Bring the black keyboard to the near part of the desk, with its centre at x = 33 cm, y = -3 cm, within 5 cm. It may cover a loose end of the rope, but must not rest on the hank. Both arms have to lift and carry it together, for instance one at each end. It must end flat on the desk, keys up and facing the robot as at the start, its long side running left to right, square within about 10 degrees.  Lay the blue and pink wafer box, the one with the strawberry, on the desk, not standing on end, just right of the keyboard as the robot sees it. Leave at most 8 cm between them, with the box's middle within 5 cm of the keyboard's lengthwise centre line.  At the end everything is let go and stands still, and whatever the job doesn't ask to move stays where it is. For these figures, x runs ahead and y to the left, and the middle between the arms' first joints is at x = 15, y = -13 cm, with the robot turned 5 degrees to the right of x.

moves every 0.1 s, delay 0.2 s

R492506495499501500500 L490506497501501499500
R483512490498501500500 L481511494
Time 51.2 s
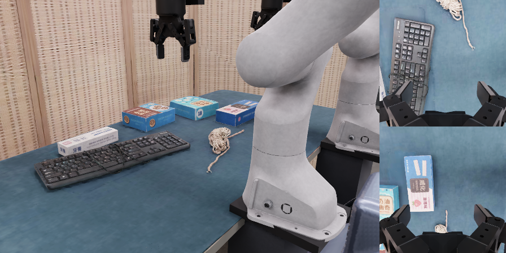C519 R575529563497600501573503432085e662447481 L492532471502600500573499432085e577447390

R474518485497501500500 L470518490502501498500
R472519485497502500500 L469519491502502498500
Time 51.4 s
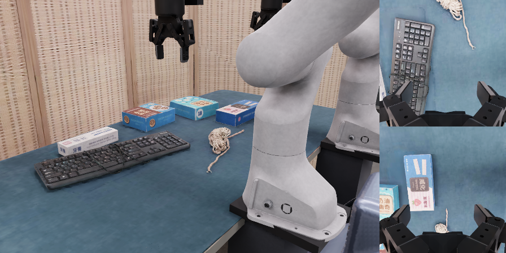C519 R572531561497600500573502431085e661446482 L489534469503600501573499431085e575446391

R475517486497502500500 L470517491502502498500
R475517486497502499494 L470516491502502498494
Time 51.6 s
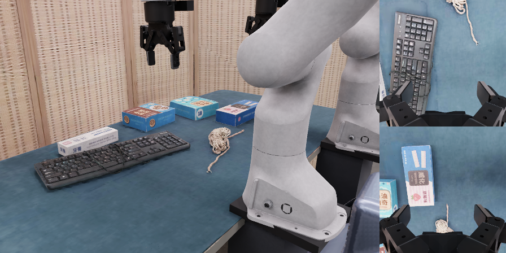C519 R566535558497600497572500430085e658444485 L482538467504600502572499430085e571444394

R473517486497502500494 L470516491502502497494
R472518485497502500500 L469518491502501497500
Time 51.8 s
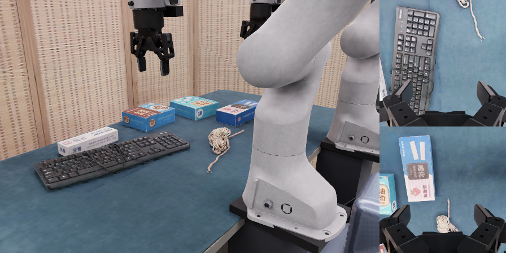C519 R562539555497600495571499429083e655443488 L477542465505600504571499429083e566442397

R483511491 L481511496
R484511491498501499500 L482510497502501499500
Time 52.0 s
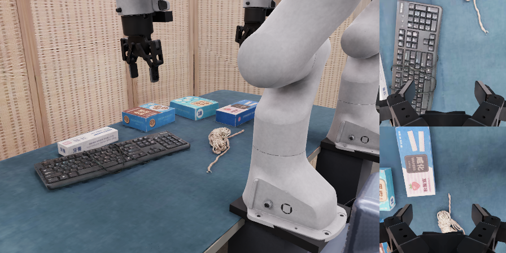C519 R556542552497600493570497429079e651441491 L470545463508600505570498429079e561440400

R479513489497502500500 L478511494502502498500
R472519484497502500500 L468518489503502497500
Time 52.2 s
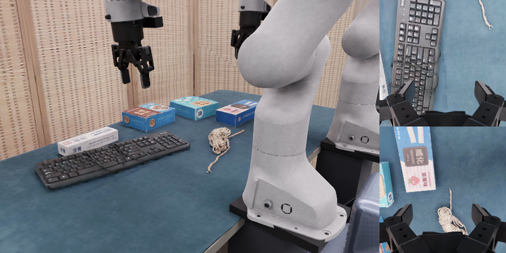C519 R554544550497600492569496428079e648440493 L468547463508600505570498428079e557439403

R482513491 L479514495
R484510492498501500495 L482510498502501499495
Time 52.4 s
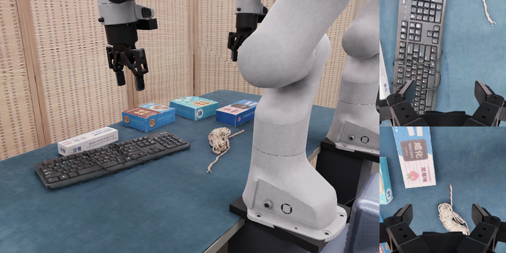C519 R548548547497599490568494427079e645439495 L461551459510599507569498427079e553439405

R480512488497501500495 L479511495502501499495
R471520483496501500500 L467518489503501498500
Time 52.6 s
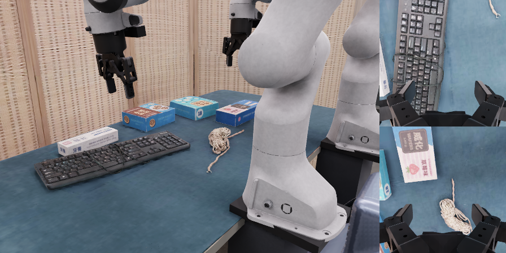C519 R546550546497599489568494427077e641439498 L458552460511599508568498427077e548439408

R481514490 L479514494
R484510492498502500500 L482510498501501498500
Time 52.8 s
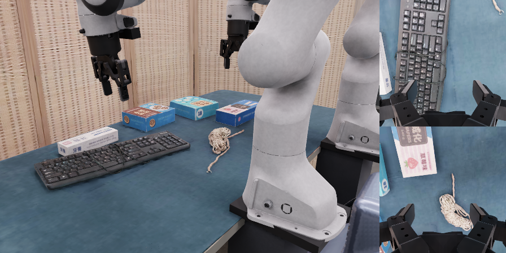C519 R540554542497599486567492427074e637439500 L452556456512599509568499426074e543439411

R481511489498502500500 L478511495502502498500
R472519482497502499500 L467518489503502497500
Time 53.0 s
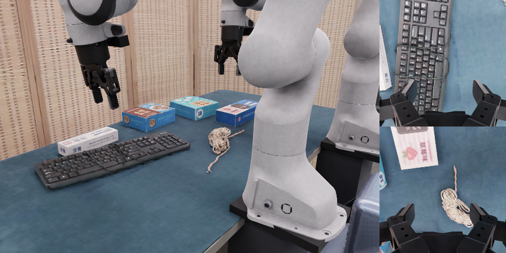C519 R537555541497599485566491426074e633438502 L449558456513599510567499426074e539439414

R481515490 L479514494
R483511493498501500495 L483510498501501498495
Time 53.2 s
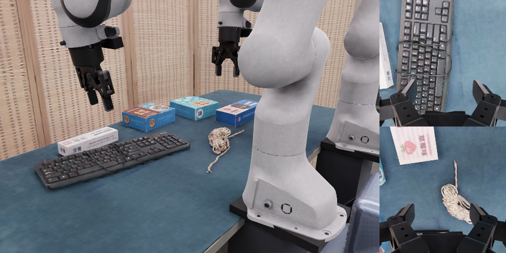C519 R532559537497599483565489425074e629439505 L442562453515598512566499425074e534440418

R481511490497501501495 L479510496502501498495
R472519482496502500500 L467518489502501497500
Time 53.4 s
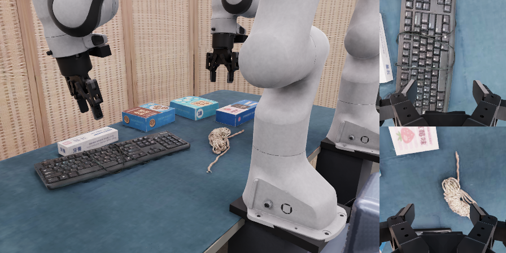C519 R529561536497598483565489425072e625439507 L440563453516598512565499424072e529442421

R481515490 L479514493
R483511492 L482510497502502498500
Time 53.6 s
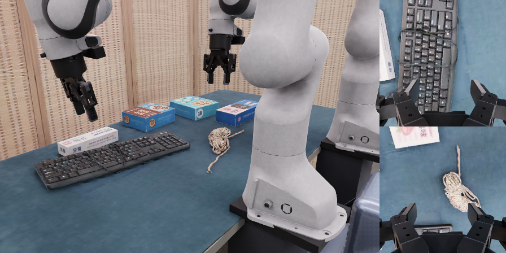C519 R524565532497598480564486424068e621440509 L433567450518597513565498424069e524444424

R481511489498501500500 L479509496503502498500
R472519482497502500500 L468518489503501497500
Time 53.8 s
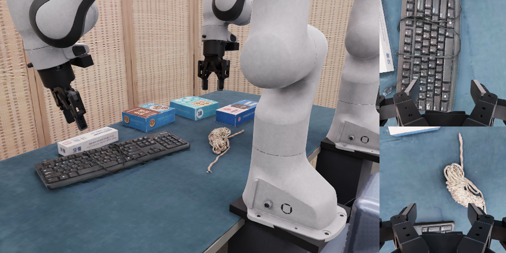C519 R521567531496598479563486424068e617441511 L431569450519597514564499423069e519446427

R481515490 L479514494
R483511493498501500495 L481510498502501499495
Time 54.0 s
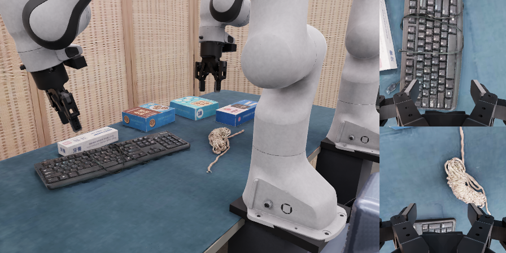C519 R516570527496597477562484423068e613442513 L424573447521597515564499423069e514449429

R481511489497501500495 L478510496502502499495
R472519482496502499500 L469518489503502497500
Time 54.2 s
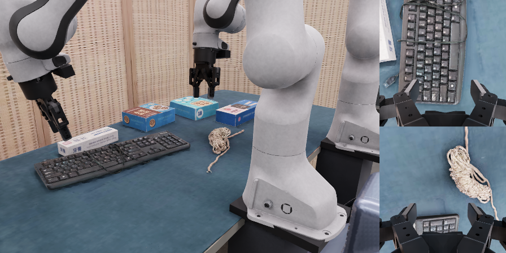C519 R513572526496597476562484423067e608444515 L421574447521596516563499422067e509452431

R482515490 L480515494502501497500
R485510493 L483509499
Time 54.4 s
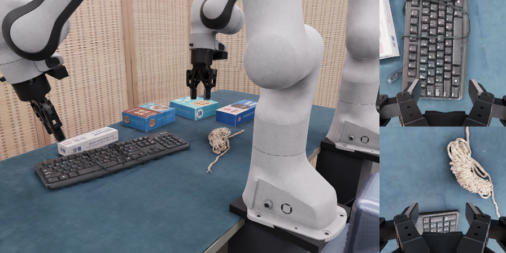C519 R508576522496596473561481423063e604446517 L415578444523596517562499421063e504456432

R486506492499501500500 L484505498501501499500
R482512488 L480511494502501498500
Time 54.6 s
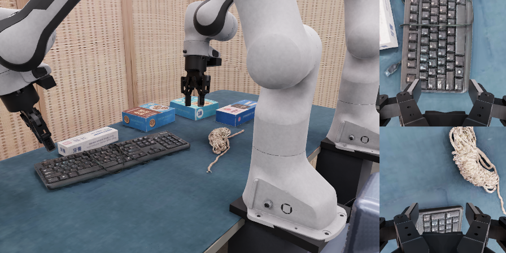C519 R505578522496596473560481422063e600448518 L412580444524595518562499421063e500459433

R485513492498501500500 L482513495502501498500
R489509496 L487508498
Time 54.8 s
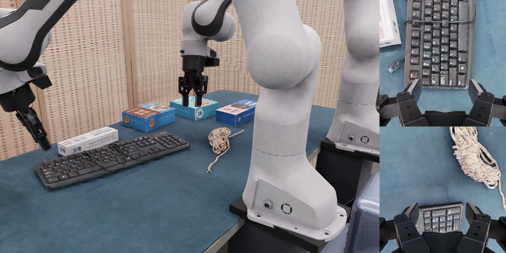C519 R502580518496596472560480422063e598449519 L408582442525595518561499421063e496462433

R494503497 L494501501
R494503495499500500500 L495502500501500499500
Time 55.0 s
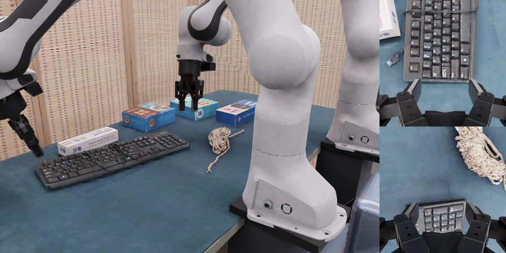C519 R500582518496596471559479422063e595451520 L405584441526595519561500420063e494465433

R494504496 L494504498
R493505496499501500500 L492505498
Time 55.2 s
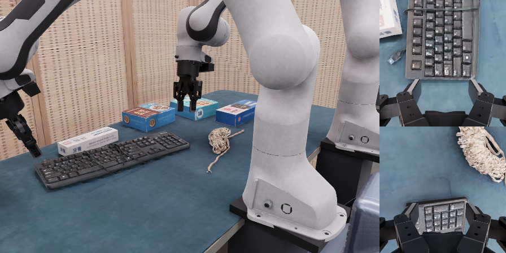C519 R499582517496596471559479422063e594451520 L405584441526595519561500420063e493466432

R493506496 L493505499501501499500
R494505496 L494503500
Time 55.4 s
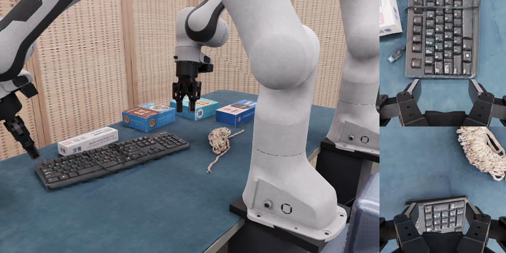C519 R498583517495595470559478422063e593452520 L403585440526594520561500420063e491467432

R494505496499500500500 L493504499
R496503498 L495503500
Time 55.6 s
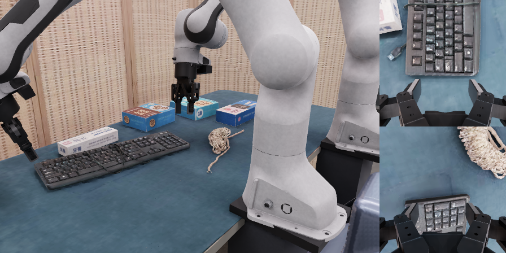C519 R497584516495595470559478422063e592453520 L402586440527594520560500420063e490468432

R498502499 L498502501
hold
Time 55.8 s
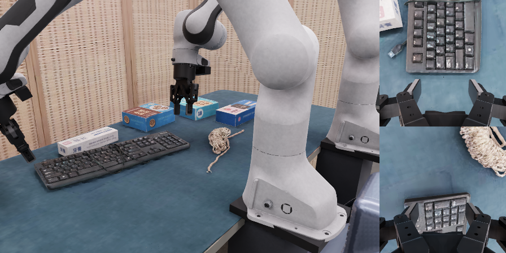C519 R496584515495595469559478422063e592453521 L401586440527594520560500420063e489469432

hold
hold
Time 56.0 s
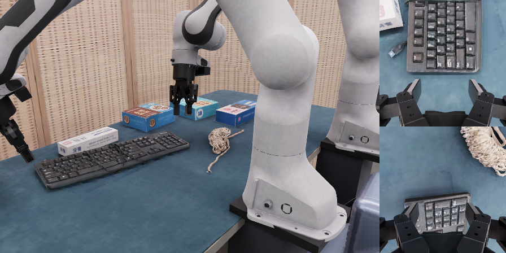C519 R496584515495595469559478422063e591453521 L401586440527594520560500420063e489470432

R501507497500500496474 L500505500
R503512495501499493474 L499511499
R504519494502498490460 L499517498
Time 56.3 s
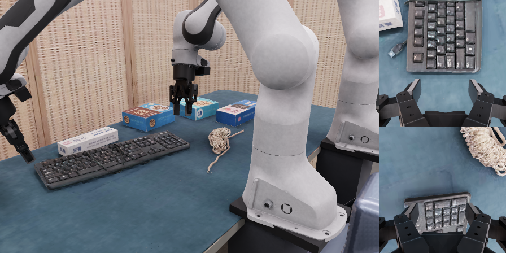C519 R496585515497595469558477422059e590454521 L401587440527594520560500420063e489470432

R505520495503497489460 L498519498
R504523497502498492460 L499522499
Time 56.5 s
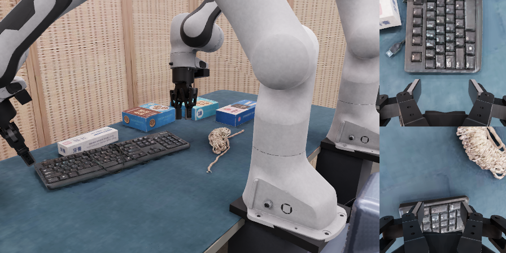C519 R497589513503595470558474423040e588456521 L401590440528594520560499420063e488471432

R500526499502499496470 L499525500
R499524501501500499480 L500524501
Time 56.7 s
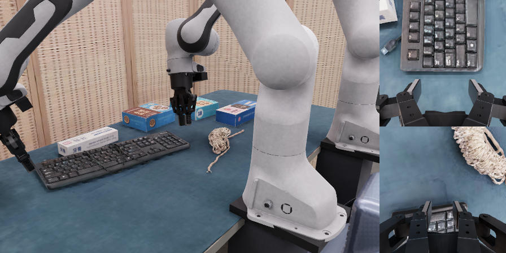C519 R498593512511595472557471423020e584459521 L401594439528594520560499420063e486473432

R499520501501500499490 L499519501
R496511500 L500511502
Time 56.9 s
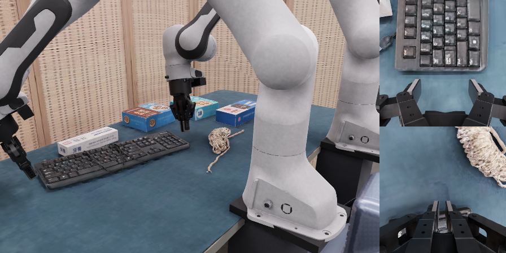C519 R499599512512595472557470423001e581462522 L401600439528594520560499420063e485476433

R496508499 L502508502
R494505496 L506505505
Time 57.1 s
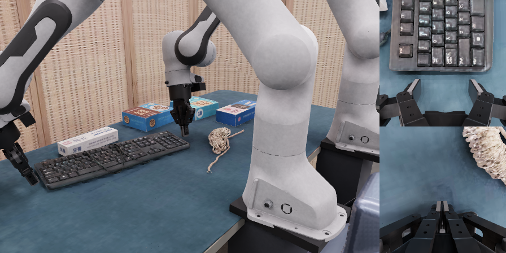C519 R498601512512595472557470423001e580463522 L401602440528594520560499420063e484477433

R493503495 L508502506
R489501494 L511499508
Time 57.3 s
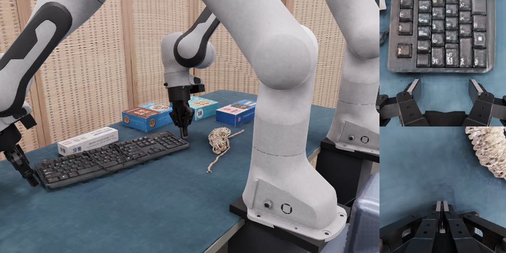C519 R497602511512595472557470423001e579464522 L402604440528594520560500420063e484477433

R487500493 L512498509
R488496493 L514496506
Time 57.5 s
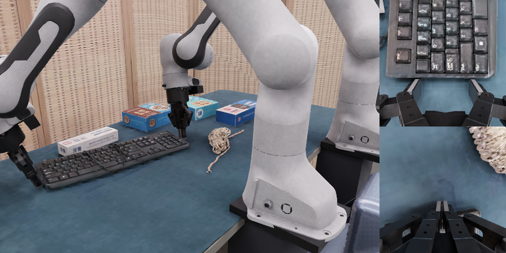C519 R496603510512595472557470423001e578465522 L403604441527594520560500420063e485476433

R487492492500499502499 L516492505501498498500
R486490491500497503499 L520490497501496497500
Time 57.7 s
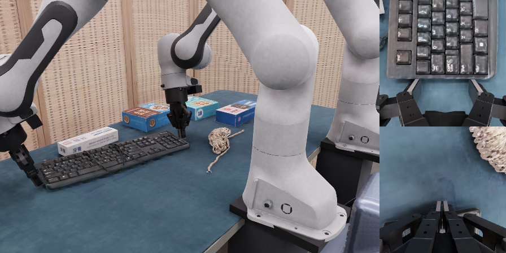C519 R496602510514595473557469423001e577466521 L403603441525595519560501420063e486475433

R486487489499495502499 L524491491502495497500
R486484487499495502499 L525490488502494497500
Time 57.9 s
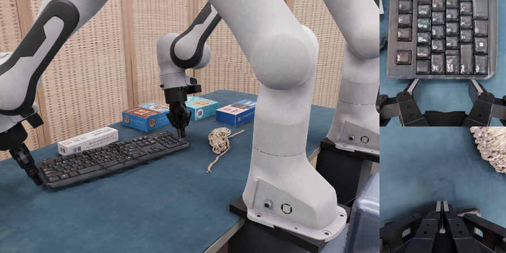C519 R495602510515595473559470425001e577466521 L404601439524595520562500422063e487473433

R486482487499495502499 L524487490502494497500
R487477488499495503499 L522480494502495497500
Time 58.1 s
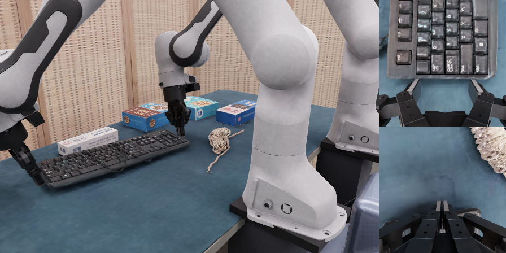C519 R495600510516595474562470428001e577465521 L408600434524595521566500425063e489469431

R489473488499496502499 L522477497502496497500
R489474488499497502499 L521478499501497497500
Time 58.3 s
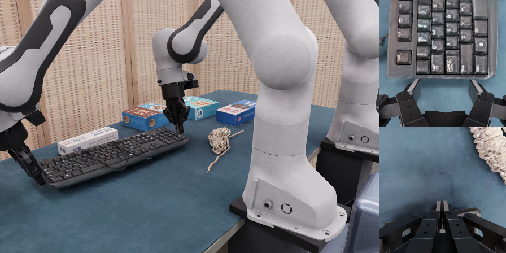C519 R494596509517595475565470430001e578464520 L410596430523595522569501427063e491466429

R490477488499497502499 L519480501501497497500
R490487489 L516490506501498497500
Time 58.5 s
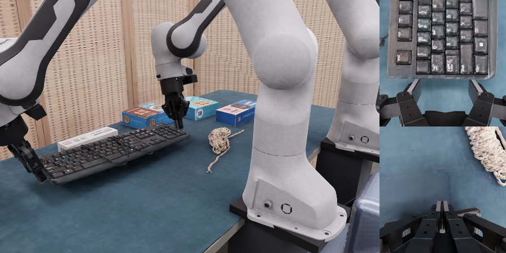C519 R493591509518595475567470432001e580463520 L412591427522595523571501429063e494463428

R491494489 L513497510502500497500
R491497489 L510501512
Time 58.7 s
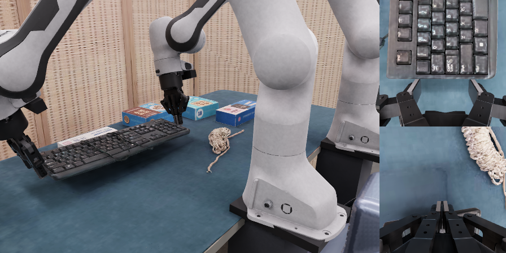C519 R493589509518595476568470433001e581462519 L413589426522595523572500431063e496461427

R490497489 L509500512
R489496489499501502499 L509499511
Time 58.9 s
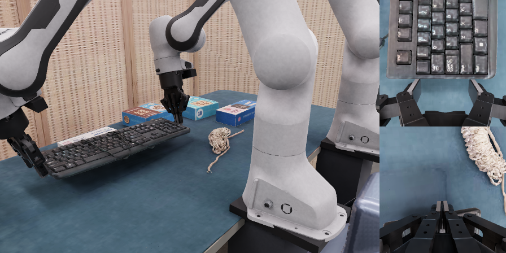C519 R494589509518595476568470433001e581461519 L413589426522595523572500430063e496460427

R489496489 L510500511
R490496489 L510500511
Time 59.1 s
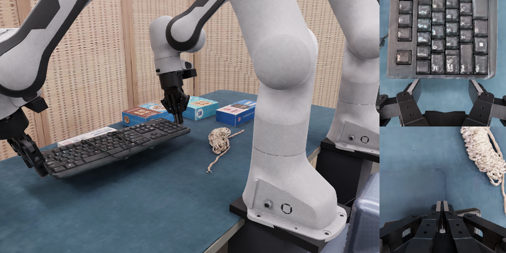C519 R493589509518595476568470433001e581461519 L413589426522595523572500430063e496461427

R490496489498501503499 L510500511
R490496489498501503499 L510499511
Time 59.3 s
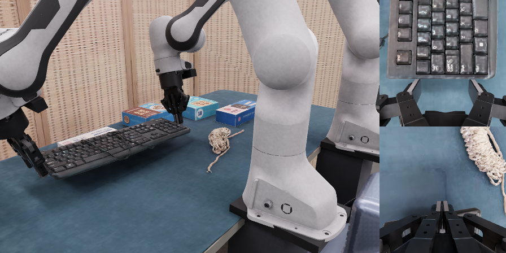C519 R493589509519595476568470433001e581462519 L413589426522595523572500430063e496461427

R498496489499501503499 L521500511502500497500
R507496489 L531500511503500497500
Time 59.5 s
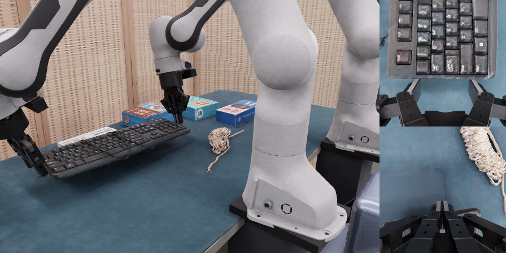C519 R493589509518595476568470433001e581461519 L413589426522595523572500430063e496460427

R517496488499500502499 L543499510503499496500
R520495488498499503499 L547498511504499496500
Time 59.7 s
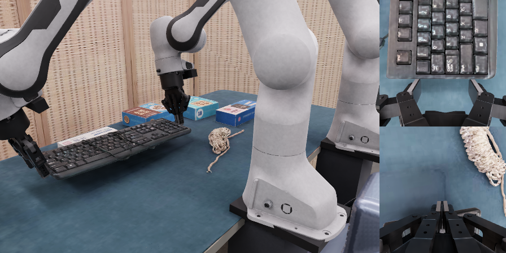C519 R497589509519595476568470433001e583460519 L417589426523594524572500431063e498459426

R515495487498500503499 L542499511503499496500
R516495487498500503499 L542500511504499496500
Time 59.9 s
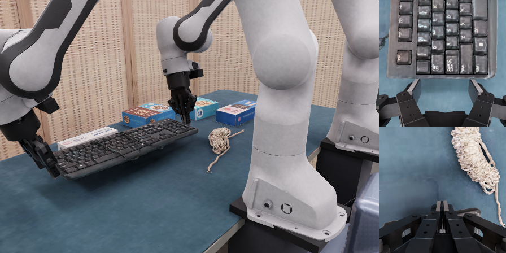C519 R503589509520595476569469434001e586457519 L424589425523594525573500432063e501456425

R518495487499500503499 L544500511504499496500
R520495487498500503499 L546499511504499496500
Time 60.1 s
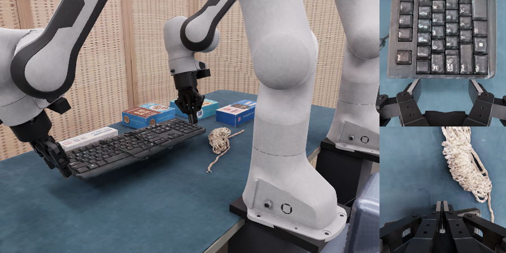C519 R508589509520595476569469435001e589455518 L429589425524594526573500432063e505453424

R521495487499500503499 L547498512504499496500
R521495487498500503499 L547499511504499496500
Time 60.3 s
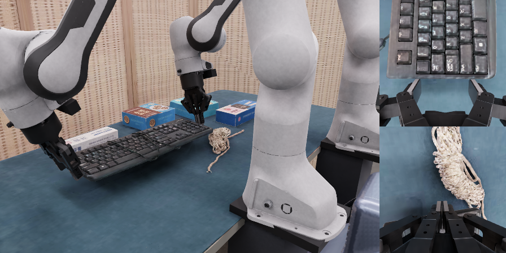C519 R515589510520595476570470435001e592452517 L437589424525593528574500433063e508451422

R520496487499500503499 L546499511504499496500
R520495487499500503499 L546499511504499496500
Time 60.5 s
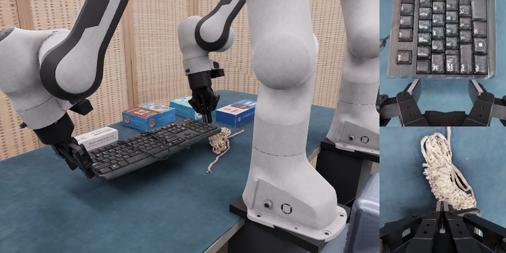C519 R521589510520595476570469436001e596449516 L444589424526592529574500433063e512448421

R521495487499499503499 L546498511504499495500
R520495487498500503499 L546499510503499495500
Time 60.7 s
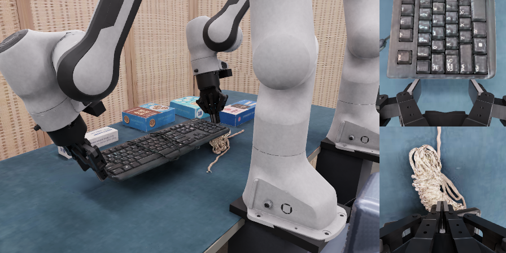C519 R527589510520595477571470436001e600447515 L451589423526592531575501434063e516446419

R520496487498500503499 L546499510504499496500
R520496488 L547499510504499496500
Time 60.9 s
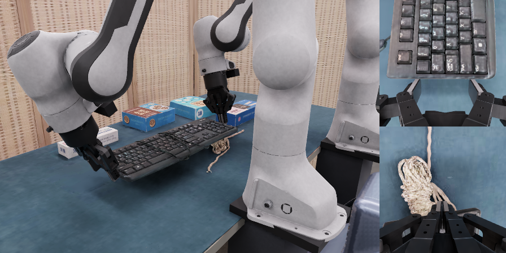C519 R534589510520595477571470437001e604445513 L458589423527591532575500434063e520444417

R520496488499499502499 L547499510504499495500
R521495488 L547499511504499495500
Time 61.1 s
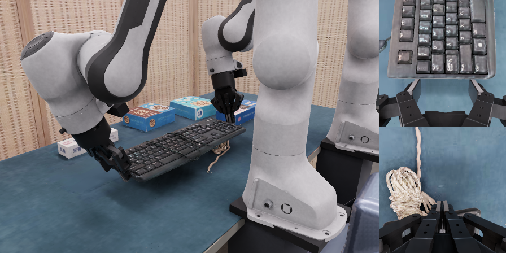C519 R540589510520595476572469438001e608443512 L465589422528590534576501435063e524443415

R521495488 L546498511504499496500
R520496488499500503499 L547499510504498496500
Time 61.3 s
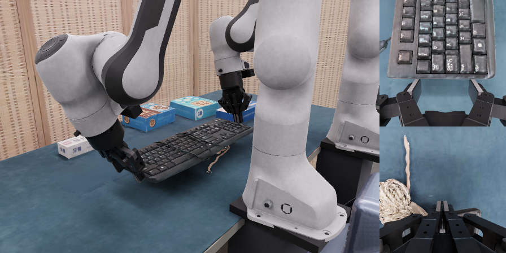C519 R547589510520595477573469438001e613442510 L472589422529589535576501435063e528442413

R520496488 L547498510504498496500
R520496488499499502499 L547499510504499495500
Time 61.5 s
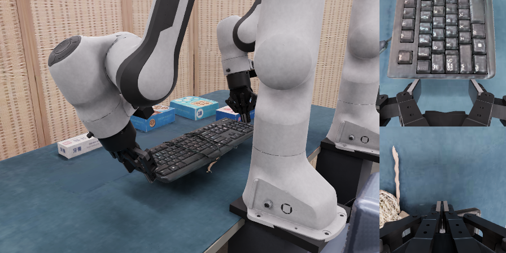C519 R553589510520595477573470439001e617441508 L479589421529589537577501436063e533440411

R520495489 L547499510503499495500
R520495489499499502499 L547499510503498495500
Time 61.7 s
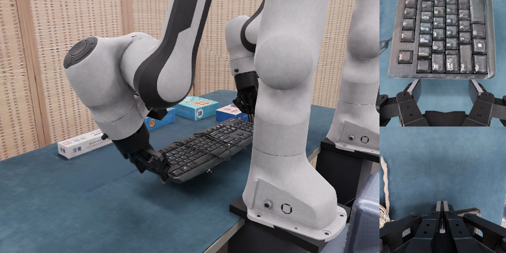C519 R559589510520595477573470439001e622440506 L486589421529588538577502437063e538440408

R521495489 L548498510504498495500
R515496489 L542499511504499495500
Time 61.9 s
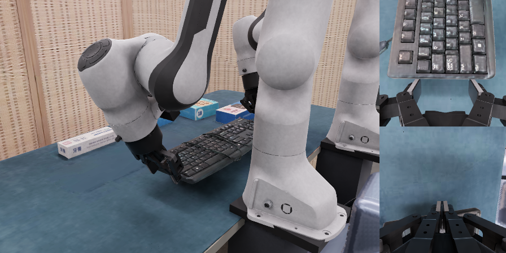C519 R566589510520595477574470440001e626439503 L493590420530587539578501438063e544439406

R511504490499499502499 L538506510504499495500
R507510490 L533512510503499495500
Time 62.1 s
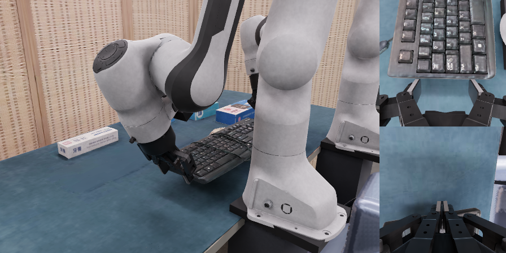C519 R572589510520595477574470440001e630439502 L499589420530586541579502438063e548439405

R503509490 L528511511503499495500
R495509490 L518511512502500497500
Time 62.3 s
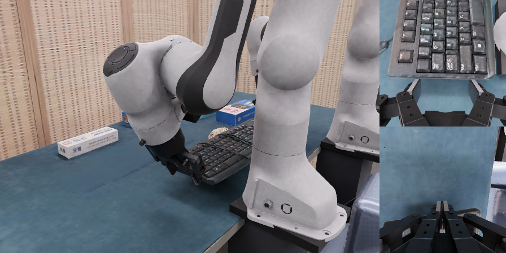C519 R575591510520595477575470441001e631439501 L504592419531586541579501439063e548439405

R488510491 L511511512
R490513491 L513513512502499497500
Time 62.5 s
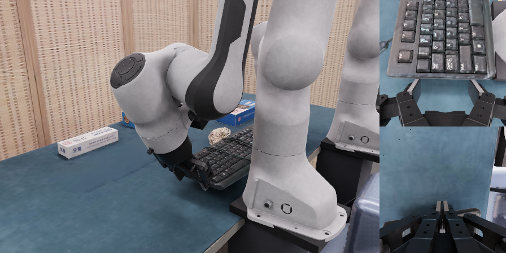C519 R577593510519596478575471441001e629439502 L505594420532585541579501438063e544439407

R491511491 L514512512502499496500
R489505491 L511507512503500497500
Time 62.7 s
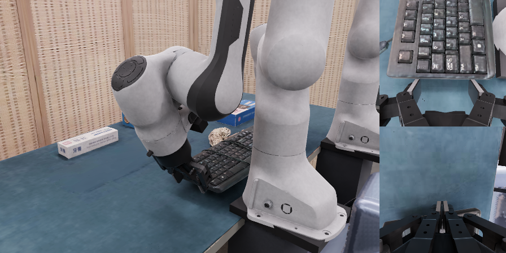C519 R577597510520595477575470441001e625439504 L505597419531586541579501439063e540439408

R489504491 L511506511503500497500
R491504491 L513505511503500496500
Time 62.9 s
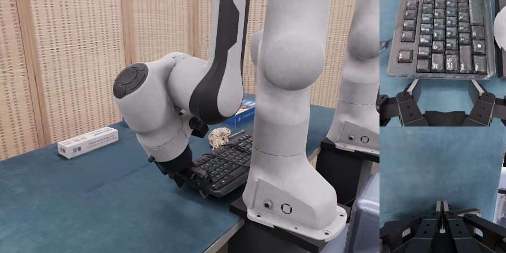C519 R577599510519595477575471441001e621440506 L505599419531586541579501439063e536440409

R491504492 L512506511502500496500
R491504492 L511506511502500497500
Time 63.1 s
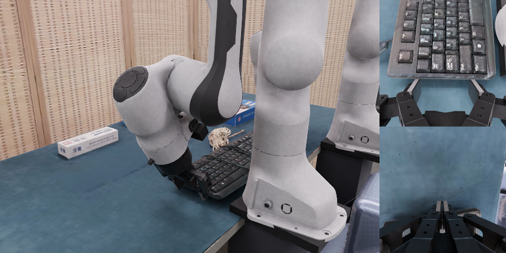C519 R577600510519595477575471441001e620440507 L505600419531585542579501439063e533440410

R491504493 L511506510502499497500
R491502493 L511503510502499497500
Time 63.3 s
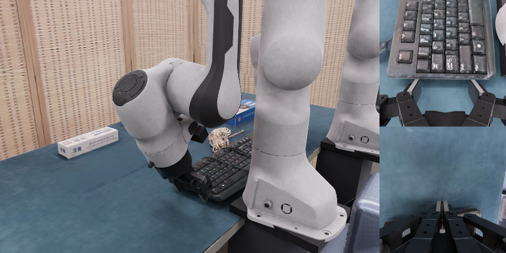C519 R577601510519595477575471441001e618440507 L505601419531586541579501438063e531441410

R491499493 L510499511502500497500
R491497492 L510498511502500497500
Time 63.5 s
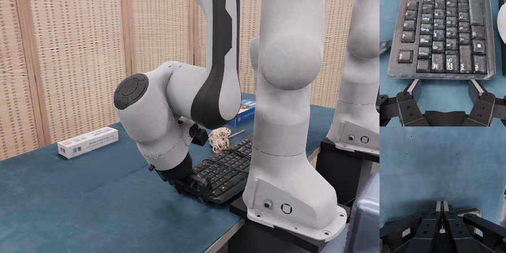C519 R577602510519595477575471441001e616441508 L505603419531585542579501439063e529441411

R492498492 L511498511502500497500
R492498492 L512498510502500497500
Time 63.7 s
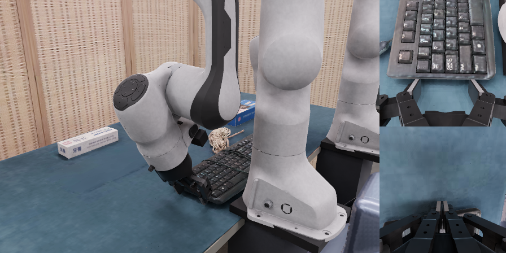C519 R576602510519595477575471441001e616441508 L505603419531586541579501439063e529441411

R492498492 L512498510502500497500
R492498492 L512498510502500497500
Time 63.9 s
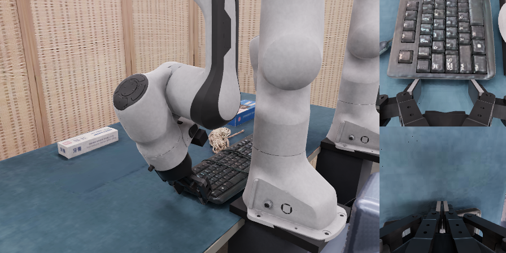C519 R576602510519595477575471441001e616441508 L505603419531586541579501439063e529441411

R492498492 L512498510502500497500
R496498497 L507498505502500497500
R501498503 L503498500502500497500
R503491507 L498492496502500497500
R506485510 L491486493
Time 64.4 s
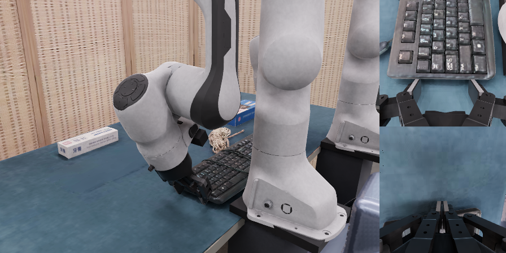C519 R577602510519595477575471441001e616441508 L505602419532585542579501439063e529441411

R506471513 L484470496
R504462513 L484459502
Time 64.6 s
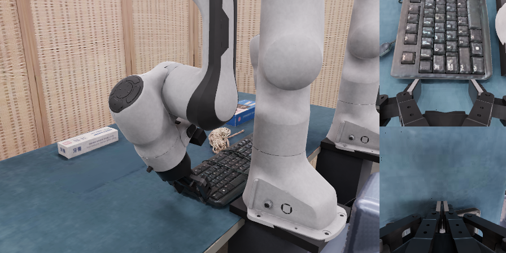C519 R577600512518595476575471441001e621440507 L503600418533584543579500439063e531441410

R500467520500500500514 L486465516499500500492
R499479526500500501508 L489480526498500500492
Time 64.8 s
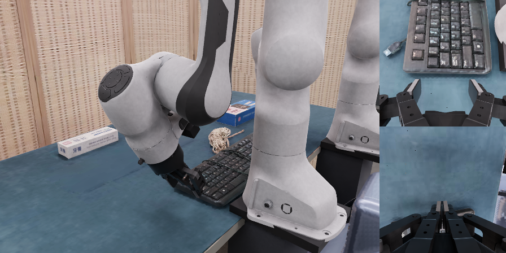C519 R578592515518595476575471441001e630439503 L499592419533584543579501439063e541440407

R499490530499501501505 L491492533498501500495
R498492529499501501507 L490494534498501501495
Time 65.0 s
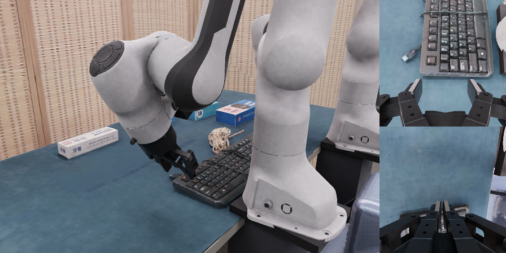C519 R577587520517596477576472441013e636438500 L497587423533584543579500439055e547439407

R497492528500500501511 L490494533499500502495
R498495529500500501507 L493497535498500502500
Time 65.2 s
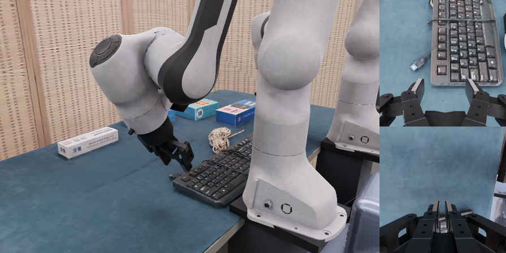C519 R577586526516596475575472440012e636438501 L494585430533585541579500438054e548439408

R499498520 L495499525
R499498520499500500508 L496498524499500501496
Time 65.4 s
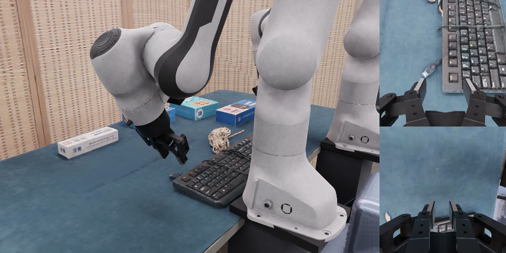C519 R576584532515596476575473440020e636438502 L493584437532586540578500438050e549439409

R498497522500500501508 L496498527499500501500
R498496529500501501509 L496498538498500501500
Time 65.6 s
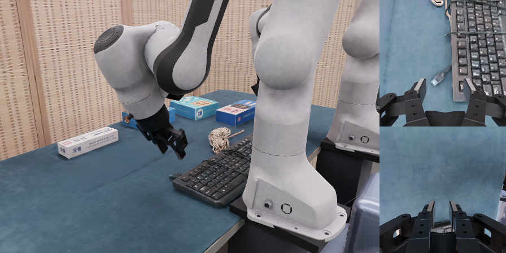C519 R576584535515596475575473440020e634438504 L492584441531586540578500438049e548439410

R500498520 L498499527
R499499517499500500506 L499500523498500501500
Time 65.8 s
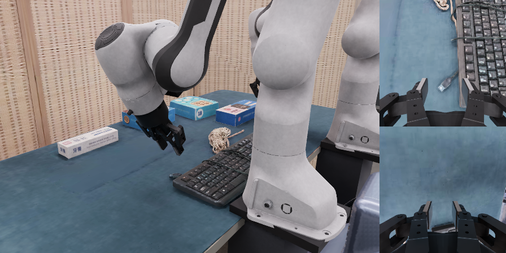C519 R575583541513596475575474439028e633438506 L491583449531587538578500438046e548438411

R498498520499500502506 L501499526498500502500
R499497529499500502506 L503498539498501502500
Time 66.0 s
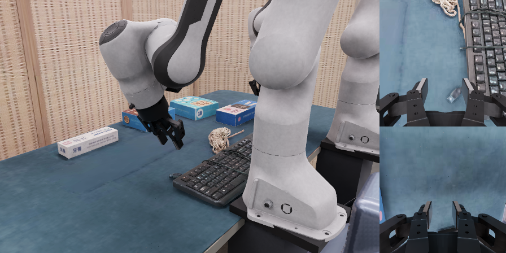C519 R575583544513596475575474439029e632438507 L491583452530588538578500438046e547438412

R501498520 L502499527
R500499515500500500500 L503501522499500501495
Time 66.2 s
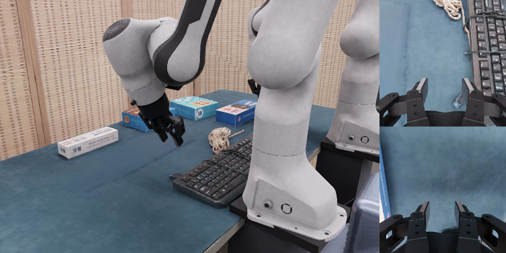C519 R575582550511596474575475439034e631439509 L492582461529589536578500437046e547438413

R499499516500501501500 L506501525498500502495
R500499524 L511500538498500502500
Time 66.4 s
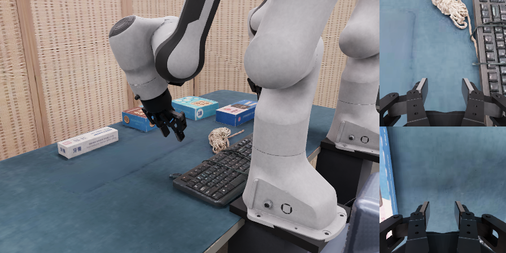C519 R575582552511596474575475439034e630439511 L492582464529589536578500437044e547438415

R501500517499500501500 L507500526
R500500513500500501506 L506501521499500501500
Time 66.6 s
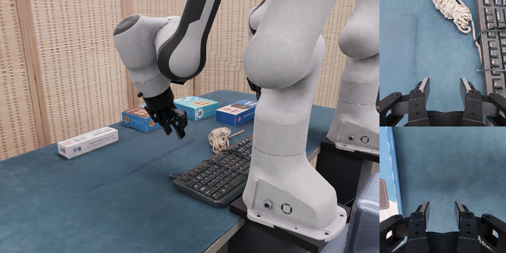C519 R575581557509596474575476438034e629439512 L494582473528590534577500436041e547438416

R500500514500501502506 L510501524498500501500
R501500520 L516500536497500502500
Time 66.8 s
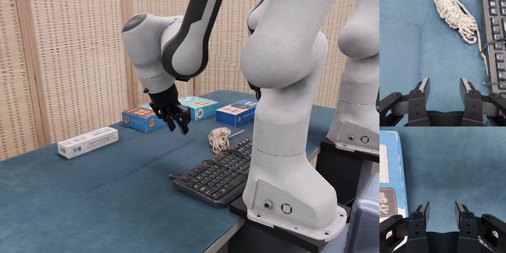C519 R574581560509596474575476439037e628439514 L495582476527590534577500437041e546439418

R501501515 L511501524
R500501511499500501500 L509502519499500501500
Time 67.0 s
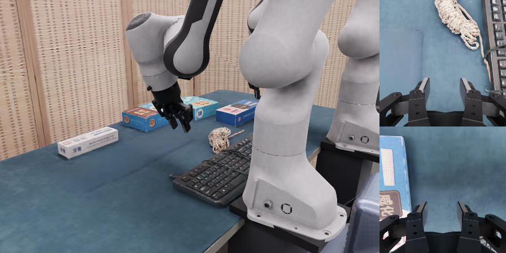C519 R575581564507596474575478438040e628439515 L499582484527591532577500436041e546439419

R500501512 L512501523499500501500
R502501518499501502500 L518501534498501502500
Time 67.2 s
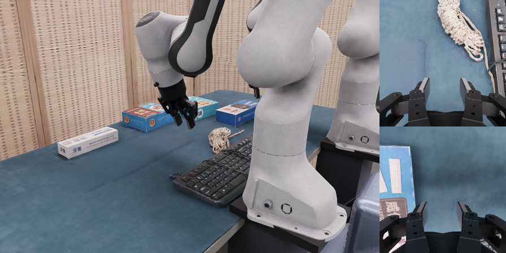C519 R574582566507596473575478438040e627440517 L500582486526591531577500436041e546439421

R501502513 L513501524
R500501511 L510502519499499501500
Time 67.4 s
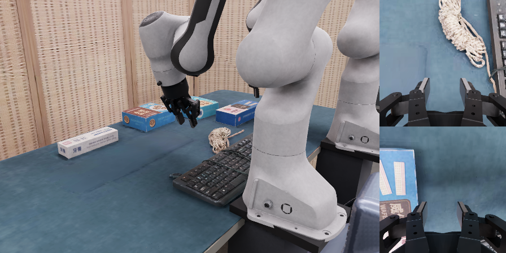C519 R575582569505596473575478437040e626440518 L504582494525592530576500435041e546439423

R500500512500500501500 L511501523499499501500
R501500518500501502500 L519501534498501502500
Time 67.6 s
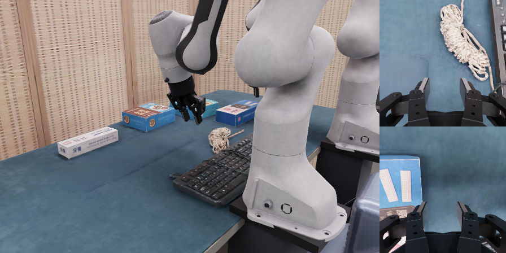C519 R575582571504596473575479437040e625440520 L505582497525592530577500436041e546439425

R502501513 L513502524
R501501511499500501500 L509502519498500502500
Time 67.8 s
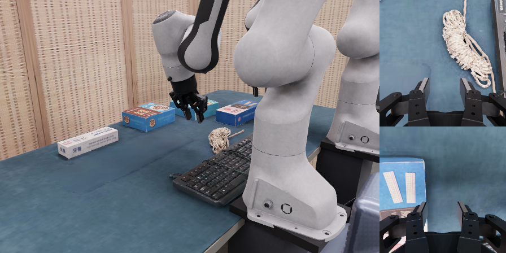C519 R575582575503596473575480437040e624441521 L510582504524593528576500435041e545440427

R499501512499500501500 L511501522
R500501518499501502500 L519500534498500502500
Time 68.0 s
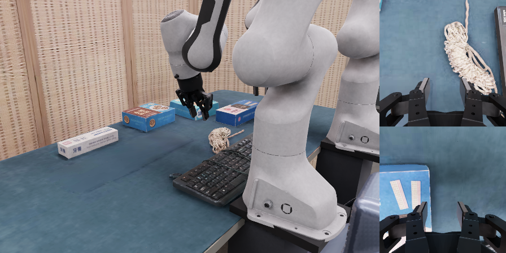C519 R575582577502596473575480437040e624441522 L511582507523593528576500435041e545440429

R502501513 L513502523
R501501511 L508502519498500502500
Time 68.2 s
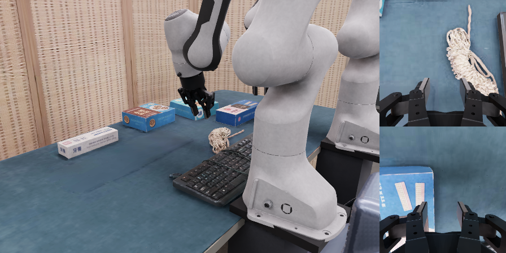C519 R575582581501596472575481436040e623442524 L516582515522594527576500435041e544441432

R500500512499500501500 L510501523498500502500
R501501518499500502500 L518500534497501502500
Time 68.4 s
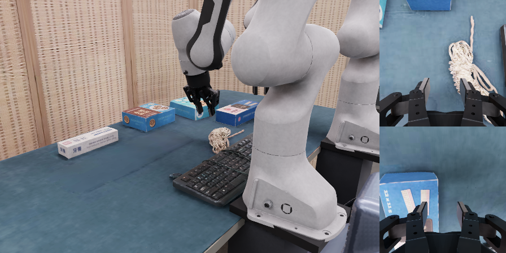C519 R576582582500596472575481436040e622442525 L517583518522594526576500435041e543441434

R502501513 L513502524
R501501511500501501500 L509502519
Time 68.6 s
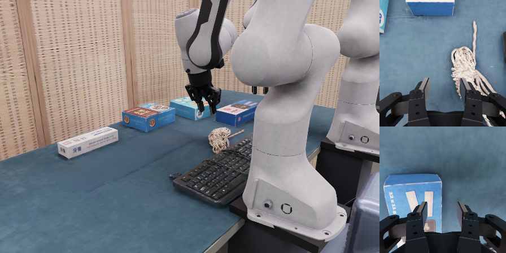C519 R576582586499596471575482436040e621443527 L521582525521595524576500435041e542442437

R499500512500501501500 L510501523499500502500
R501501518500501502500 L519500533498500502500
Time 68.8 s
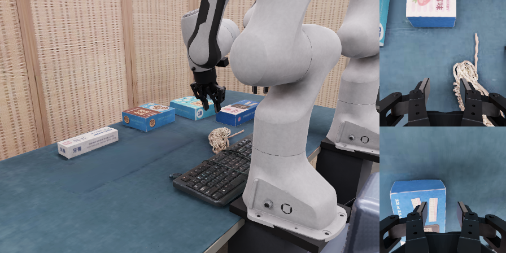C519 R576582588498596471575482436040e621443528 L522583528520595523576500435041e541443440

R502502513 L513501524
R501503509 L508503518498500501500
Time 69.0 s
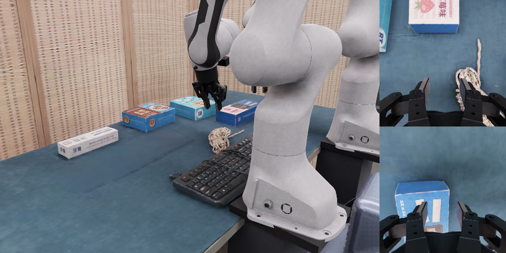C519 R576582592497596472574483435040e620444530 L527582535519596522575500434041e541444442

R499503508499500501500 L506504517
R500504511 L512504523499501502500
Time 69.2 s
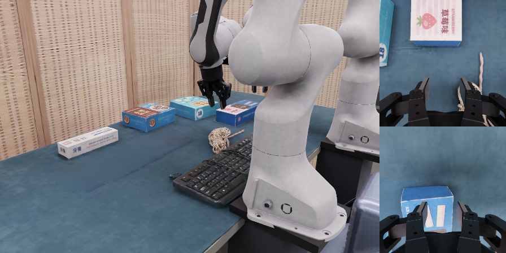C519 R576583593496596471574484435040e619444531 L528583538519596521576500435041e540445445

R501504510 L510504519
R501502507 L505503511
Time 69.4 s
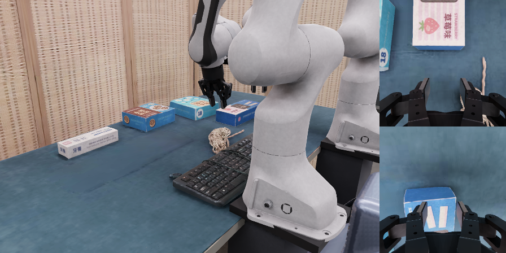C519 R576584595495595471574484435040e619445533 L531583544519596520575500434041e539447448

R499502504 L504504509
R500504504 L503505508499500500500
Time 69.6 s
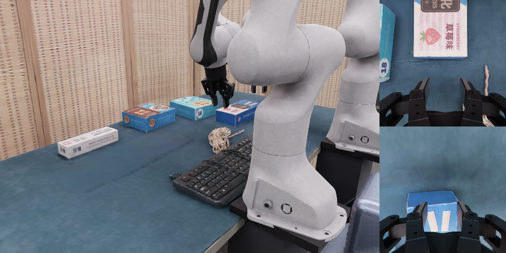C519 R576584597495595471574484435040e618446534 L532584546518596520575500434041e539448450

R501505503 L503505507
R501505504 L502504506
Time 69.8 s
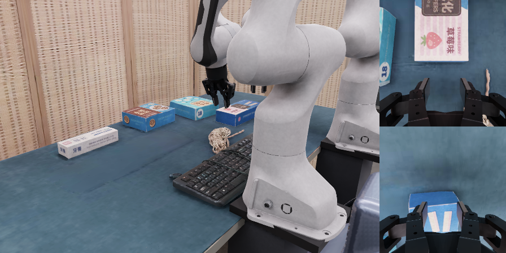C519 R576585597495595471574484435040e618446535 L533585548518596520575500434041e539448452

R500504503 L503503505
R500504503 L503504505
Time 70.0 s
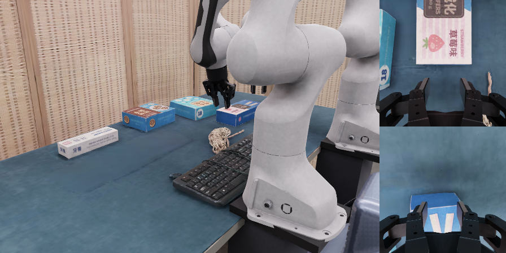C519 R577586598495595470574484435040e617447536 L534586549518596520575499434041e538449453

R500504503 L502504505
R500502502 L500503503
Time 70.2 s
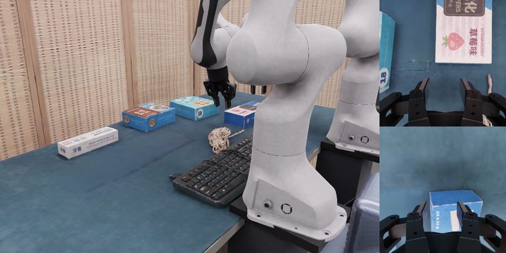C519 R576586598495595470574484435040e617447536 L534586550518596520575499434041e538450454

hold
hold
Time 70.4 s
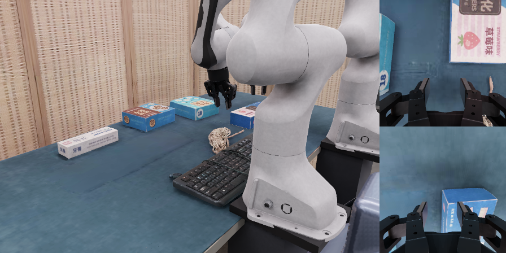C519 R576587599495595470574484435040e616447537 L535587551518596520575499434041e538450455

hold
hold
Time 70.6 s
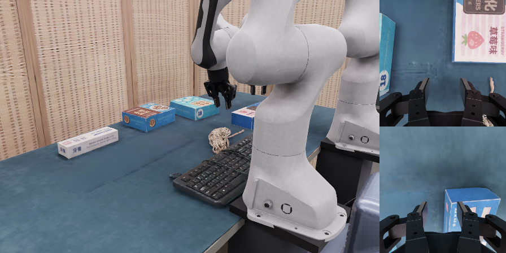C519 R576587599495595470574484435040e616447537 L534587551518596520575499434041e538450455

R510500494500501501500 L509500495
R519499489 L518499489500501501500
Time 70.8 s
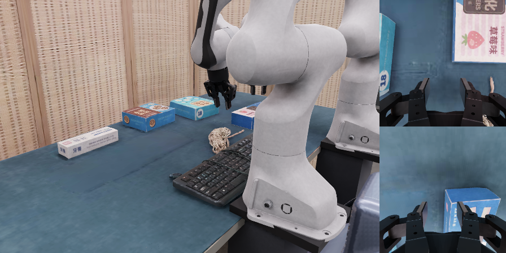C519 R576587599495595470574484435040e616447537 L534587551518596520575499434041e538450455

R530498482500502501500 L527498484
R531497481 L528497482500501500500
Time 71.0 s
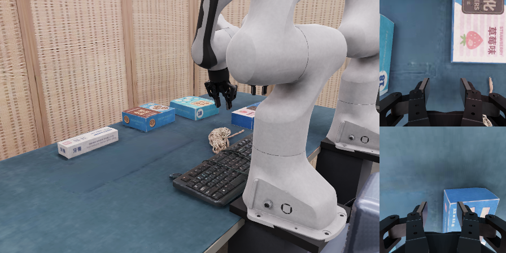C519 R580587597494595470574484435040e618446535 L538587549518597519575500433041e539450454

R524498485 L520499486
R515507491 L513507491
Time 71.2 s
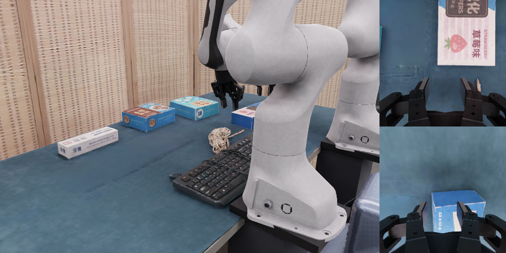C519 R586586593493595470573484434040e621444532 L544586546517597519574500433041e542448452

R509515494 L509515495
R506522496 L507521497
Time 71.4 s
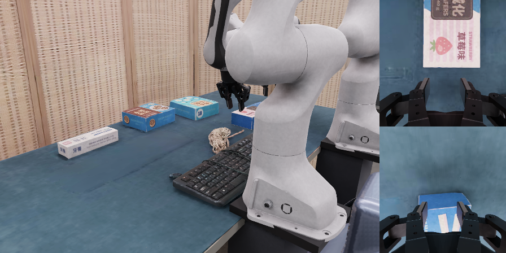C519 R590587591493595470573484434040e623444531 L546587544518597519574500433041e543448452

R502522498 L503521500
R498519500 L500518502
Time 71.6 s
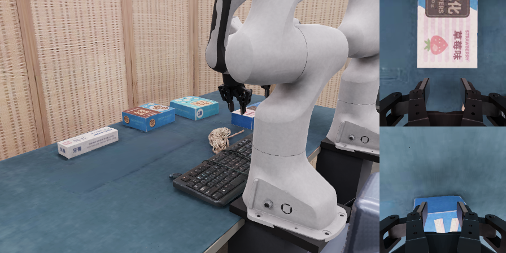C519 R591591590494595470573484434040e622444533 L548592543518597519574499433041e542449454

R496518498 L502517504
R494511494 L506510507
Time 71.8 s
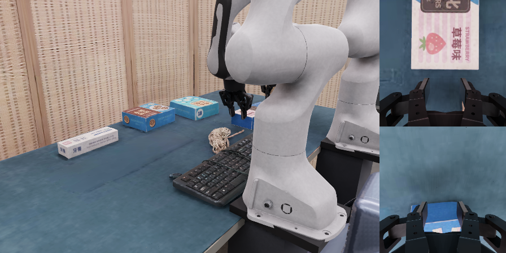C519 R591595590494595470573484434040e620446536 L548595543518597519574500433041e541451457

R491504491 L509504510
R490497490 L509497510
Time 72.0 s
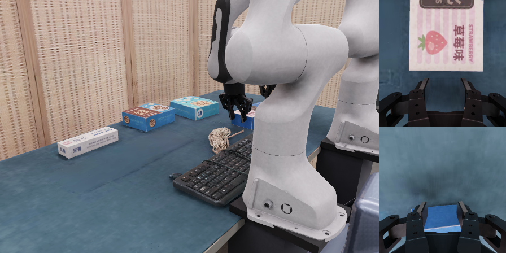C519 R590598589494595470573484434040e618447537 L549598544518597519574499433041e540453459

R492495491 L507496508
R494488492 L506488507
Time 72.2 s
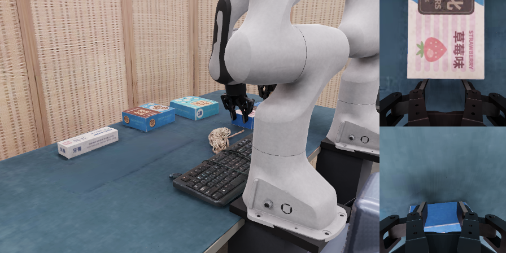C519 R588598588494595471573485434040e618447537 L550598545518597519574500433041e541454460

R495481493 L506479507
R496476492 L507473505
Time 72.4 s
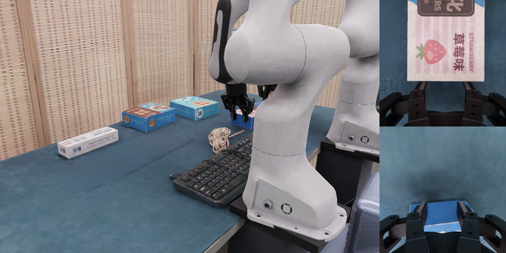C519 R588597588494596472573485433040e619446535 L550598546517597518574500433041e542453460

R496476491 L507473504
R496487491 L507485504
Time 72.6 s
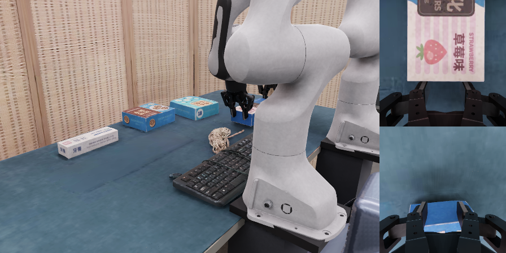C519 R588592588493596472573485433040e621444532 L550592546517597518574500433041e543451457

R495495491 L506494505
R495501491 L507499505
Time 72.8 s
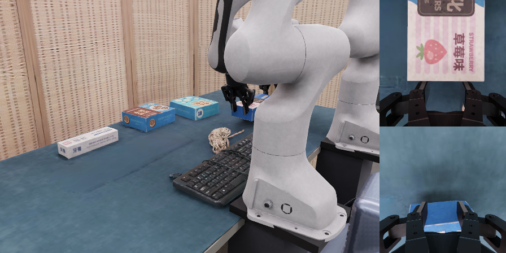C519 R588588588493596472573485433040e623443530 L550589546517597518574499433041e543449454

R495501492 L506498506
R495500493 L506496507
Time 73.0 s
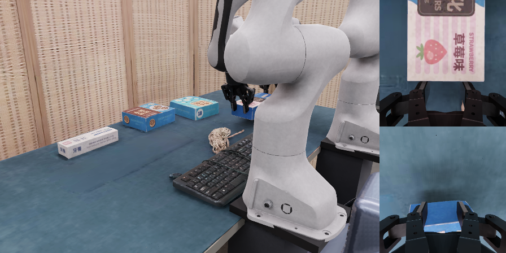C519 R588588587493596471573485433040e623443529 L550589546517597518574499433041e544449454

R495500493 L506497507
R495500493 L506497506
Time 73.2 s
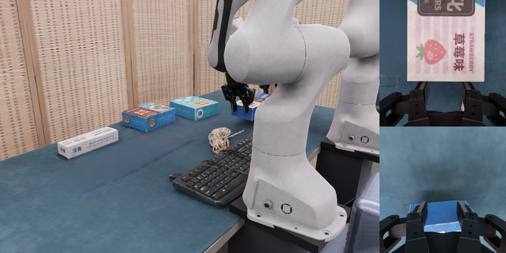C519 R588588588493596472573485433040e623443529 L550589546517597518574499433041e544449454

R495500493 L506497506
R501500487 L513497500
R507500481 L520497493
R516500473499499500500 L530496484502499500500
R519498470499498500500 L533495481502498500500
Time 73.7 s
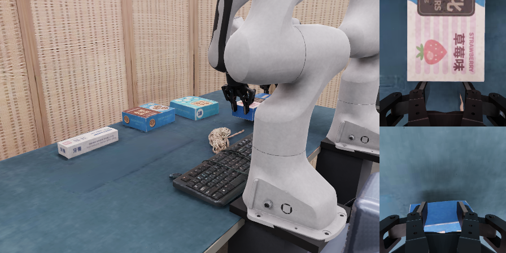C519 R590589586494596471573485433040e625442528 L552590543517597517574499433041e545449453

R514498475 L527495486
R513499475499498500500 L526495488502498499500
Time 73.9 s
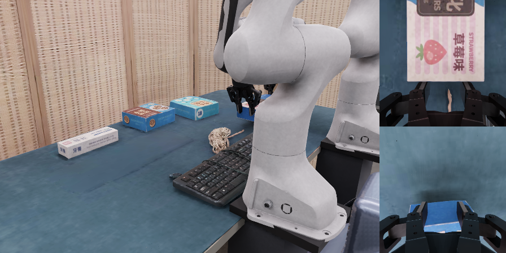C519 R595589581494596471574485434040e627441525 L558590538517597518575499434041e547447451

R514500474 L528496486
R517500471 L531496483501498499500
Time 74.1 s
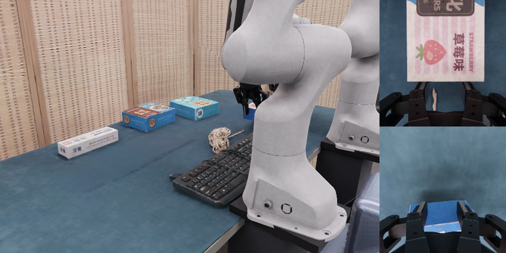C519 R598589578494596471575485435040e630440522 L561589535517597518576499434041e549446448

R518499472499498500500 L531495483
R517498473 L531494484502498500500
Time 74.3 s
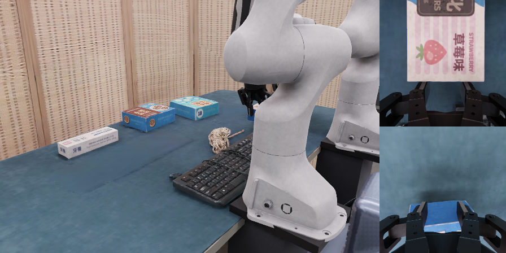C519 R603589573495596471575485436040e632440519 L567590530516597518576499435041e551445446

R517499473499498500500 L529495484
R516503473 L528498485502498500500
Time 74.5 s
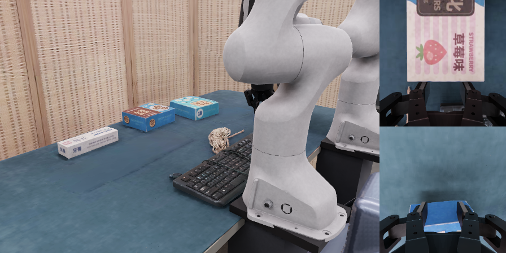C519 R607589570495596471576485437040e636439515 L571590525516597518577499436041e553444444

R513505477499499500500 L525501489
R511506479 L523502491
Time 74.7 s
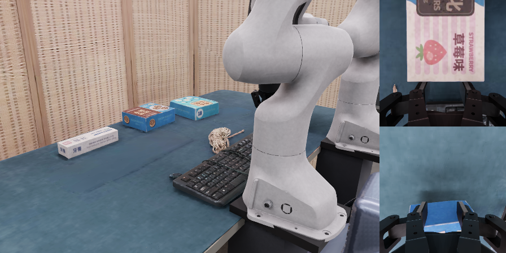C519 R611589565495596471577485438040e638439512 L576590521515597519578500437041e555443442

R507504483 L518500496
R502507488499499500500 L512503502
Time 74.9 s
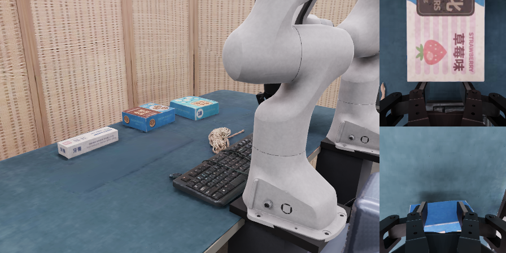C519 R614590562496596471577485438040e640439510 L579591517515597519578500438041e556443442

R499510492 L509506505
R498512493 L509508506502499499500
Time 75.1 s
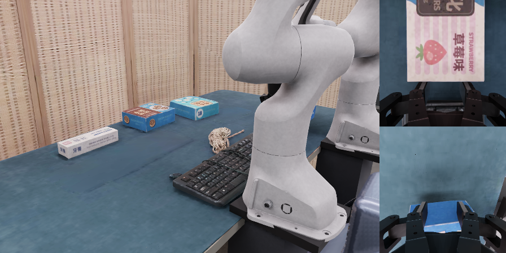C519 R616591561496596471578485439040e640439510 L581592516515597519578500438041e556444443

R498510492 L508505506
R498507492 L507502506
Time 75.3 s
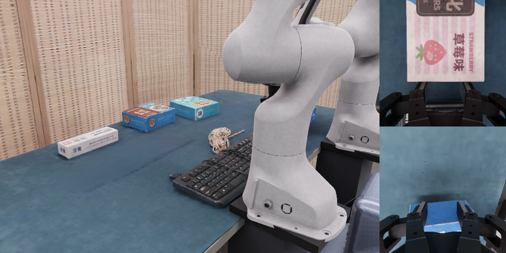C519 R616593561496596471578485439040e638439512 L581595516515597519579500438041e556445445

R497508492 L506502507
R497509493 L506504507
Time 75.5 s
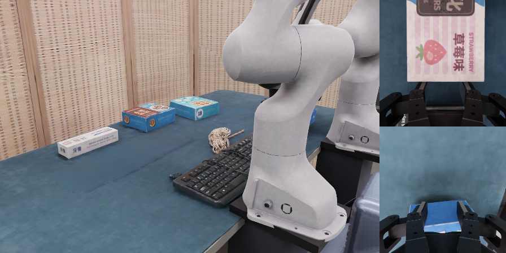C519 R616595561496596471578485439040e637439514 L581596516515597519579500439041e556446447

R497509494 L506504508
R497505494 L506501508
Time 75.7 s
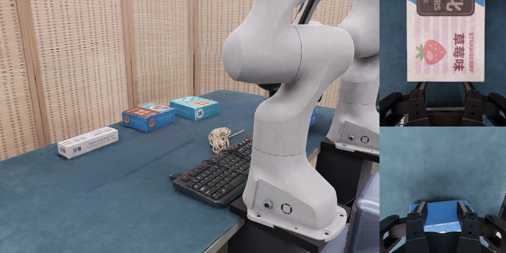C519 R616596560496596472578485439040e636439516 L581597515515597519579500439041e555446449

R497502494 L506497508
R497500493 L506497507
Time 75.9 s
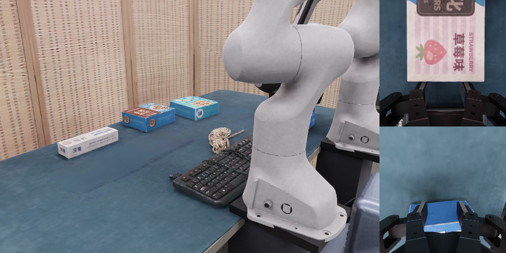C519 R616598561496596471578485439040e635439518 L581598516515597519579500439041e555447450

R497500493 L506497507
R497500493 L506497507
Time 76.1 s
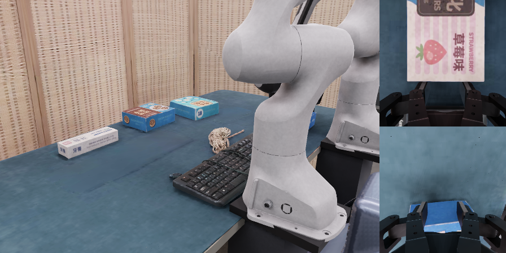C519 R616598561496596471578485439040e635439518 L581598516515597519579500439041e555447451

R497500493 L506497507
R497500493 L506497507
R497500493 L506497507
R497500493 L506497507
R500500498 L502497502
R504500502 L499497497
R505490506499500500519 L494487495501500499519
R504480510499500500519 L490479493500500500519
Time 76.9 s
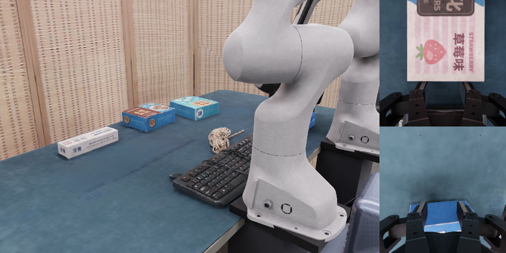C519 R617598561496596471578485439040e635439518 L581598515516597520579500439041e554447450

R501466510500500500540 L487465494500501500539
R499460510500500500531 L488459493499501500530
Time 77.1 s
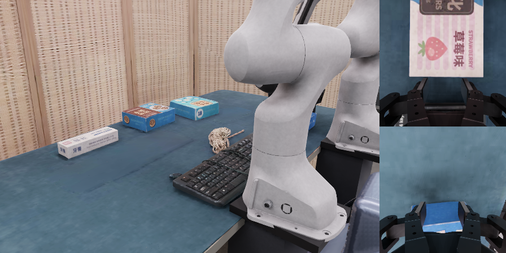C519 R617594563496595471578485439053e637439515 L579594515516596521579500439053e554444444

R497459509500500499522 L487457494499500500522
R495460509499500499513 L486457495500500500513
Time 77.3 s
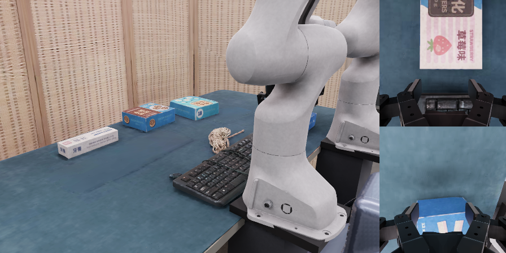C519 R617586565495596471578485439072e642439507 L577586514516597521579500438071e559441432

R496470508 L488468495500500499505
R498478506 L491478496
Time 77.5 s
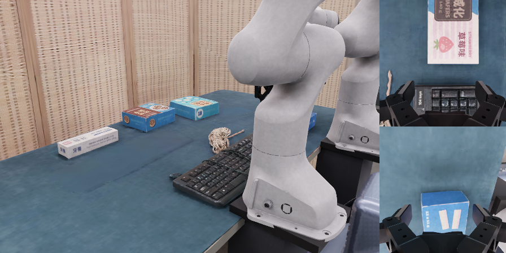C519 R616578568496595471578485439084e645439501 L574577513515597521579501439084e566440418

R501492502 L496492498
R501497499 L499498499
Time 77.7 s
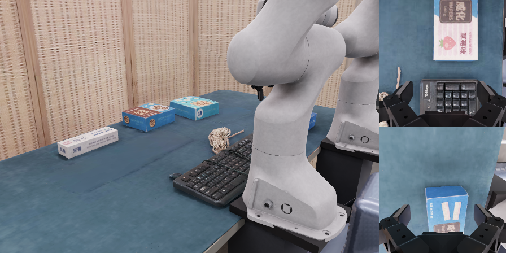C519 R615573569495595470578485439084e646439498 L572572512516596521579500439084e569441411

R501501498
hold
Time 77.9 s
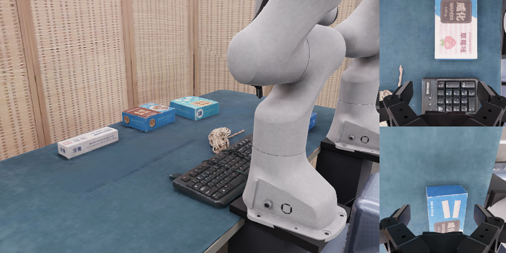C519 R615573569496595470578484439084e646439497 L572571512516596521579500438085e570441409

hold
hold
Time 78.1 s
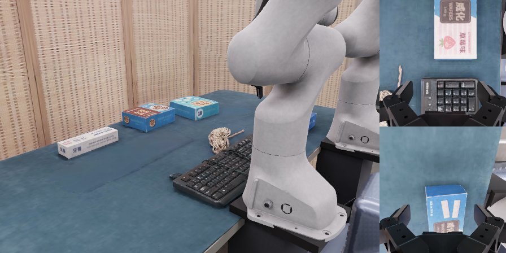C519 R615573569496595470578484439084e646439497 L572571512516596521579500438085e570441409

hold
hold
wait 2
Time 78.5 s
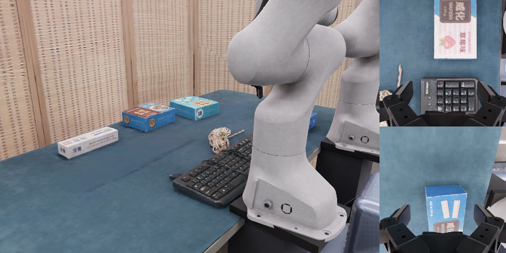C519 R615573569496595470578484439084e646439497 L572571512516596521579500438085e570441409

hold
hold
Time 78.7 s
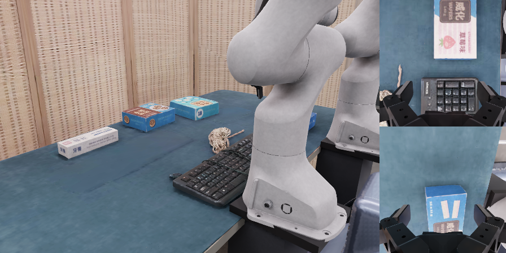C519 R615573569496595470578484439084e646439497 L572571512516596521579500438085e570441409

hold
hold
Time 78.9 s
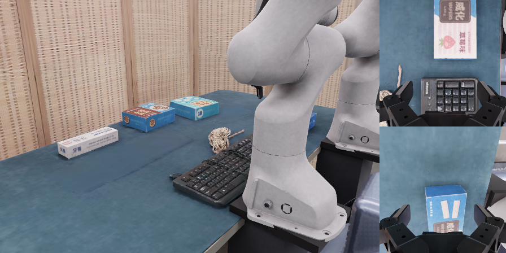C519 R615573569496595470578484439084e646439497 L572571512516596521579500438085e570441409

hold
hold
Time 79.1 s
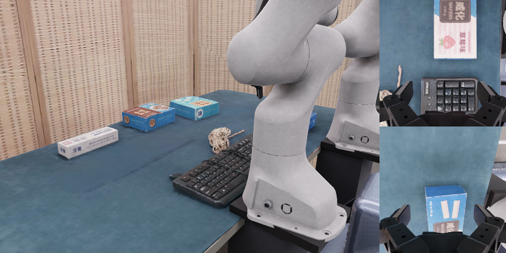C519 R615573569496595470578484439084e646439497 L572571512516596521579500438085e570441409

done
